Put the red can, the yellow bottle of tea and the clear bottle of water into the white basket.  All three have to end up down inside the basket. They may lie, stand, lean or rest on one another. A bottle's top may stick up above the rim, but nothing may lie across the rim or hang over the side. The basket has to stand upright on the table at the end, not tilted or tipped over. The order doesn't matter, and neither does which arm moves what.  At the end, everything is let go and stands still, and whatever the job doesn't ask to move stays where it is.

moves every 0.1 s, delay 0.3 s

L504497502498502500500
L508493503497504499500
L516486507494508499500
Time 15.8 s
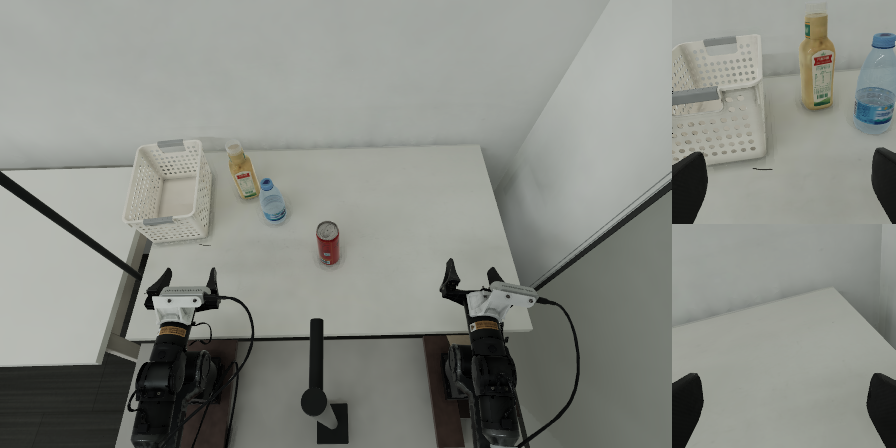C560 R568686328510521597597520486089 L413686328495518598599510503089

L523476510493511499500
L531467515492514498500
L536466517491516498500
L545466522489519499500
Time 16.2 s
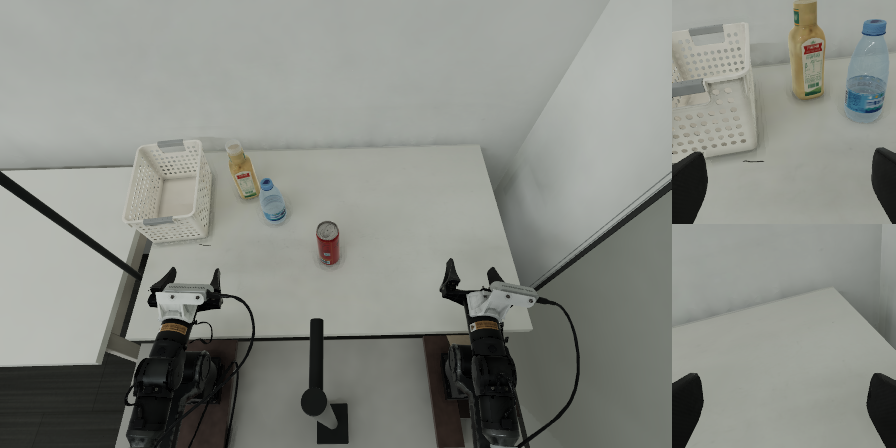C560 R568686328510521597597520486089 L416686329500525597599510497089

L553467525487520500500
L562470527487521501500
L567474526487521501500
L572481524488521502500
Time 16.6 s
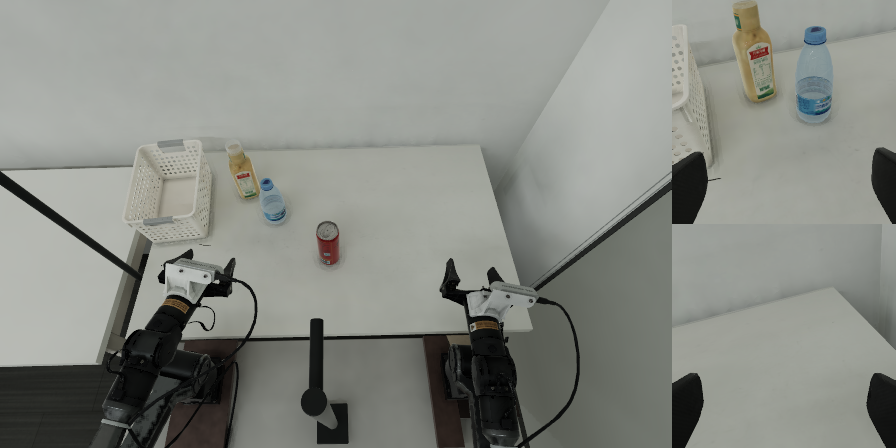C560 R568686328510521597597520486089 L426680333516535592598509480089

L575486521488521503500
L574491514490520503500
L570494508491518502500
L559494502494515501500
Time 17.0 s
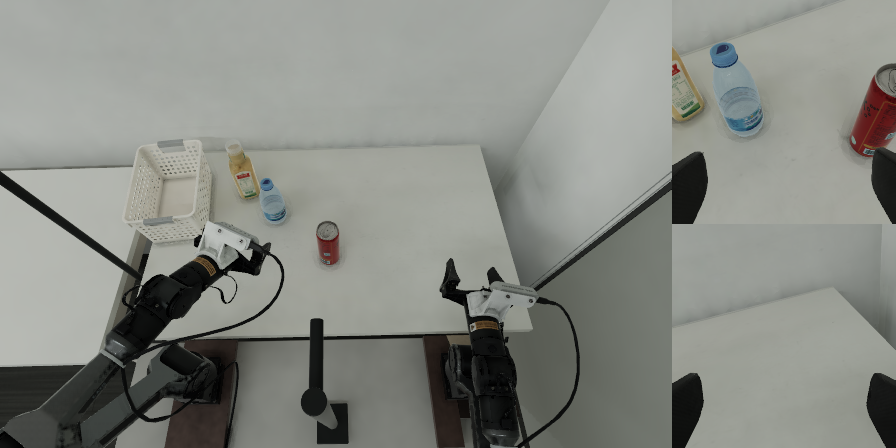C560 R568686328510521597597520486089 L447674342536552578589506455089

L551493500495512501500
L537491498497509500500
L527489497498506499500
L515486497500503497500
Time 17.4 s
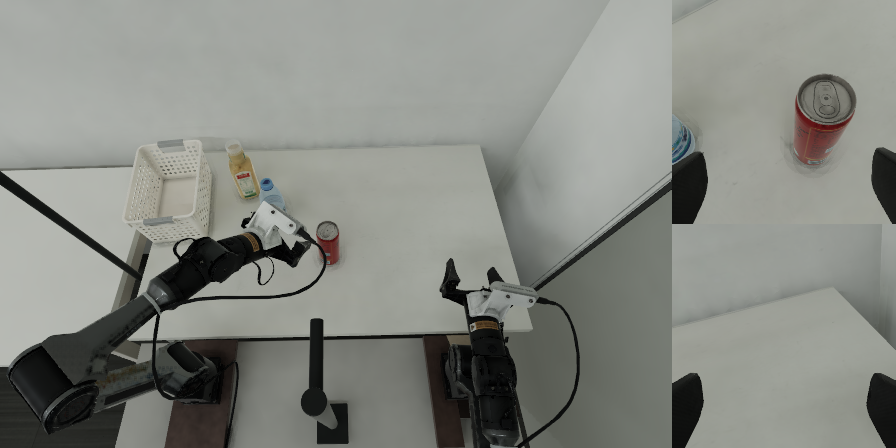C560 R568686328510521597597520486089 L469677346547564561577504437089

L508484497501501497500
L504483497502501496500
L503482498502500496500
L502482498502500497500
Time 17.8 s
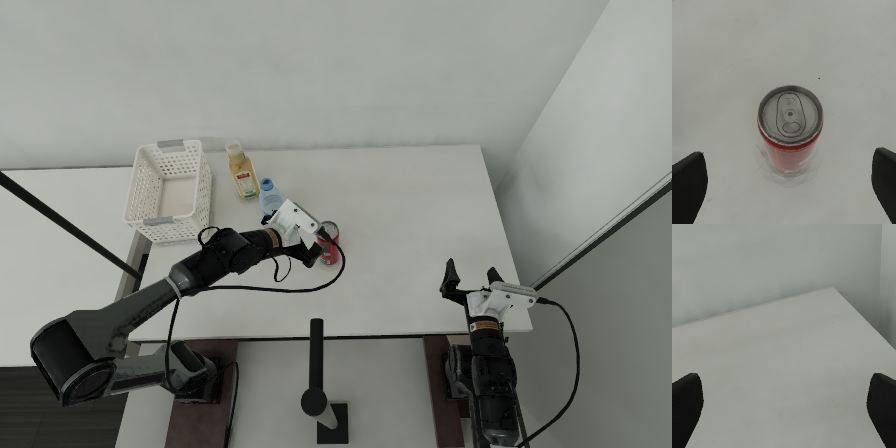C560 R568686328510521597597520486089 L479680346549569554572503430089

L502482498502500496500
L502482499502500496500
L502482499502500497500
L502482499502500497500
L502482499502500497500
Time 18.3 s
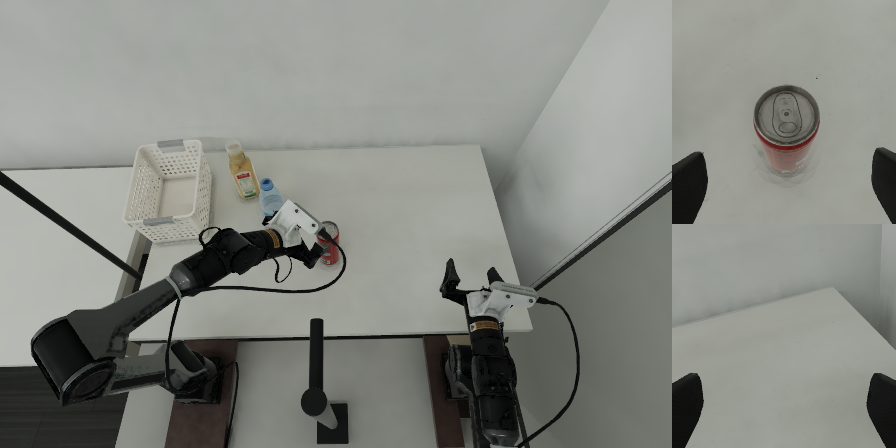C560 R568686328510521597597520486089 L480680346549569553572503430089

L502483498502501496500
L502483498502500496500
L501483499502500497500
L501483499502500497500
L501483499502500497500
L501483499502500497500
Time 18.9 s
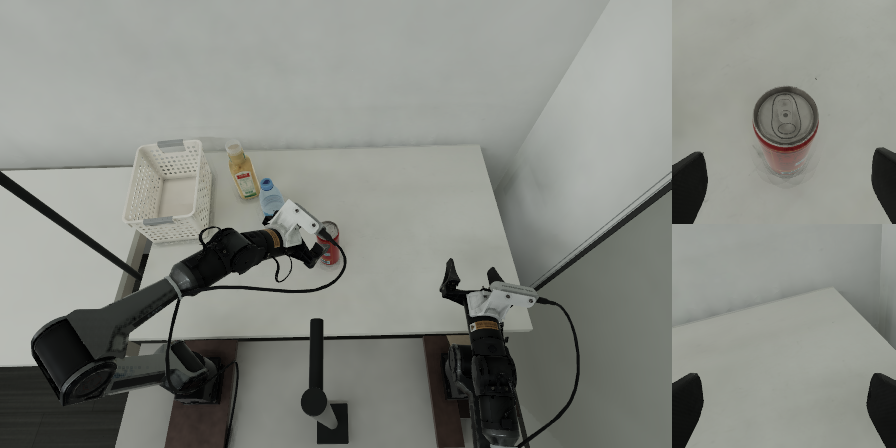C560 R568686328510521597597520486089 L480679346549569553571503430089

L501483499502500497500
L501483499502500497500
L501483499502500497500
L501485499502500497500
L500488498502500497500
L500492499
L500494499
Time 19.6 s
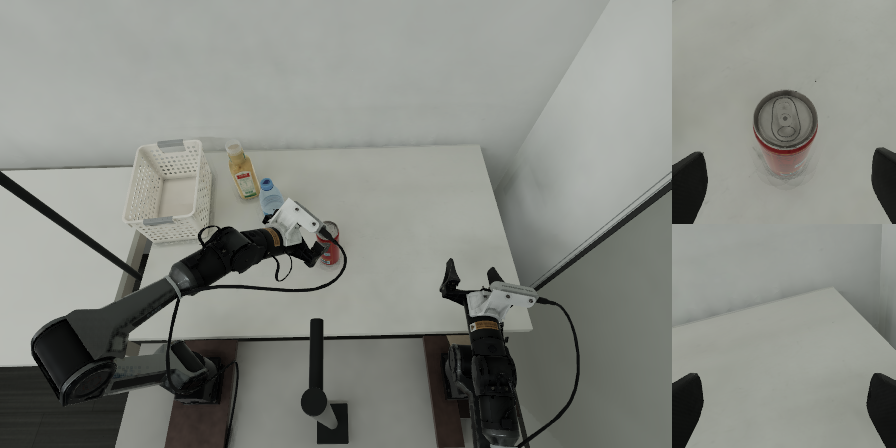C560 R568686328510521597597520486089 L480678346550568553571503430089

L500495499
L500495499
L504500503
L507506506
L513515513500500499500
L518523518
L520527520
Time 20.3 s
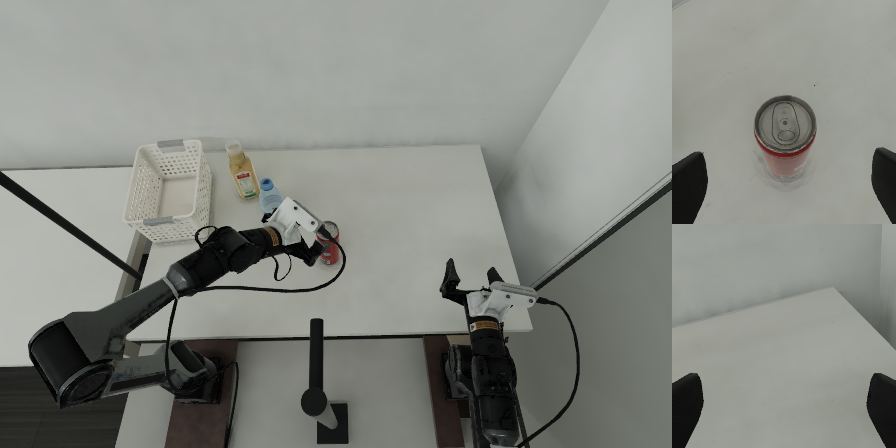C560 R568686328510521597597520486089 L480677346550567554571503430089

L521526521500499499500
L518520518
L516514515
L512506511
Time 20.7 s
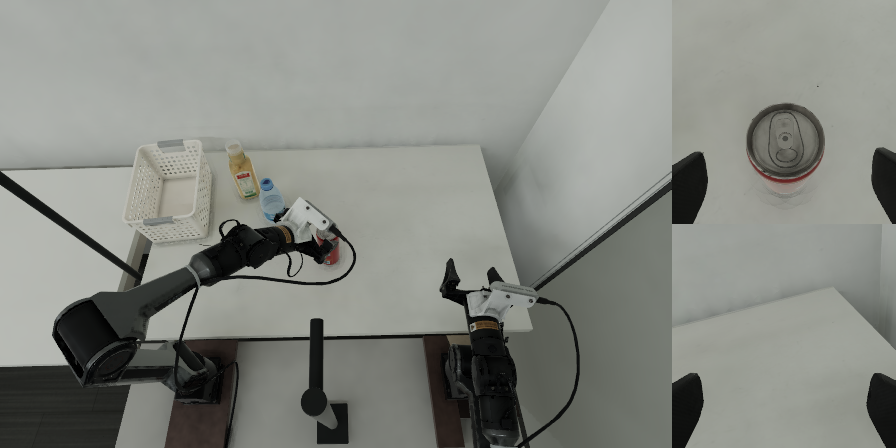C560 R568686328510521597597520486089 L485686351550569553571502430089

L510502508501500497500
L507497505501500497460
L504494503501500497460
L502492502502500498460
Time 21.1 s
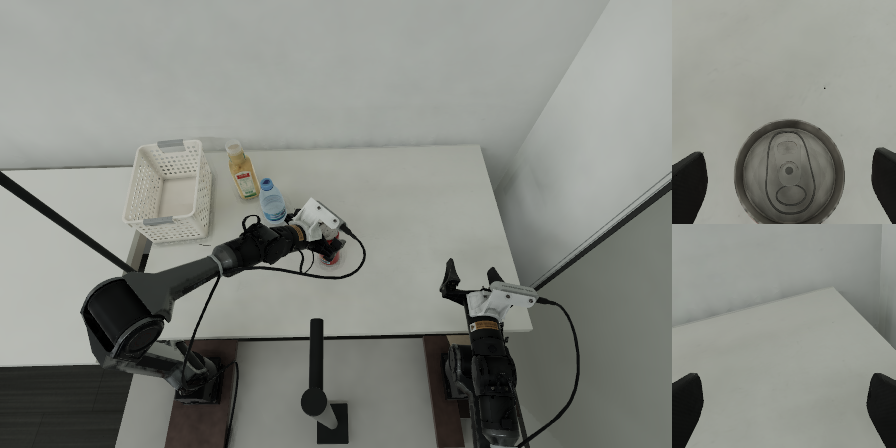C560 R568686328510521597597520486089 L489693356549570552572502430089

L502492502502500498460
L502493502502500498460
L502493501502500498460
L504478504504500495490
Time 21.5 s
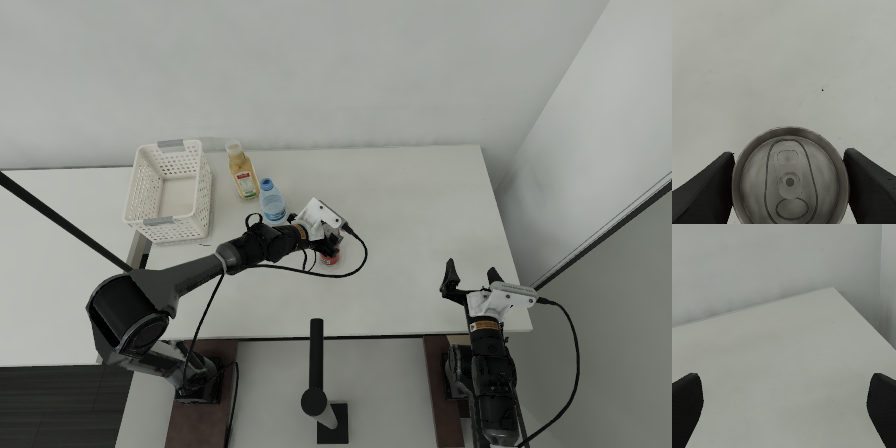C560 R568686328510521597597520486089 L490694356549570552571501430057

L506463506507500493490
L504444505507499493490
L503426504508499492490
L493408505508497492490
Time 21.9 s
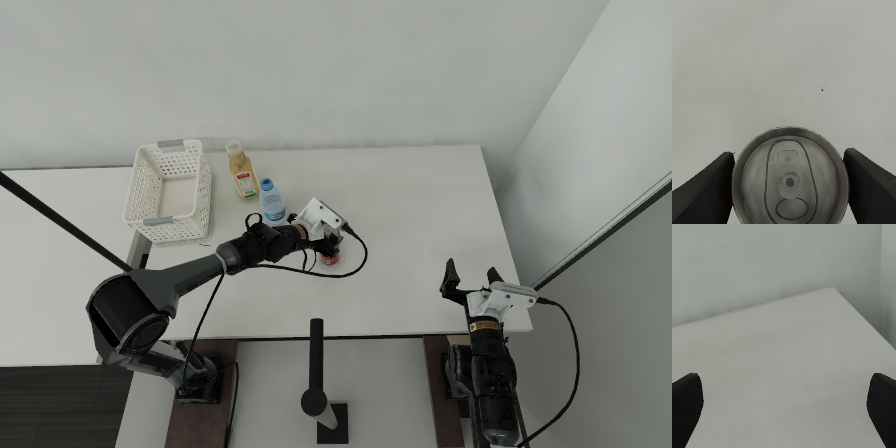C560 R568686328510521597597520486089 L490694356549570551571501430057

L485400505508495493490
L469405509506489494490
L455413513506485495490
L440429518506479496490
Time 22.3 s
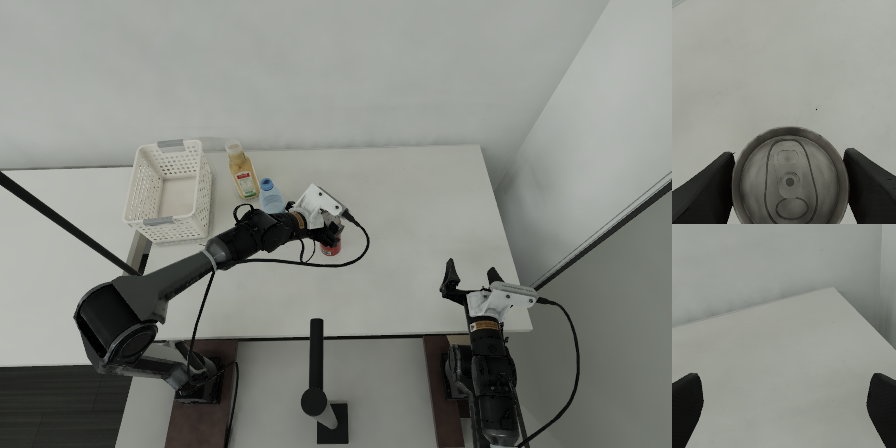C560 R568686328510521597597520486089 L490678357550568553572501430057

L432440521506476496490
L427454524506473496490
L425462525506472496490
L425469525507471497490
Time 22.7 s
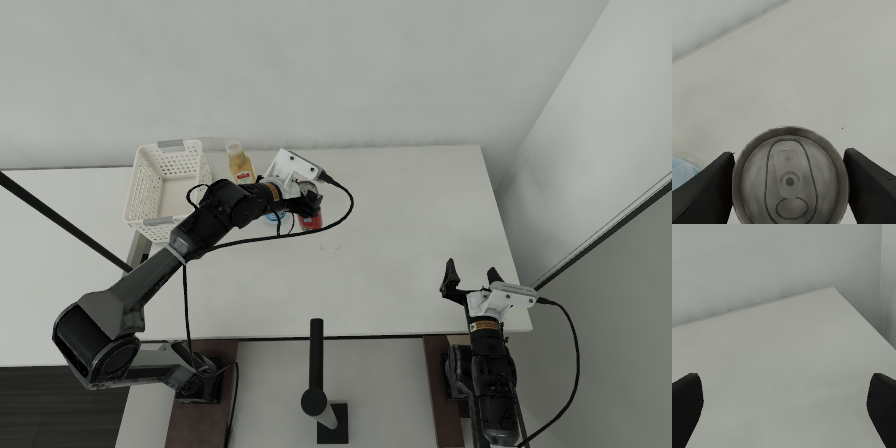C560 R568686328510521597597520486089 L476658362541568561583501444057

L425473524508471497490
L425475524509471498490
L424475524509471498490
L423475524509471499490
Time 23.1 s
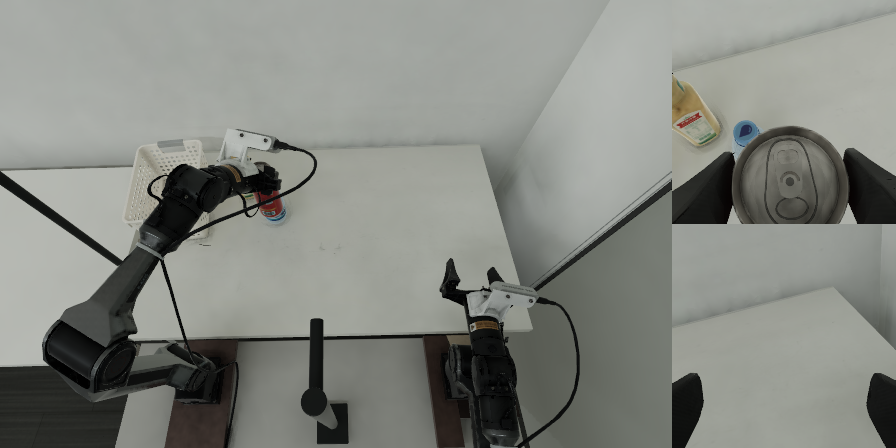C560 R568686328510521597597520486089 L452653370519568571596501474057

L422476525508472500490
L421478526508472501490
L420478525508472501490
L419476524508473502490
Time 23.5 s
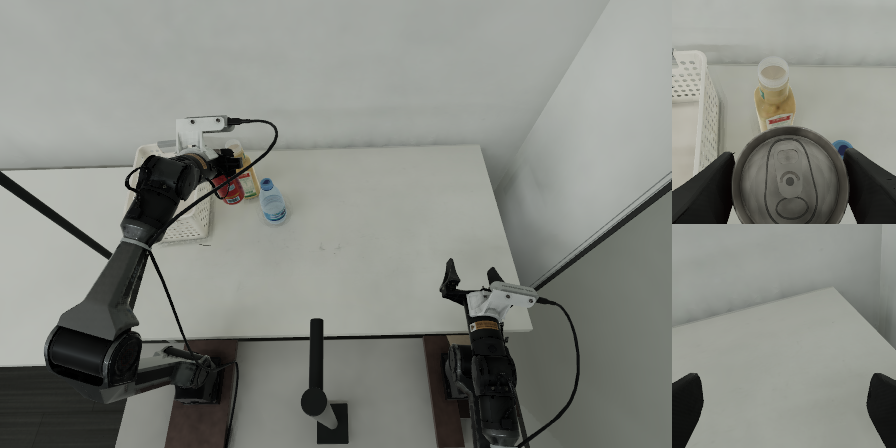C560 R568686328510521597597520486089 L430651376498567575600500503057

L418474523508474503490
L423473520508476504490
L428472517508478504490
L439471512508482504490
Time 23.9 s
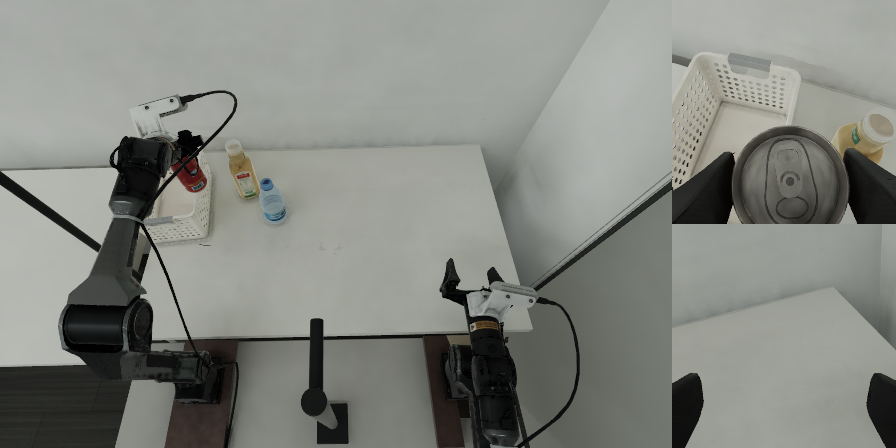C560 R568686328510521597597520486089 L401650386472566570592499538057

L447470508508485505490
L461469504507490505490
L471469501507493505490
L482469497507496506490
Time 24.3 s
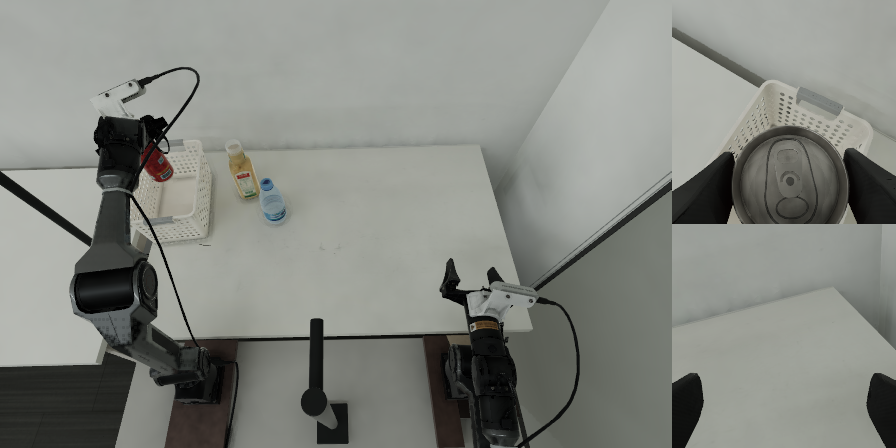C560 R568686328510521597597520486089 L380650393457565562581498559057

L489469495507498506490
L493469493507499506490
L494468493507499506490
L494468493507499506490
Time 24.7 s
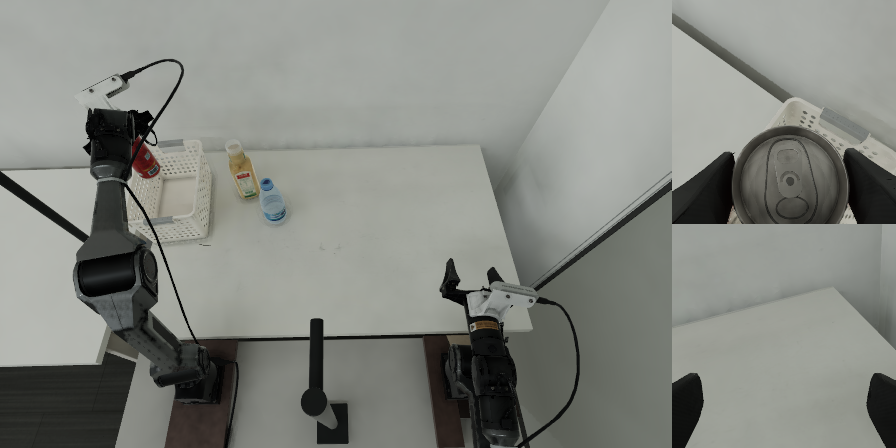C560 R568686328510521597597520486089 L372650396452566559576498565057

L494468493507499506490
L494468493507499506490
L494469493507499506490
L495472494507499505490
L497478495505500503490
L498483497505500502490
L498484497504500502490
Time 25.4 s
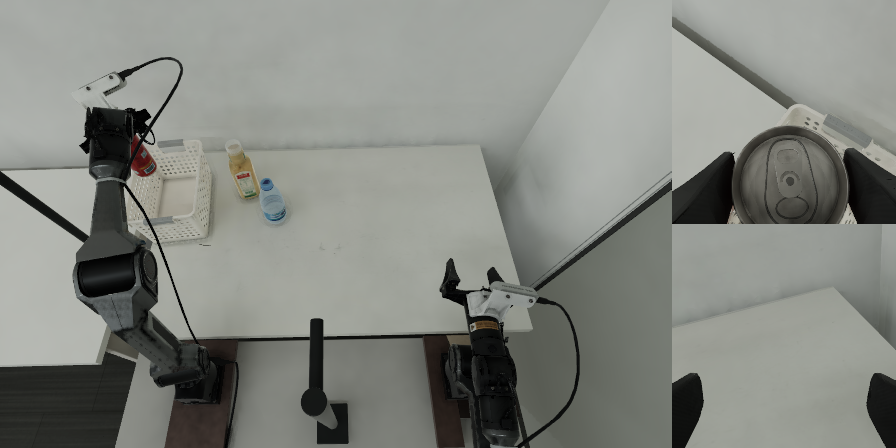C560 R568686328510521597597520486089 L371648395450563559576499565057

L499486497504500502490
L499486497504500502490
L499486497504500502490
L499486497503501502490
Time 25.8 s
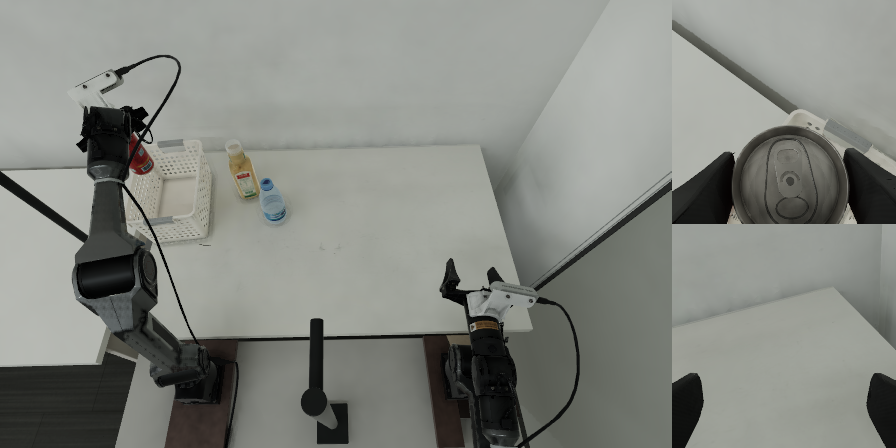C560 R568686328510521597597520486089 L371646395449562560575498566057

L499486497503501502490
L499486497503501503490
L500486497503500502490
L500487497503500502490
L500487497503501502490
L499488497503501502490
L500487497503501502490
L500487497503501502490
L500487497503501502490
L500495499502501502490
L500501500501501502490
L501515501499501501490
L501525503497502501490
L500538504
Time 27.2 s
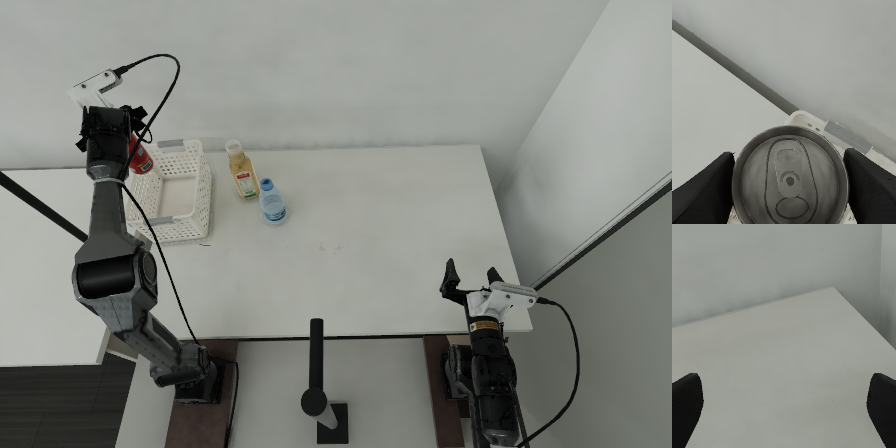C560 R568686328510521597597520486089 L371646395449562559575498566057

L499546505499501501490
L498555506
L498558506501501500490
L499555506
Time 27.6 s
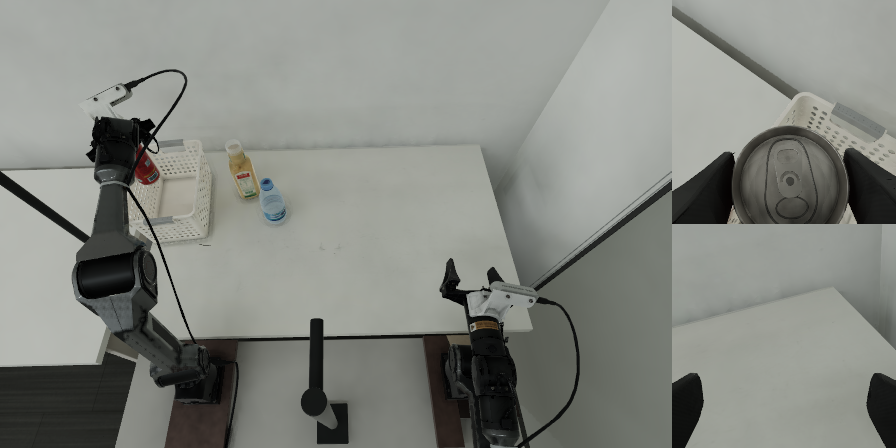C560 R568686328510521597597520486089 L370658395450566557576501565057

L499550505
L499537503501501501490
L499528502
L499519500
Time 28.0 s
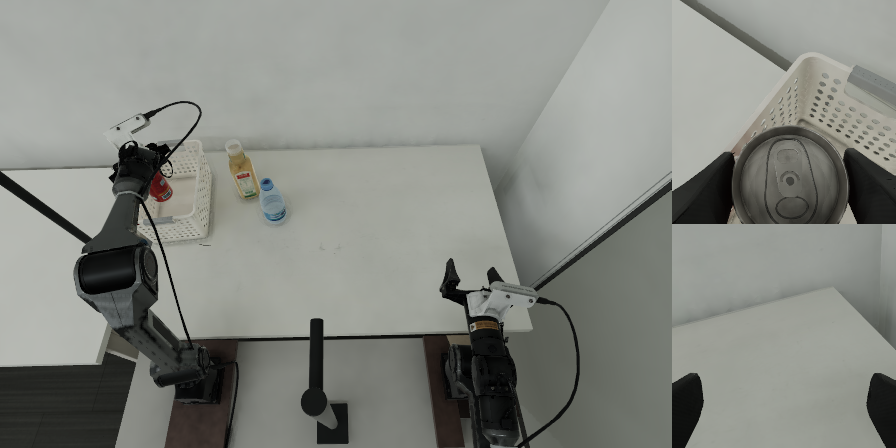C560 R568686328510521597597520486089 L370678396451567556576501565057

L500514499
L500514496498500499490
L501516494495499498490
L501518492494499498490
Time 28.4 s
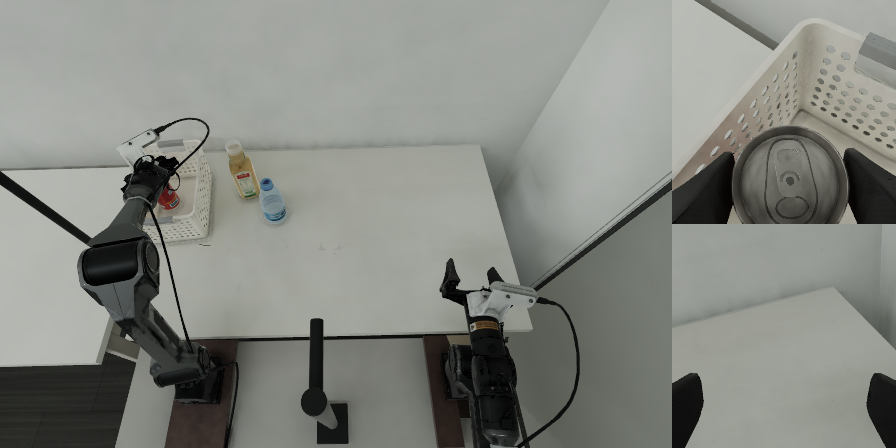C560 R568686328510521597597520486089 L370689398451566557576500565057

L502521491493499497490
L501517491494498498490
L501516491494498498490
L500516490494497498490
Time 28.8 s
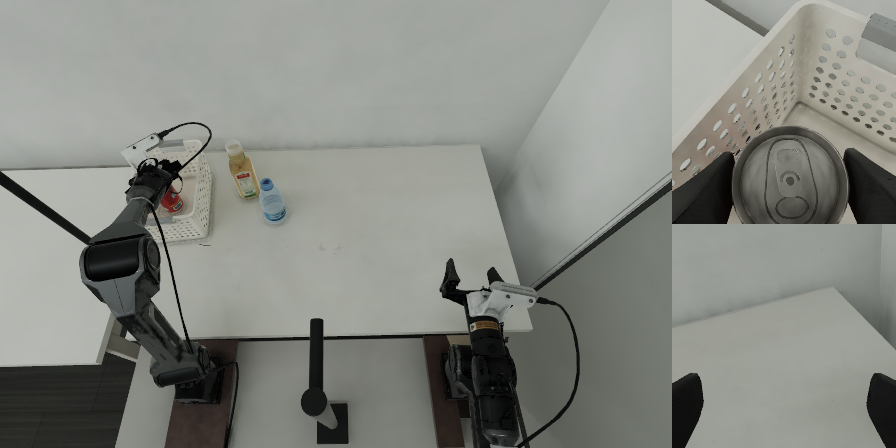C560 R568686328510521597597520486089 L370693398453567557577500564057

L499516490494497498490
L499515490494497498490
L499515489494497498490
L500516489494497498490
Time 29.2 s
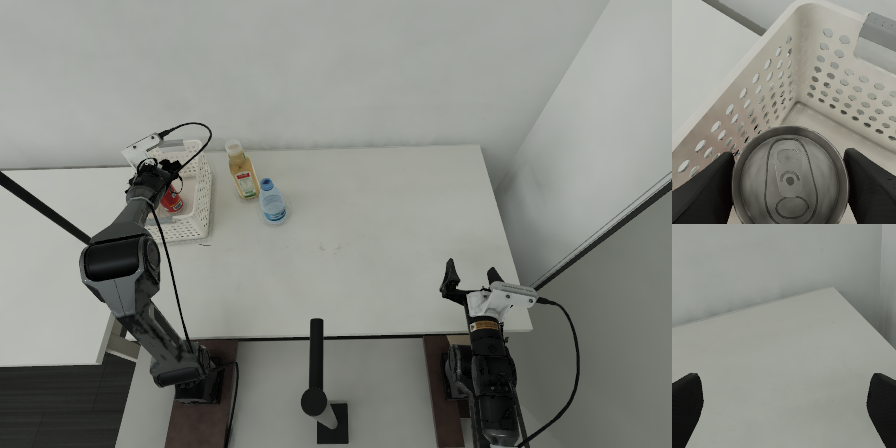C560 R568686328510521597597520486089 L371693398453567557577500563057

L500516489494497498490
L499516489494497498490
L499516489494497498490
L499515489494497498490
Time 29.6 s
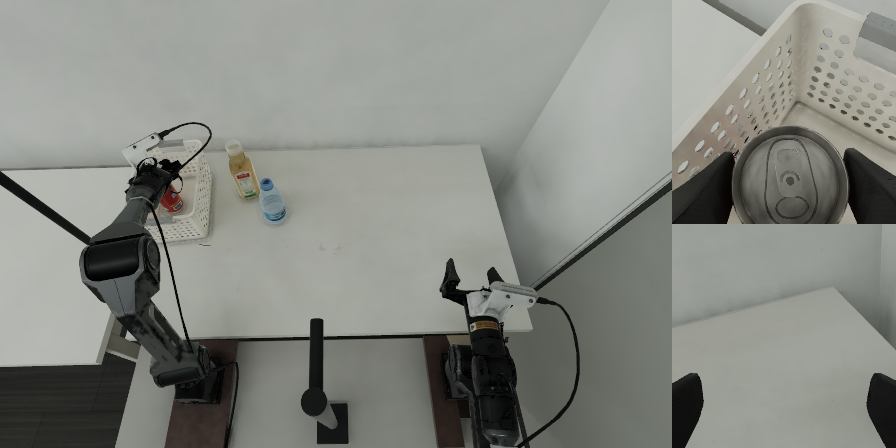C560 R568686328510521597597520486089 L371693398453568557578500563057

L500515489494497498490
L500516489494497498490
L500516489494497498490
L499515489494497498490
L499515489494497498490
L499516489494497498490
L499516489495497498490
L499515489495497498490
L500516489494497498490
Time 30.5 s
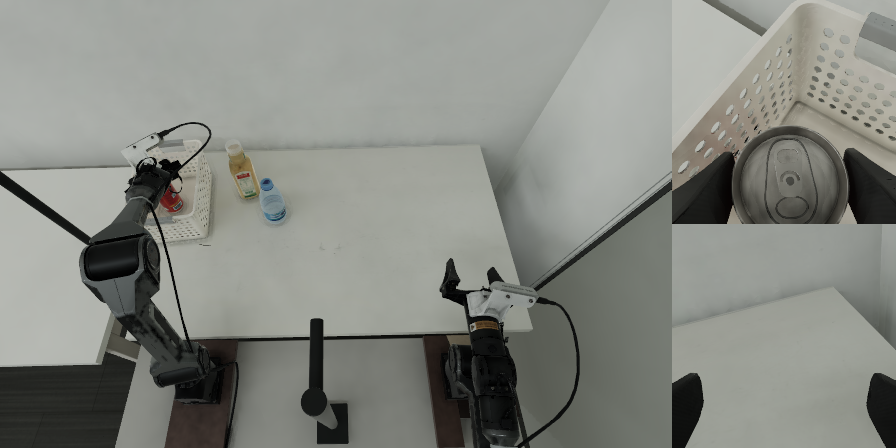C560 R568686328510521597597520486089 L370693398453568557578500563057

L500516489494497498490
L500516489494497498490
L500516489494497498490
L500515489494497498490
L499515490495497499490
L497506494498497500517
L496498497501497501517
L496499497500498502514
L497499497
L501494495
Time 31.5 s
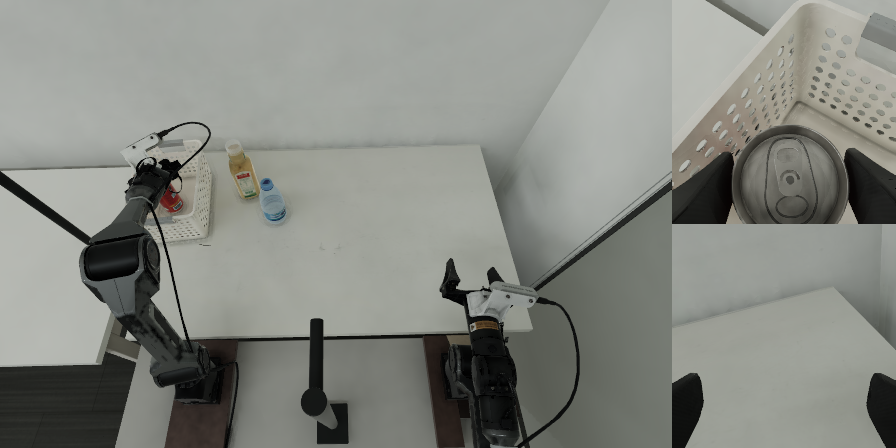C560 R568686328510521597597520486089 L370693398453568557577500564058

L504489493499501501500
L509478489499502500500
L513467486
L526461481499506500500
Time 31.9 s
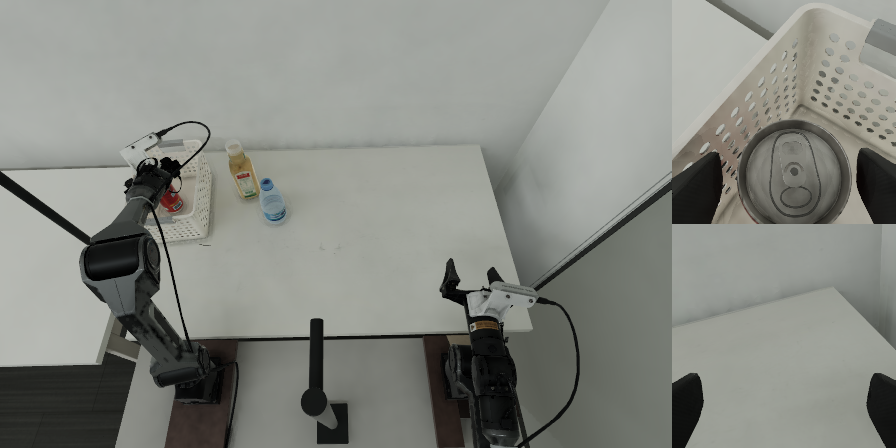C560 R568686328510521597597520486089 L370692398452567557576499565072

L538460479499510500500
L555470479499518501500
L566483479498523501500
L572495480497527501500
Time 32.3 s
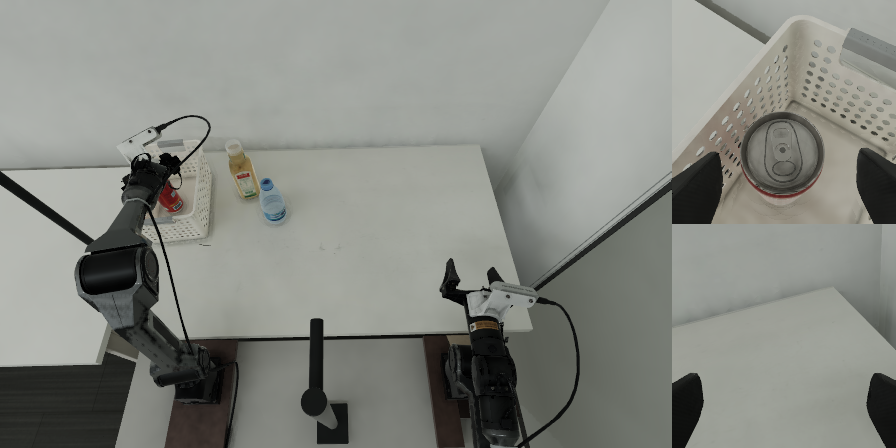C560 R568686328510521597597520486089 L375683395455567558578499562072

L573498482497528501500
L572499484499529501500
L571498486500530501500
L570498487500530501500
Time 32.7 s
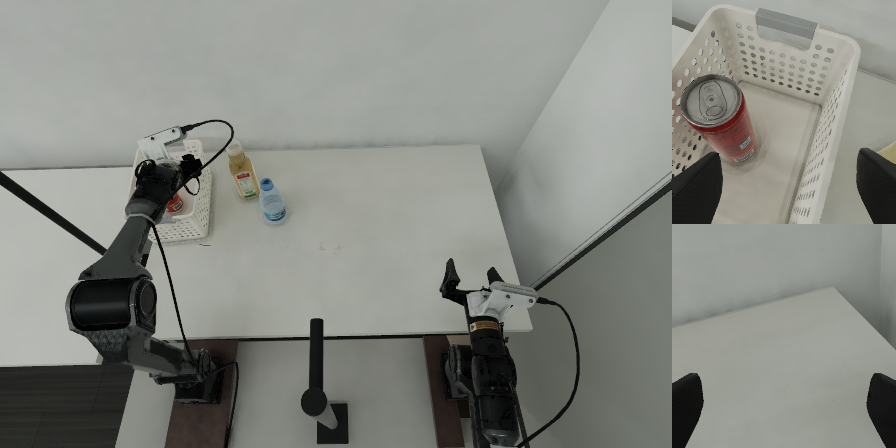C560 R568686328510521597597520486089 L396676389470568567591500541072

L569498488500530501500
L565498488501527500500
L560499489501525500500
L551499491501521499500
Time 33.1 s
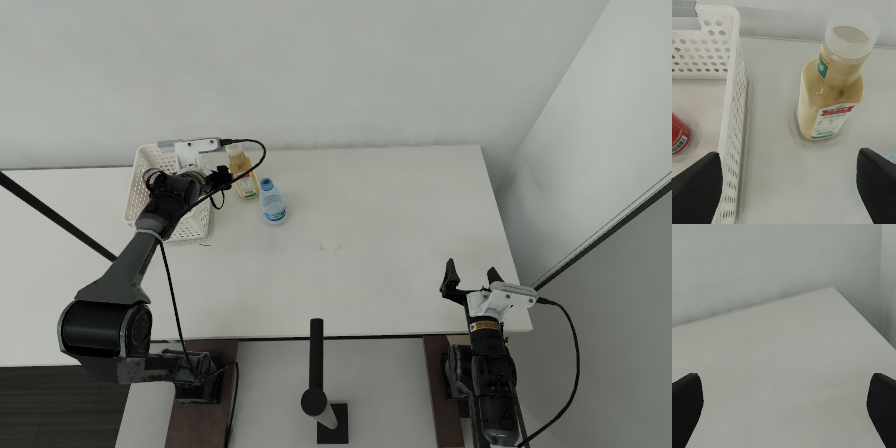C560 R568686328510521597597520486089 L419674384492570571600502509072

L544499492501518499500
L532499495501513499500
L524499497501509498500
L514499499501505498500
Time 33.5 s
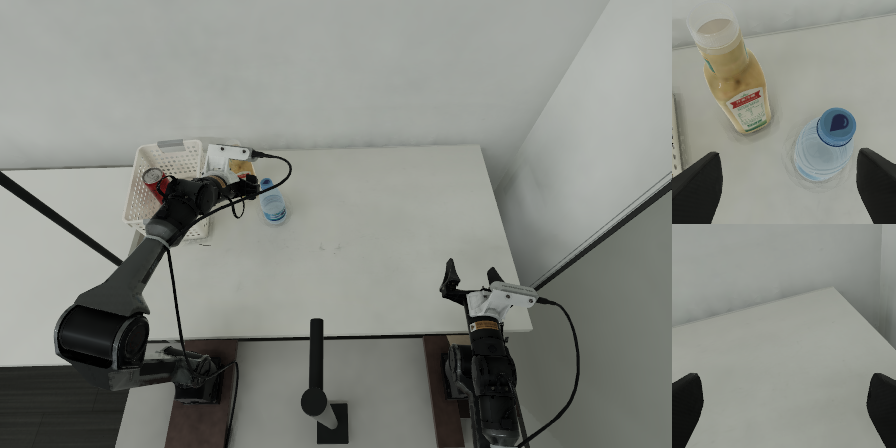C560 R568686328510521597597520486089 L436674380510570571599503484072

L509499501500503498500
L506499501
L506499502
L505499502501500497500
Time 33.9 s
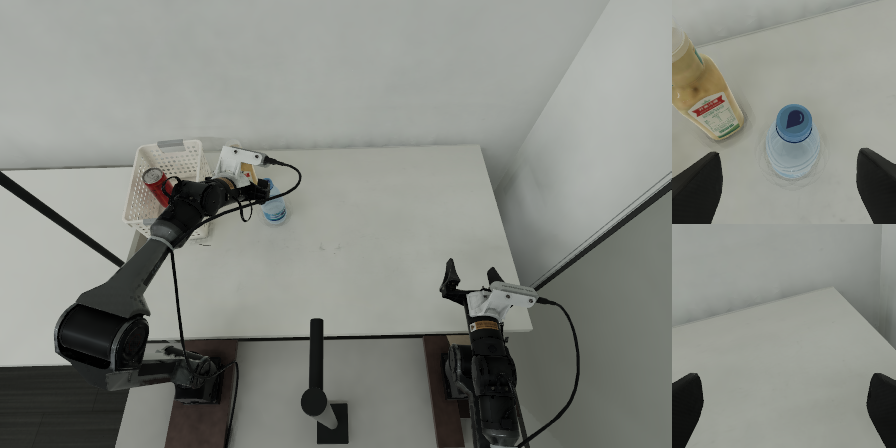C560 R568686328510521597597520486089 L444674378518570569596504472072

L505499502501500497500
L505499503501500497500
L505499502501500497500
L505499502
L505499503
L505499503
L505499502
L505499502
L505499503
L505499503
L505499503
L505499502
L505499502
L504499503
L503499503
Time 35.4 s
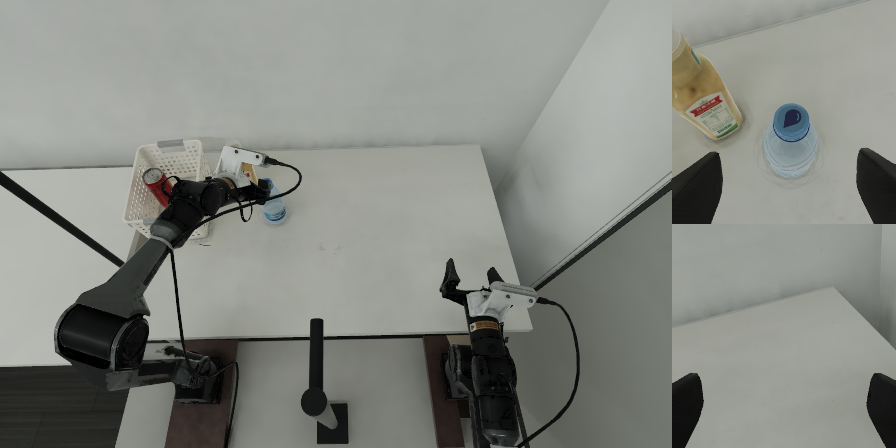C560 R568686328510521597597520486089 L444674378519570569596503471072

L503499503
L503499503
L503499503
L503499503
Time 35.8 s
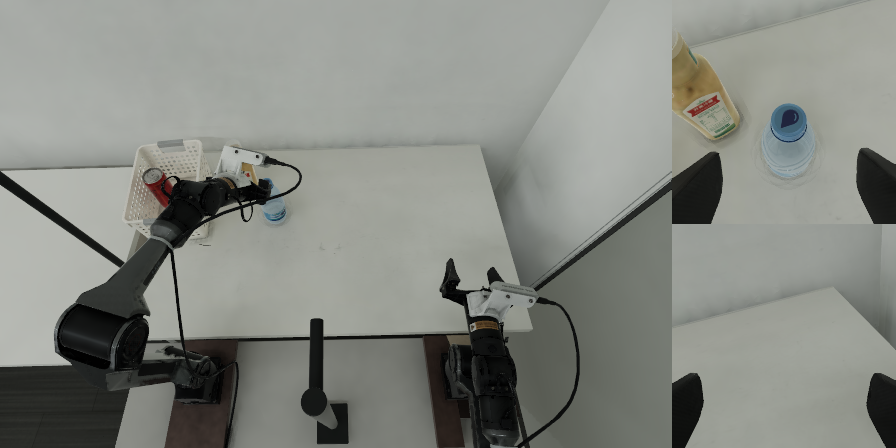C560 R568686328510521597597520486089 L445674378519570568596503471072

L502500502
L502500502
L502500502
L503505507
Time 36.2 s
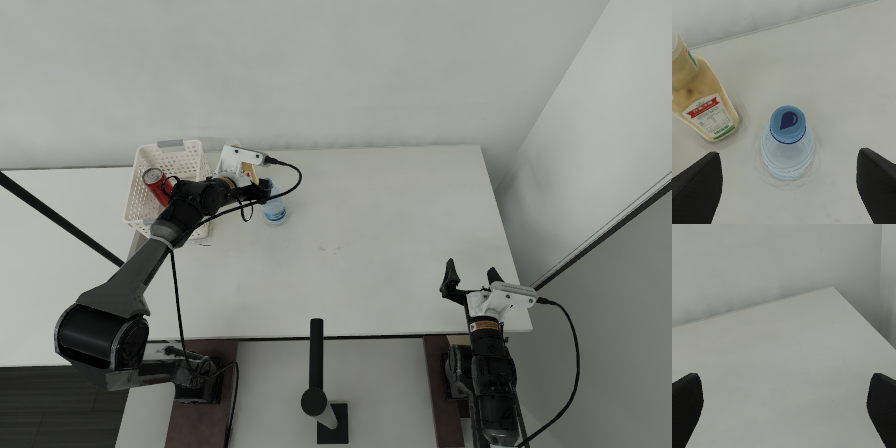C560 R568686328510521597597520486089 L445673378519570569596502471072

L505510511
L507518519
L509524524
L511527526501500498490
L511526527502500498490
L510521524502500498494
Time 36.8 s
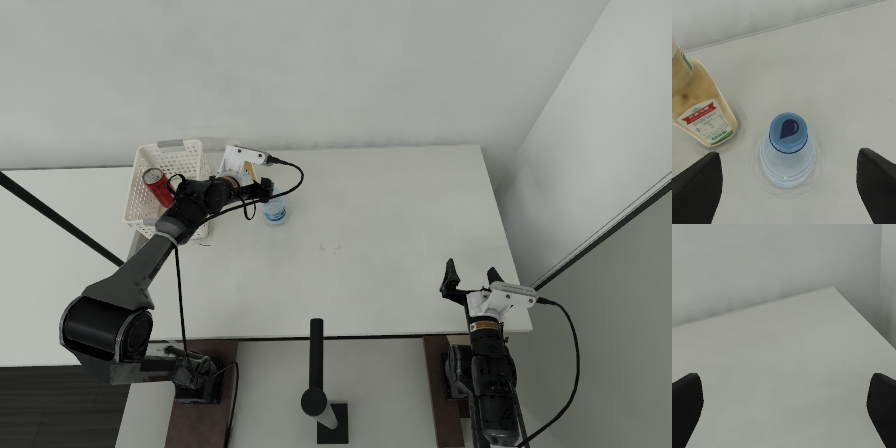C560 R568686328510521597597520486089 L446677381519570569596502471072

L508516520
L506509515
L505504511502500498500
L504500507502500498460
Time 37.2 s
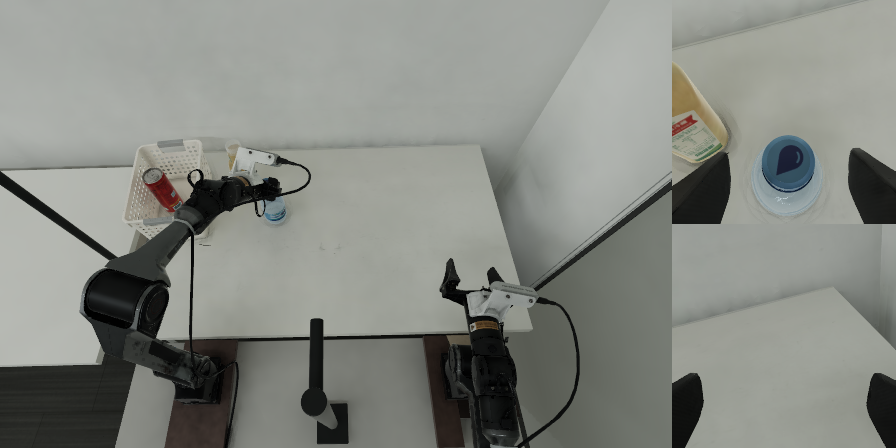C560 R568686328510521597597520486089 L448686388520570568595502470063

L503498505502500499460
L502497504502500499460
L502497503502500499471
L502497503502500499472
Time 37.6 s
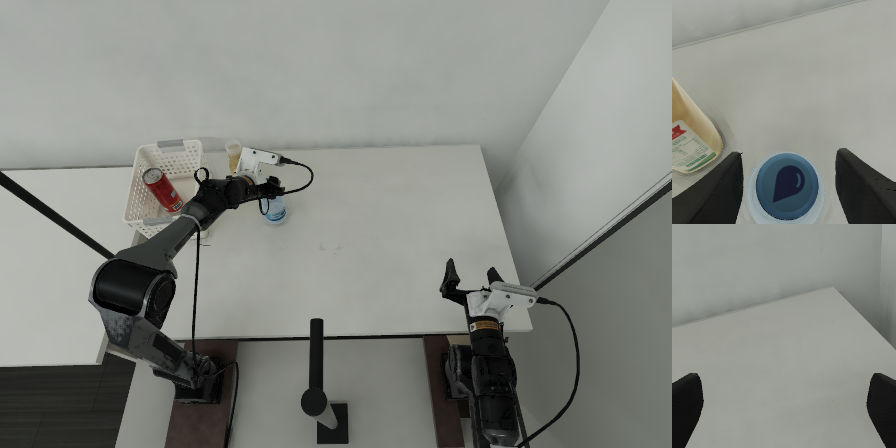C560 R568686328510521597597520486089 L449689391521570568595501470039

L502497503502500499472
L501497503502500499472
L502483506505500498490
L503469509508500497490
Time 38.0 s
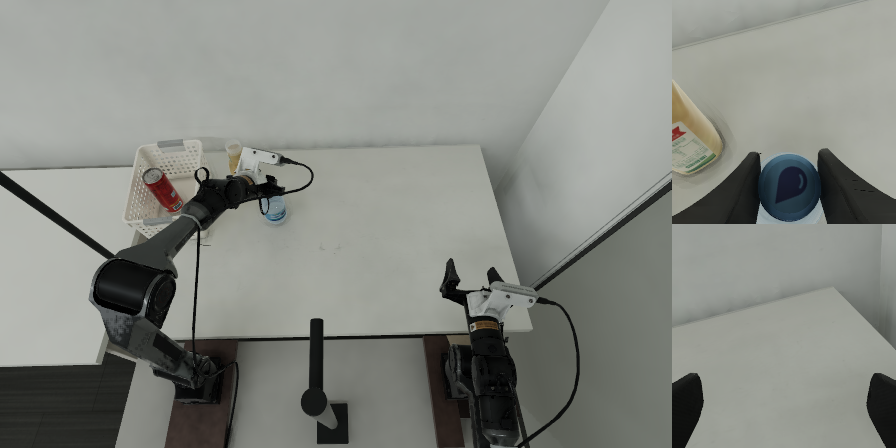C560 R568686328510521597597520486089 L449689391521570568595501470029

L503451508509499496490
L502434507511499496490
L497415504511498496490
L491403500510497497490
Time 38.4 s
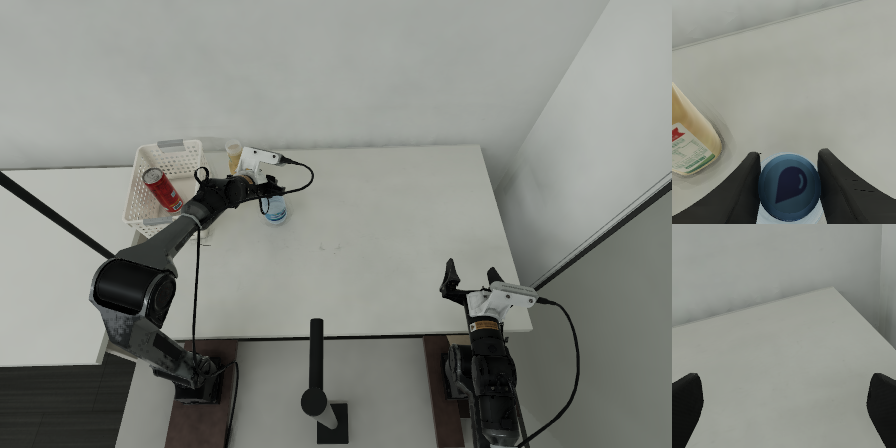C560 R568686328510521597597520486089 L450688391521570568595501469029

L479403497509495497490
L467407495508492498490
L451421494507488499490
L440433493506485499490
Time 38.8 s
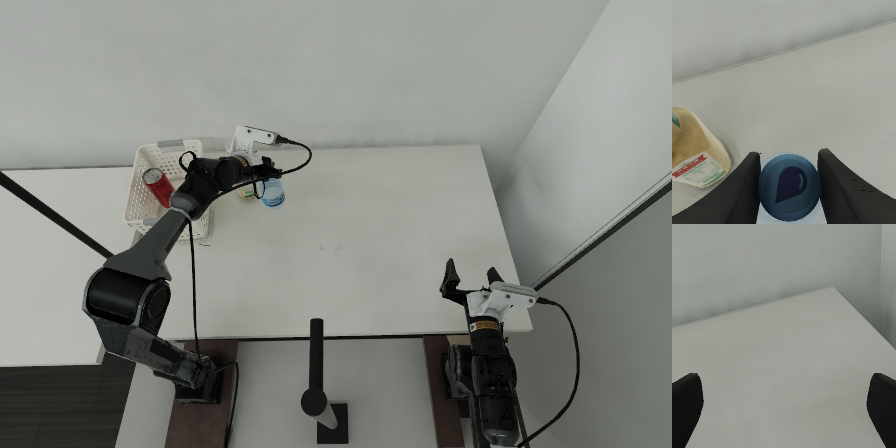C560 R568686328510521597597520486089 L450670392522568570595501470029

L430450493506482499490
L426461493506481500490
L424471493507480500490
L423475493507480500490
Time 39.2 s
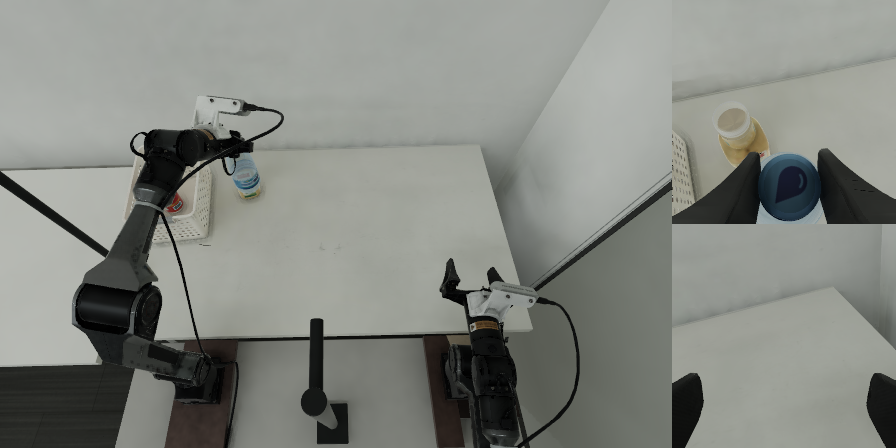C560 R568686328510521597597520486089 L434651391512568573598501482029

L428477494508481500490
L433479493507482501490
L445480494507485501490
L454480495507487501490
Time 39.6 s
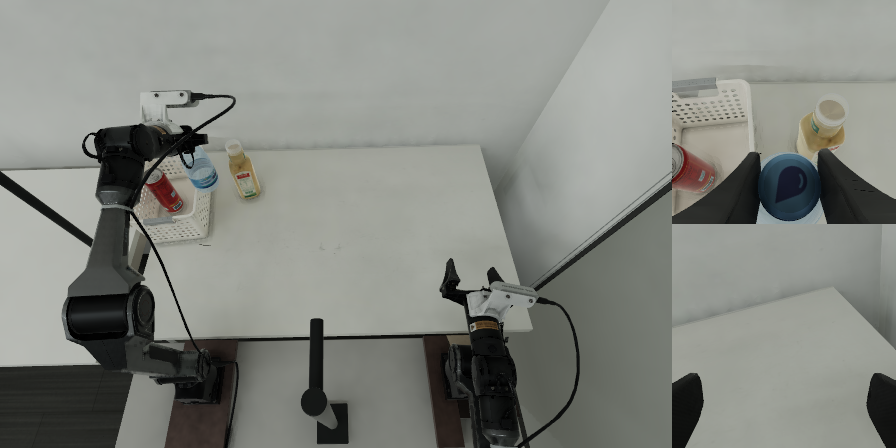C560 R568686328510521597597520486089 L408647389496568573600502505029

L467480498507491502490
L475480500507493502490
L485481502507496501490
L492482503507498501490
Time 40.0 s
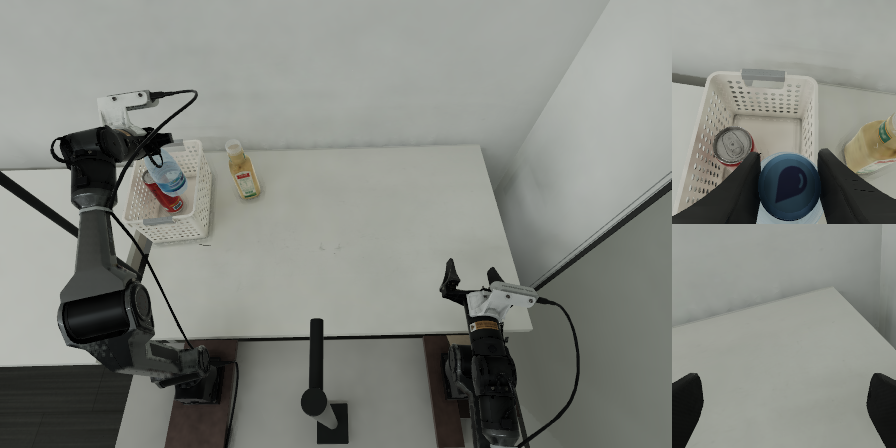C560 R568686328510521597597520486089 L392647386485568572598502520029

L496482503507499501490
L498482503507499501490
L498482504507499501490
L498482504507499501490
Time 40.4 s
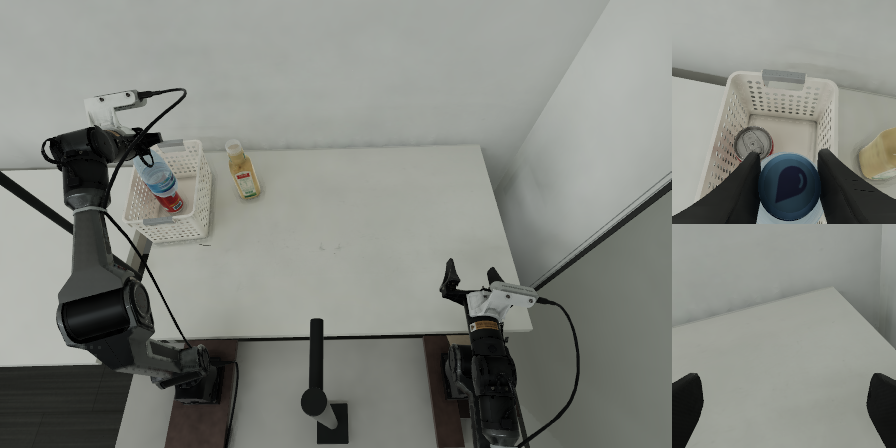C560 R568686328510521597597520486089 L386646385480568571597502525029

L498482504507499501490
L498482504507499501490
L498482504507499501490
L498482503507499501490
L498482503507499501490
L498483503506499501490
L498483503506500501490
L498484503506500501490
L498486503506500501490
L499487503505499501490
L500487503505500501490
L500487503505500501490
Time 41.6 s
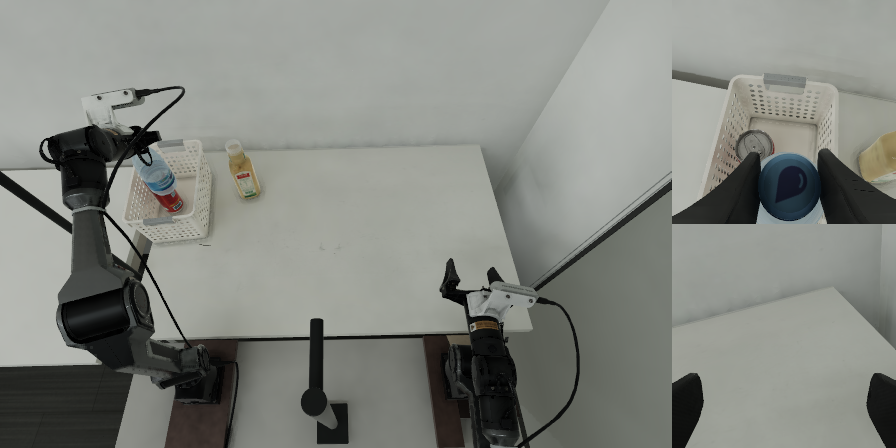C560 R568686328510521597597520486089 L386645385480567572597502525029

L499487503505500501490
L499487503505500501490
L499487503505500501490
L500487503505500501490
L500487503505500501490
L500488503505500501490
L500489503505500501490
L500489503505500501490
L500490502504500501490
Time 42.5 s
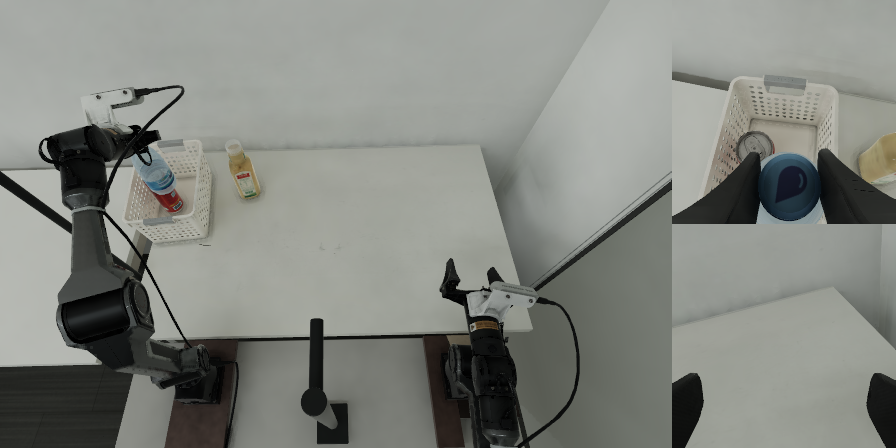C560 R568686328510521597597520486089 L386645385480567572597502525029

L500490502504500501490
L500490502504500501490
L500497501503500501490
L500503501502500500490
L499515501501500500490
L500524501500500500490
L500534502
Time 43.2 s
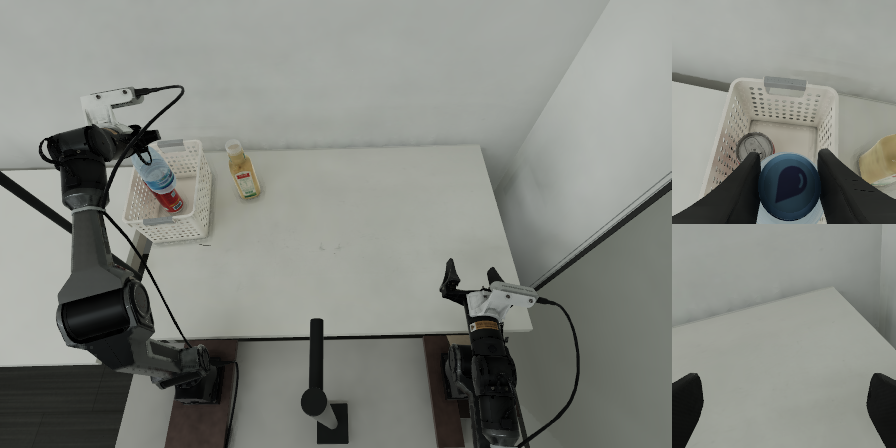C560 R568686328510521597597520486089 L386645386480566572597502525029

L500539502503500501490
L500545503505500501490
L500548504505500501490
L501543504505500501490
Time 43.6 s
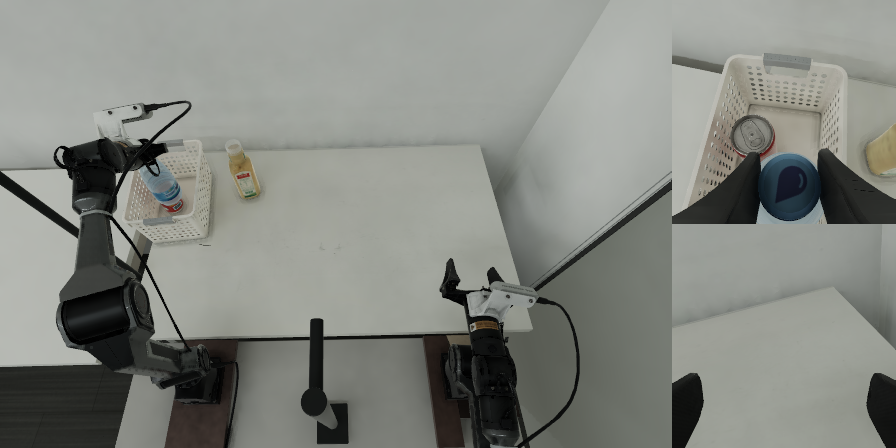C560 R568686328510521597597520486089 L385655385480569569597502526029

L501537504505500501490
L501529505505501501490
L501524505504501501490
L501517505503500501490
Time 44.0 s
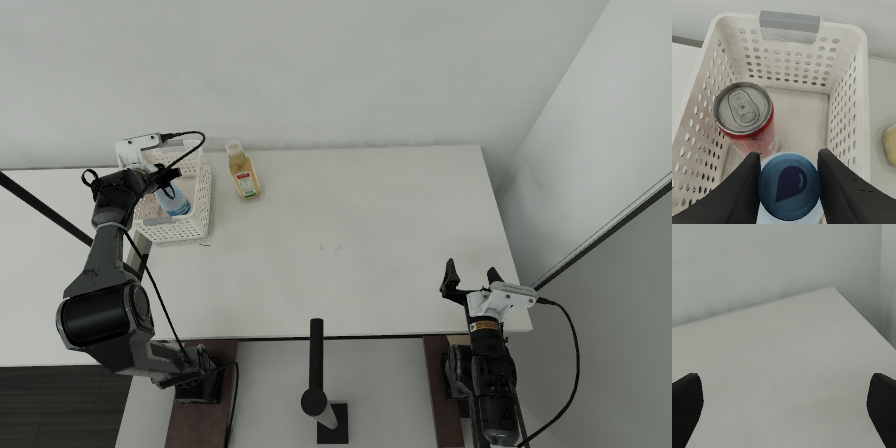C560 R568686328510521597597520486089 L385675385480569569596501526029

L500511504503500501490
L501510501501500500490
L501512498499500500490
L502514495497500499490
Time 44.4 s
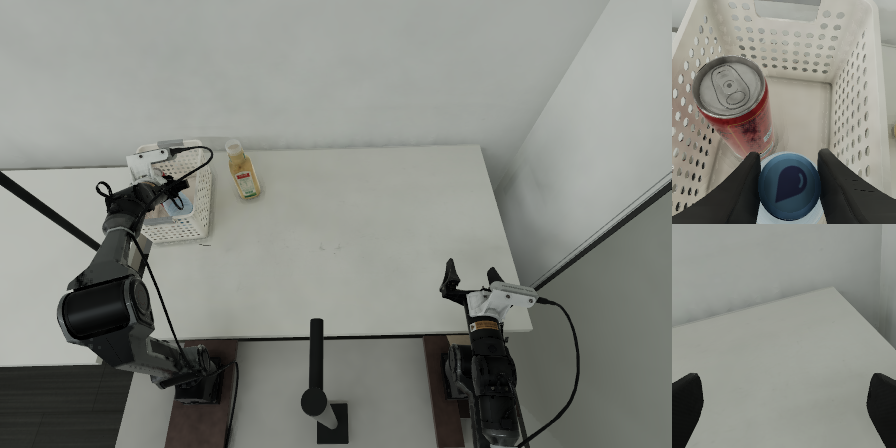C560 R568686328510521597597520486089 L385684385481569570597501526029

L502516494495500499490
L502512495496500499490
L502512496496500499490
L502512496496501499490
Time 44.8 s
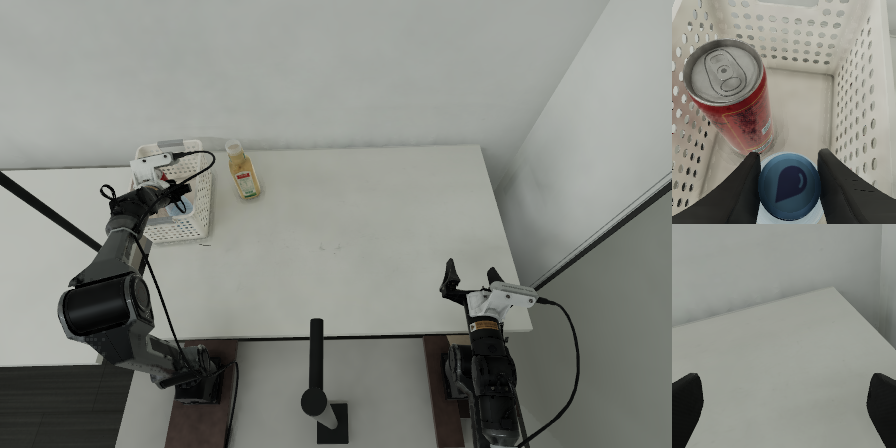C560 R568686328510521597597520486089 L386688385481569569597501526029

L502511496496501500490
L502512496496501500490
L502511496496500499490
L503511496496501499490
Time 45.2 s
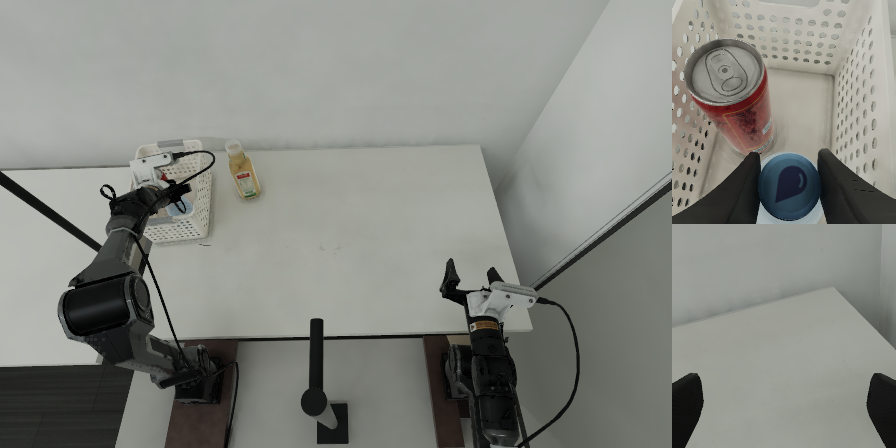C560 R568686328510521597597520486089 L386688385481569569597501526029

L503512496496501499490
L502512496496501500490
L502511496496501499490
L502511496496500499490
L502511496496501499490
L502512496496501499490
L502512496496501500490
L503512496496500499490
L502511495496500499490
L502511495497501499490
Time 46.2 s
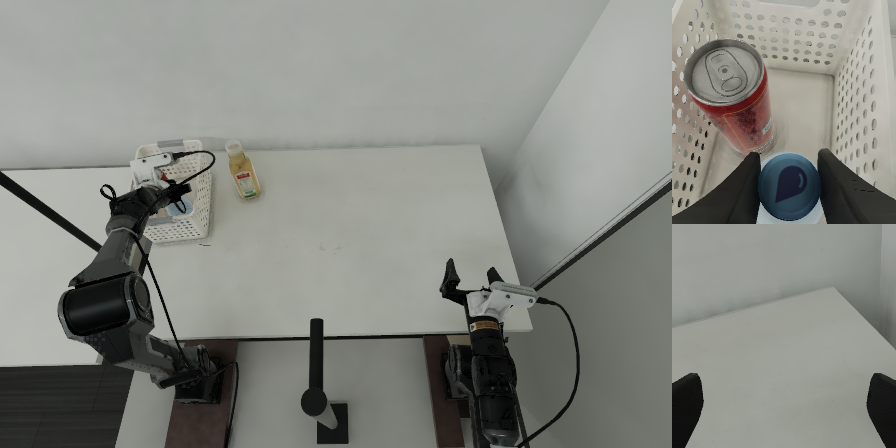C560 R568686328510521597597520486089 L386688385481569569597501526029

L503511496496501499490
L503512496496501499490
L502512495496500499490
L502512495496500499490
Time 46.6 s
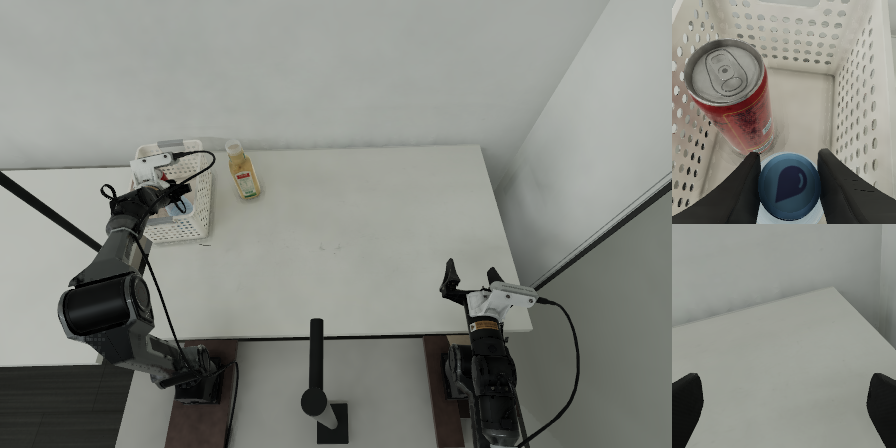C560 R568686328510521597597520486089 L386688385480570569597501526029

L502511495496500499490
L502511495496500499490
L502511496496501499490
L502512496496501499490
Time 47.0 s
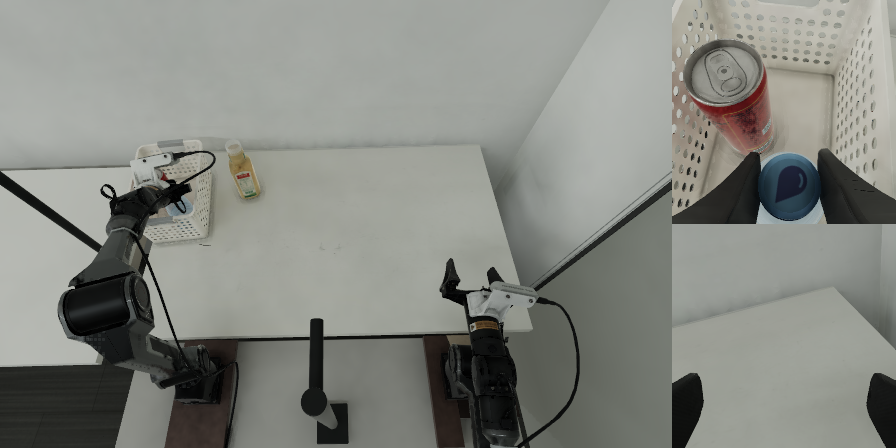C560 R568686328510521597597520486089 L386688385481569569597501526029

L502511495496501499518
L503511495496500499518
L503512496497500499515
L502512495496500499500
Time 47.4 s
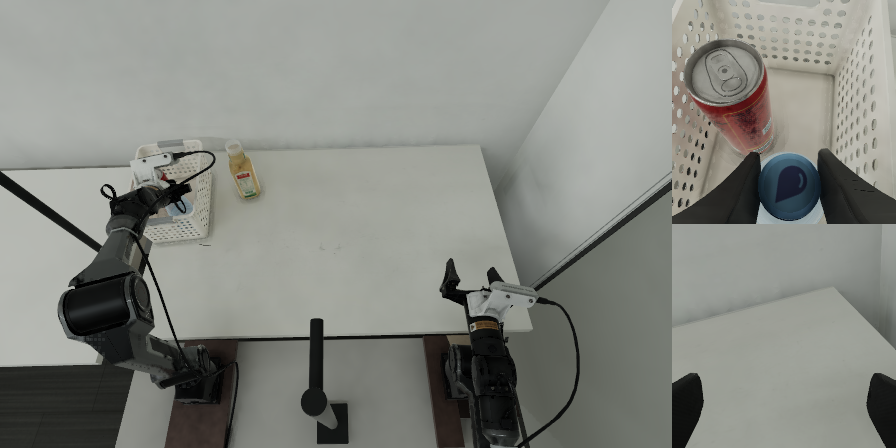C560 R568686328510521597597520486089 L386688385481569569597501526030

L502512495496501499500
L503512495496501499500
L503512495496501499500
L503508492496500498500
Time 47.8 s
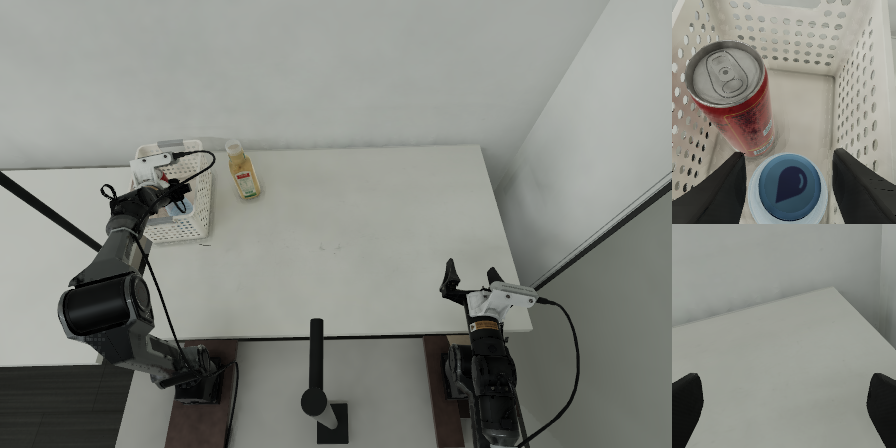C560 R568686328510521597597520486089 L385688385480569569597501526045

L504503489495500498500
L505491486496500498500
L506478483497500499500
L512469484499502500500
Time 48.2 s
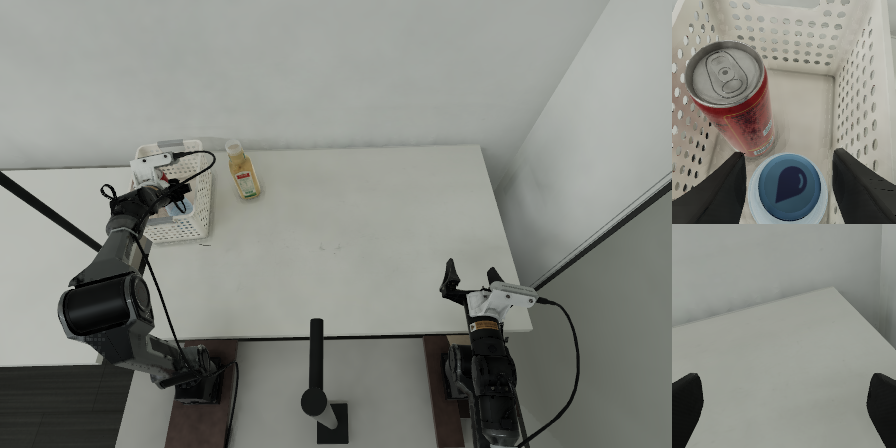C560 R568686328510521597597520486089 L386688385480569569597502526045

L519465486500504500500
L535474501502510500539
L550484515503514501539
L558495525504516501524
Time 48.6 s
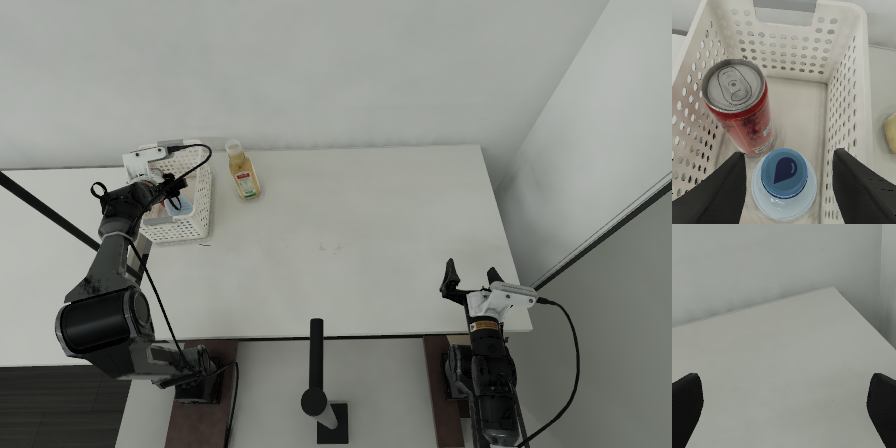C560 R568686328510521597597520486089 L387679382481568570597501526045

L560500530504516500505
L554504532504515501500
L551506531504513500500
L543506526503511500500
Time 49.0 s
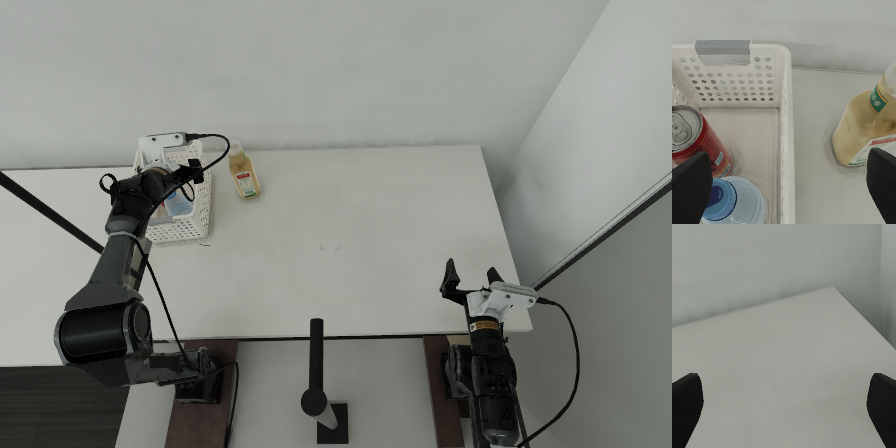C560 R568686328510521597597520486089 L403668387491562578599501510083

L537505521503509500500
L527506515502507500500
L519506510501505500500
L511506505
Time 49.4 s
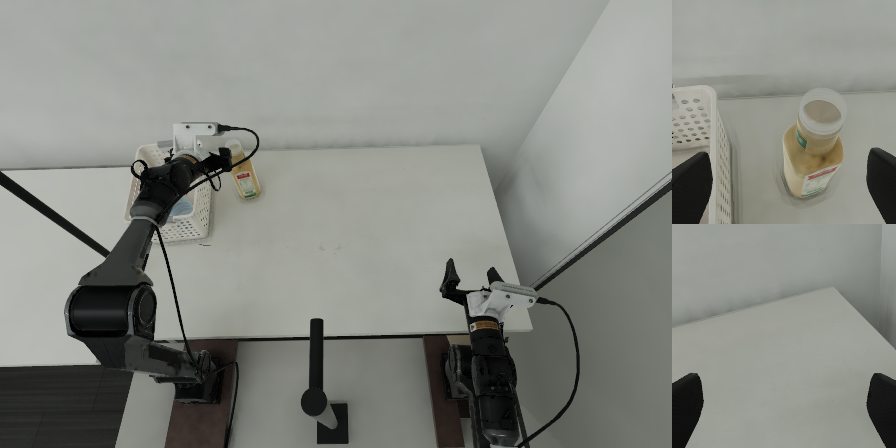C560 R568686328510521597597520486089 L419667397502557582600502496083

L506506502
L503506500
L502507500
L502507500
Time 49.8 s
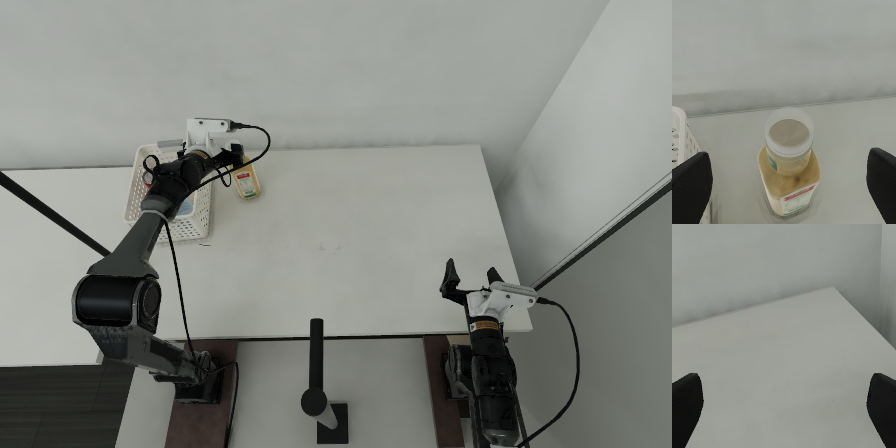C560 R568686328510521597597520486089 L424667401506555583600502491083

L502507500
L502507500
L502506500
L502505499
L502504499
L501503499
L501503499
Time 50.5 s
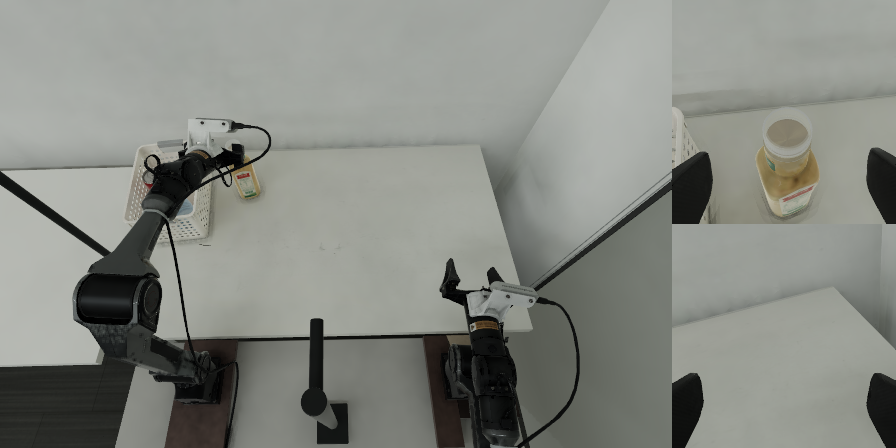C560 R568686328510521597597520486089 L425668401507555583600502491083

L501503499
L501503499
L501503499
L501503499
L501503499
L500503499
L500503499
L500503499
L500503499
L500503499
L500503499
L500503499
L500503499
L500502499
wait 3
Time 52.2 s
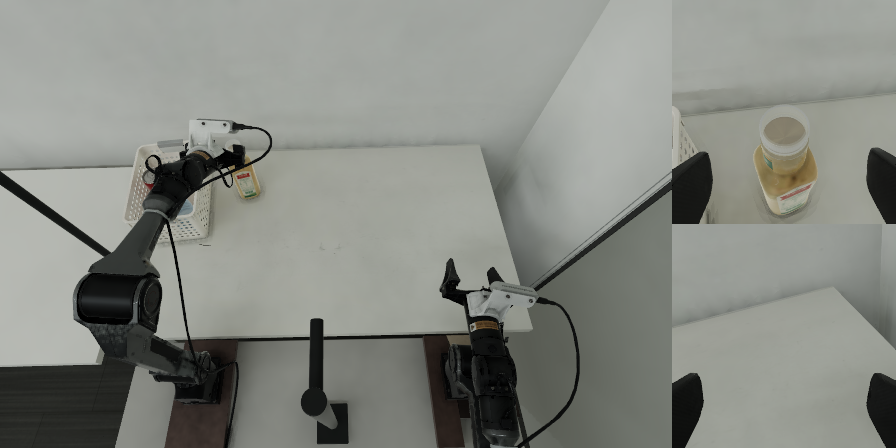C560 R568686328510521597597520486089 L425669401507555583599502490083

hold
L500504505
L501509510
L501516518500499499500
L502519523
L502519526502499499489
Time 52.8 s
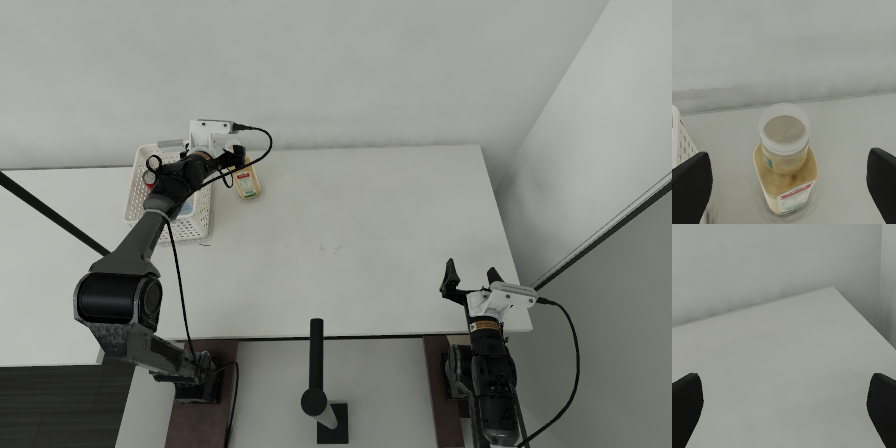C560 R568686328510521597597520486089 L425670401507556583600502490083

L502517528502499499489
L502511524503499499494
L502507520
L501500514503500500500
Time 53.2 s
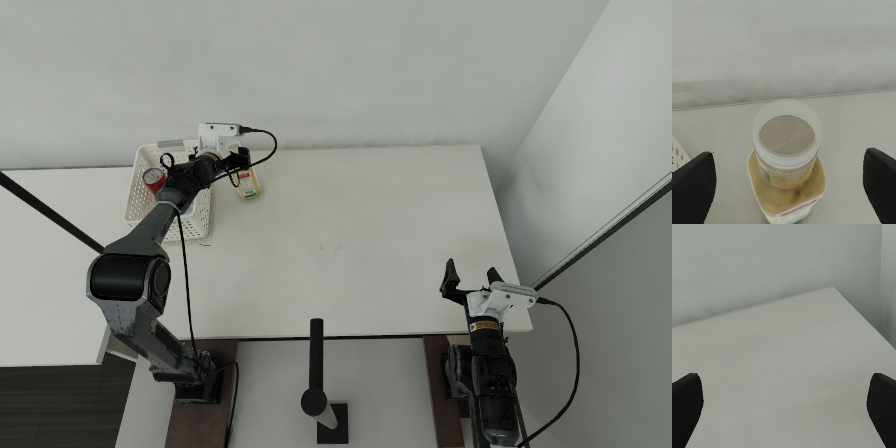C560 R568686328510521597597520486089 L426678407507557582600501491079

L501496511
L501492507503500500460
L501490504503500500460
L501488503503500499460
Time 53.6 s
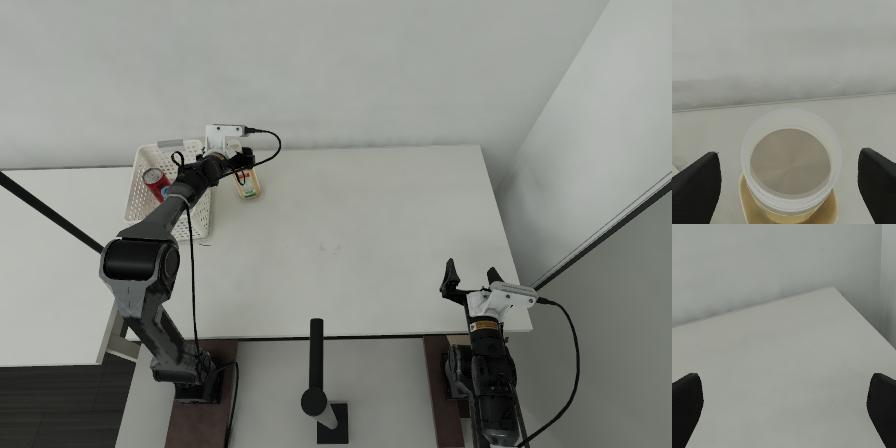C560 R568686328510521597597520486089 L426685414506558582600501492073

L500488502503500500460
L500488502503500500460
L500488502502500499460
L500474505506500499490
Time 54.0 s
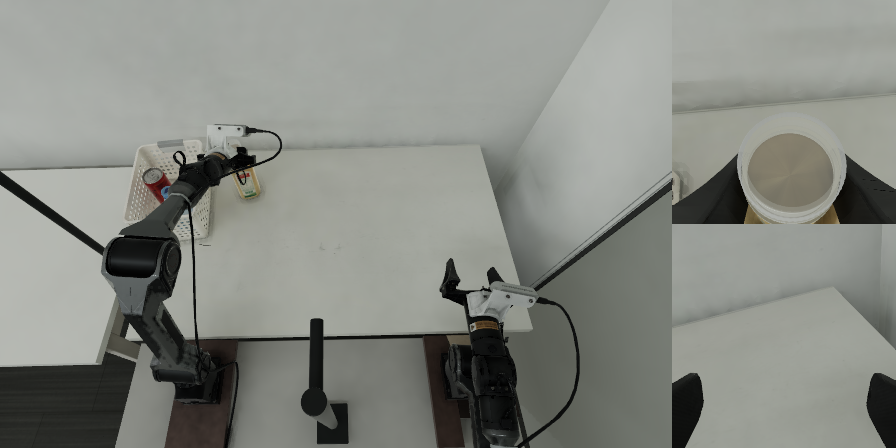C560 R568686328510521597597520486089 L426686414506557582600501492041

L500459507510500499490
L500441507513499498490
L500422507516499498490
L498399504517499498490
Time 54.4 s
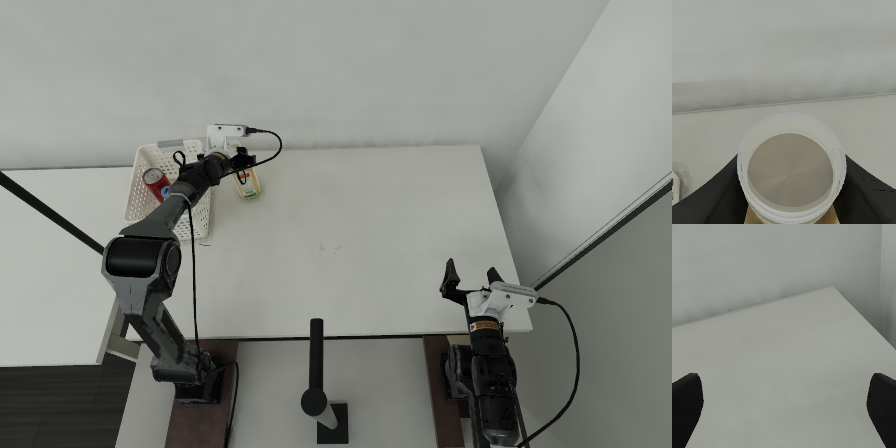C560 R568686328510521597597520486089 L426686415506557582600501491041

L497379500517499500490
L490368496516498500490
L484368493515496500490
L469378490513493500490
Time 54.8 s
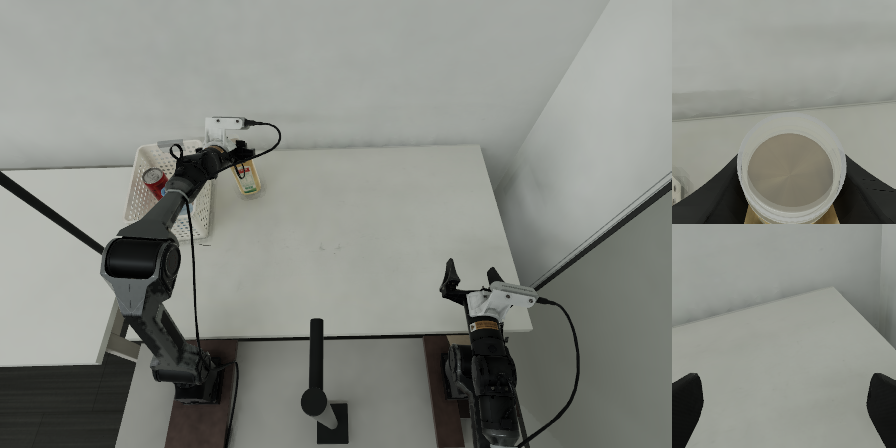C560 R568686328510521597597520486089 L427678415507557582600500491041

L455388489512490500490
L437410490511487501490
L426430491511484501490
L424449493510483502490
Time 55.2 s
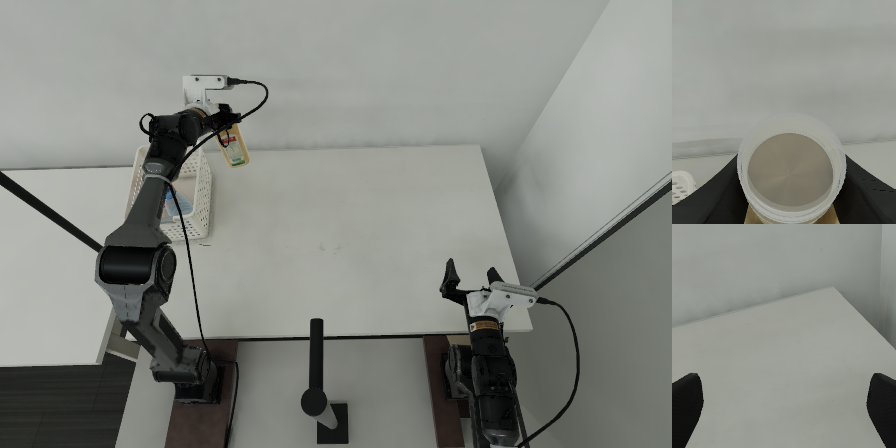C560 R568686328510521597597520486089 L423650416504554584600500495041

L427458494510484502490
L439459493511487502490
L449456492512489502490
L465453492512492503490
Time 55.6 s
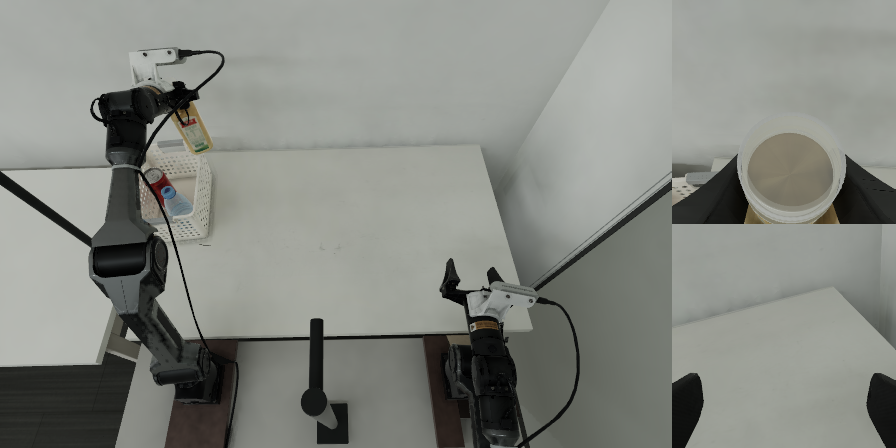C560 R568686328510521597597520486089 L400639416491554583599501511041

L477451492513494503490
L487451491513497503490
L494451491513498503490
L498452491513499504490
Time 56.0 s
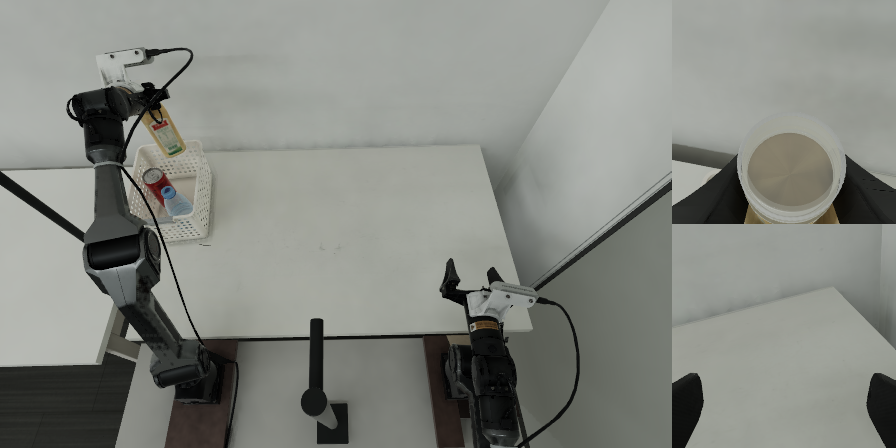C560 R568686328510521597597520486089 L383641416481556581597501522041

L499452491513499503490
L499452491513499503490
L499452491513499504490
L499452491513499504490
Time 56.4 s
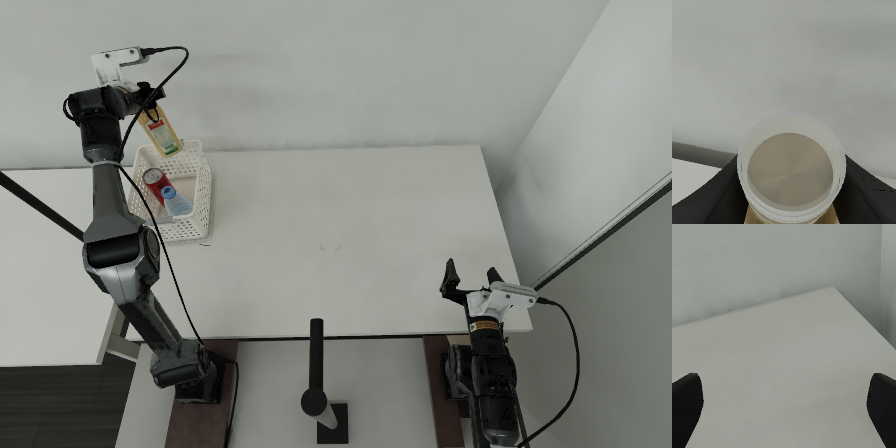C560 R568686328510521597597520486089 L382641416480556581597501524041

L499452491513499503490
L498458492513499504490
L498464493513499504490
L497476495514498504490
L497481496515498504490
L498488498516499504490
L497492500516499505490
L497498501516500505490
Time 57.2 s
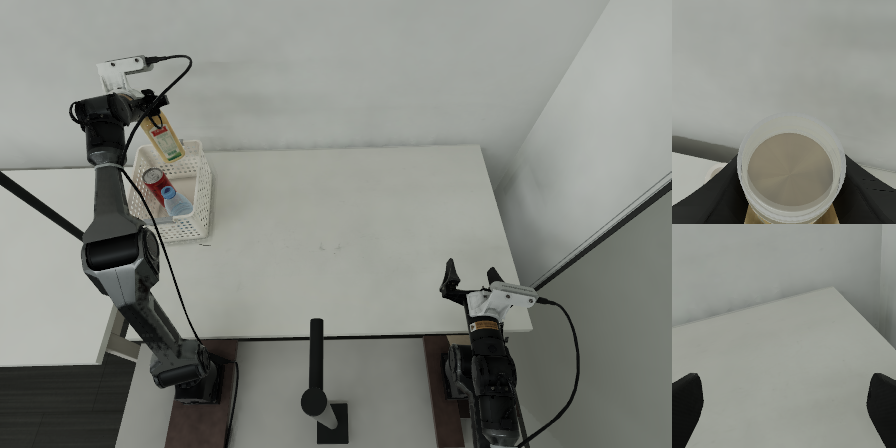C560 R568686328510521597597520486089 L381646416480557579597501524041

L497502503516500504490
L498498504516500504490
L498492505516499504490
L497482507516499504490
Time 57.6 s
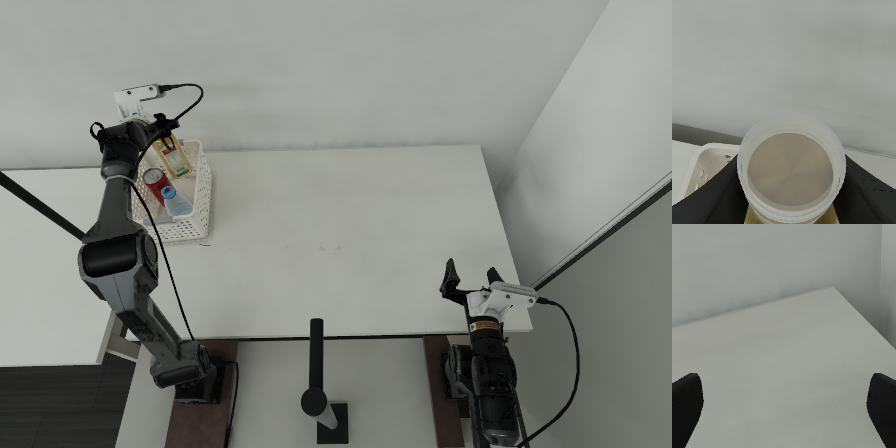C560 R568686328510521597597520486089 L380663416479557579597501525041

L496478508515499504490
L496471507515499504490
L496467507514499504490
L497468505512499504490
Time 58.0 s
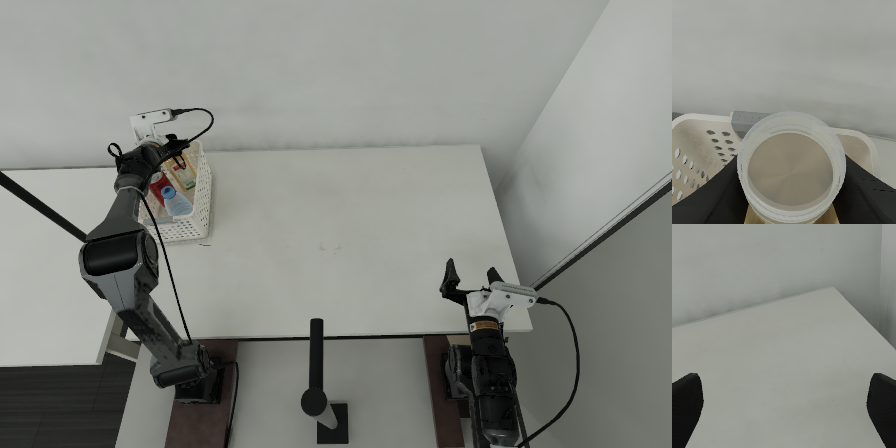C560 R568686328510521597597520486089 L381679416480556580597500524041

L498472503509499503490
L499477501507499502490
L499482500505499502490
L500490499502500501490
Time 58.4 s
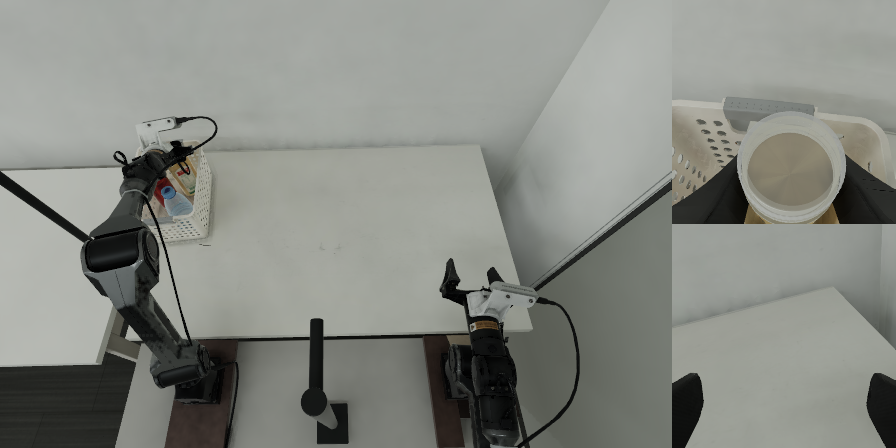C560 R568686328510521597597520486089 L381685416480556581597500524041

L500498498500500500490
L501505496498500500490
L501513495496500499490
L501512495496500499490
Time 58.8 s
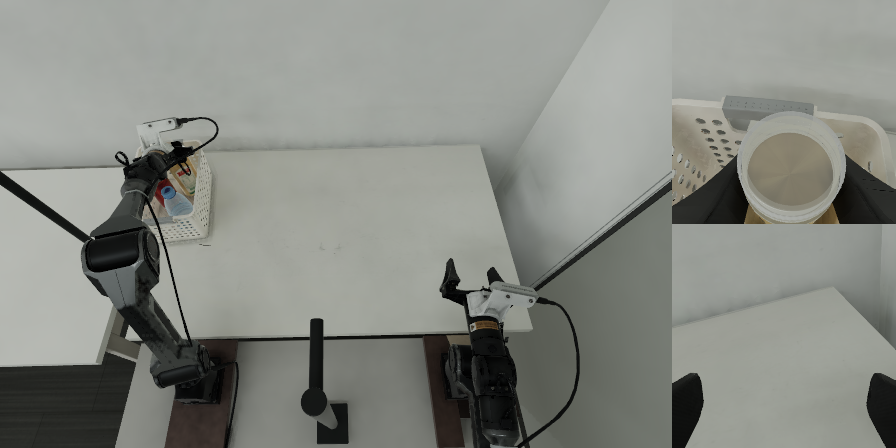C560 R568686328510521597597520486089 L381685416480555581597501524041

L501510495497500499490
L501510495497500499490
L501510495496500500490
L501510495496500500490
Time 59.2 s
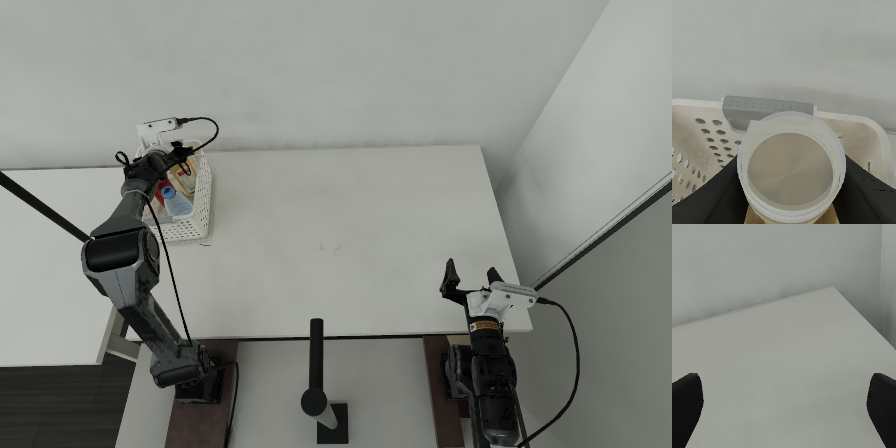C560 R568686328510521597597520486089 L381685416480555581597501524041

L501510495497500499490
L501510495496501499490
L501510495496501499490
L501510495496500499490
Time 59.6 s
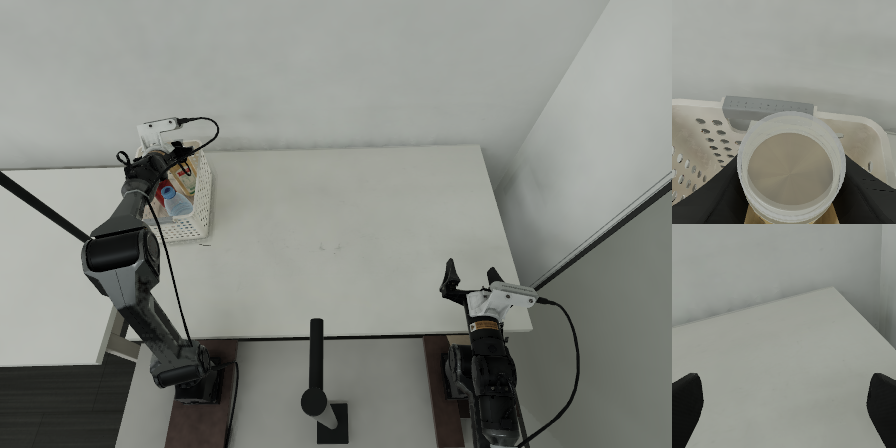C560 R568686328510521597597520486089 L381685416479555581597501524041

L501510495497500499490
L500510495496500499490
L499494500502500500517
L498477505508500501517
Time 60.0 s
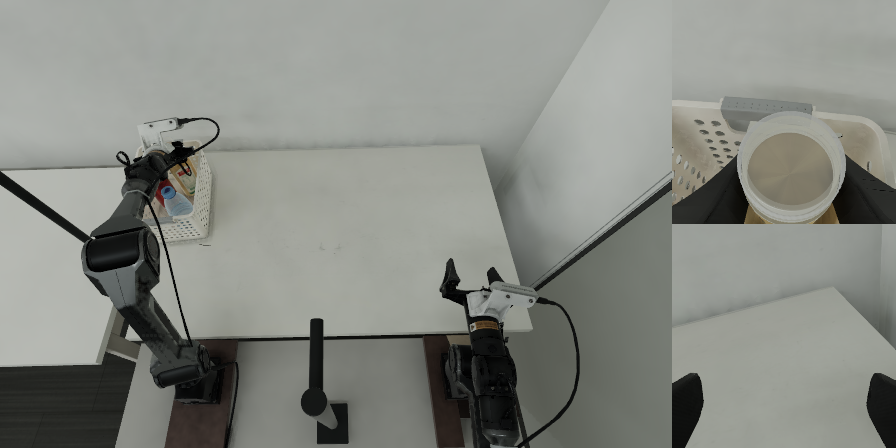C560 R568686328510521597597520486089 L382685417479555581597501524040

L498479505507500501514
L498481503506500501500
L499477497504500501500
L500473493503500501500
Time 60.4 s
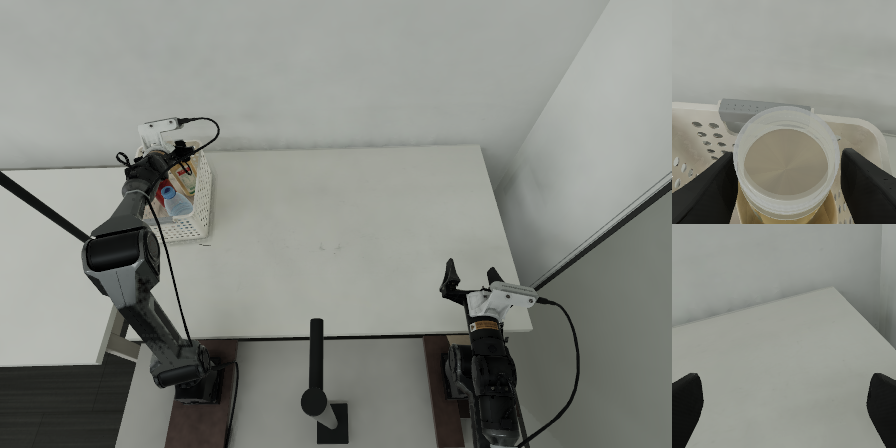C560 R568686328510521597597520486089 L382685417480554581597501524054

L502461485
L504452479
L505449476
L505452476
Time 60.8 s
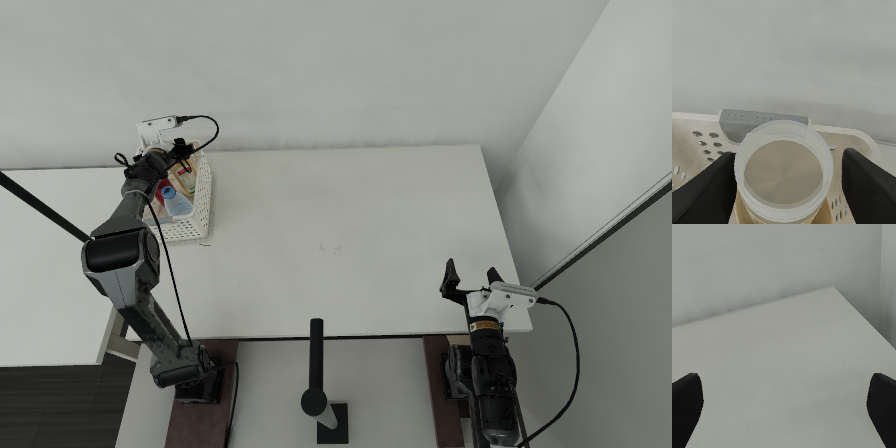C560 R568686328510521597597520486089 L382682417480552583597500524056

L503461480500500501532
L501468484500499501533
L499476490501499501519
L499482494
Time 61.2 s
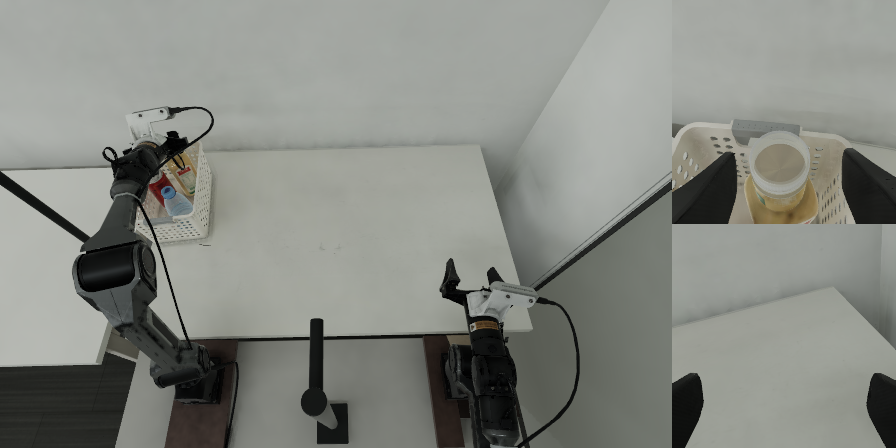C560 R568686328510521597597520486089 L384671412480551584597500523056

L499485496
L499486497
L498486497
L498486497
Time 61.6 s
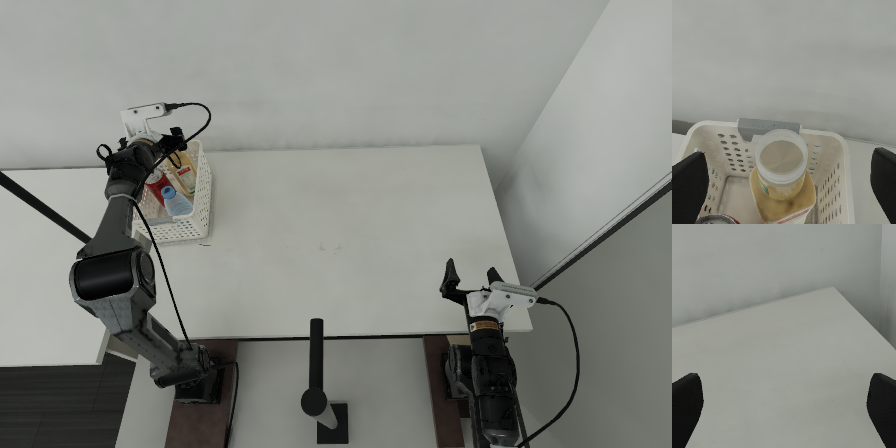C560 R568686328510521597597520486089 L384666409479552583597501524087

L498485497
L499486497
L499486497
L499486497
L498485497
L498485497
L499488497
L499490497
L499491498
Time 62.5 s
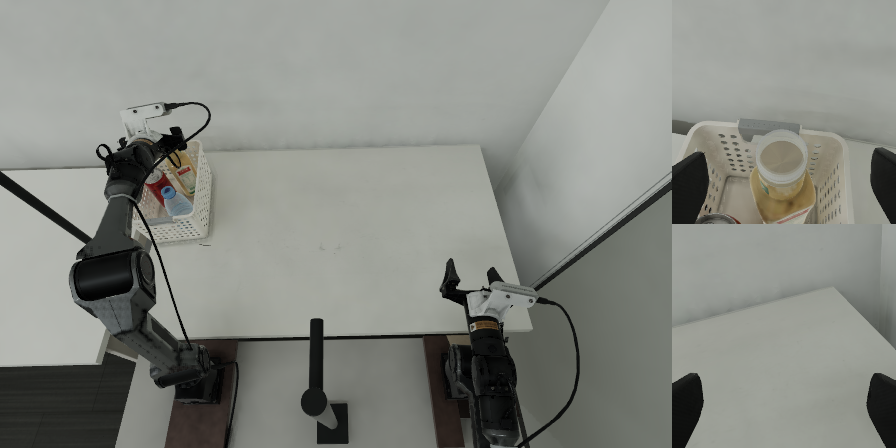C560 R568686328510521597597520486089 L384665409479552583597501524087

L499491498
L499492498
L499492498
L499492498
L499492498
L499492498
L499492498
L499492498
L499493498
L499494499
L499496499
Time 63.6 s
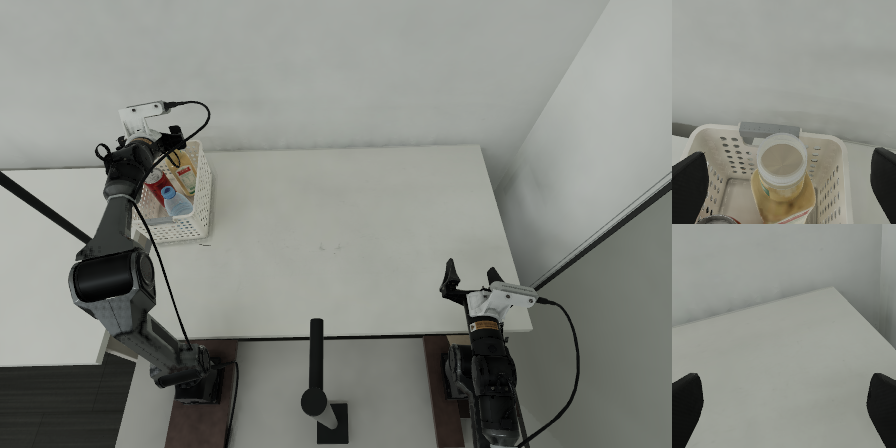C560 R568686328510521597597520486089 L384664409479551583597501524087

L499498500
L499499500
hold
hold
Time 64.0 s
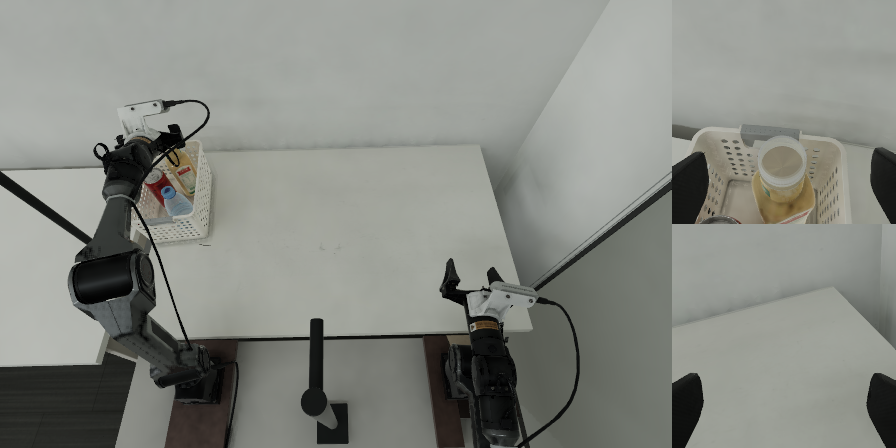C560 R568686328510521597597520486089 L384663408479551584597501524087

hold
hold
hold
hold
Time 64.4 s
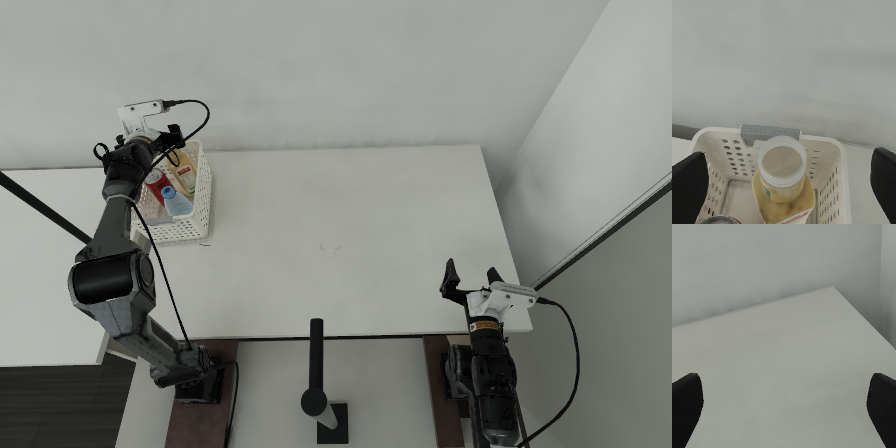C560 R568686328510521597597520486089 L384663408479551584597501524087

hold
hold
hold
hold
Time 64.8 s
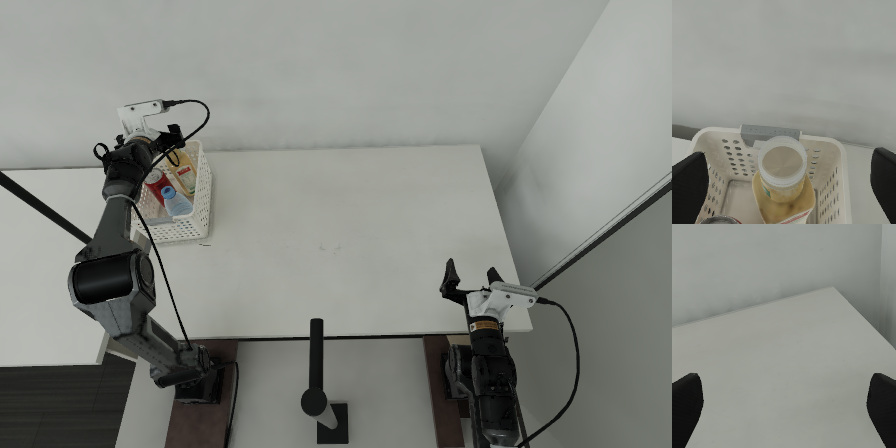C560 R568686328510521597597520486089 L384663408479551584597501524087

hold
hold
hold
hold
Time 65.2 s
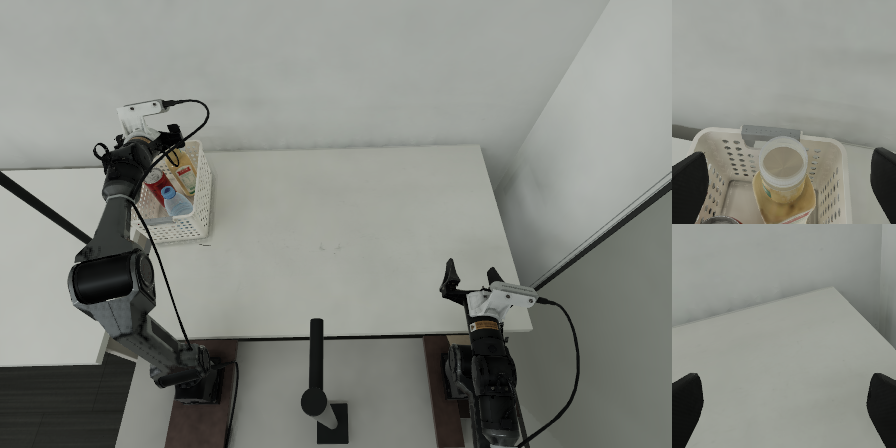C560 R568686328510521597597520486089 L384663408479551584597501524087

done
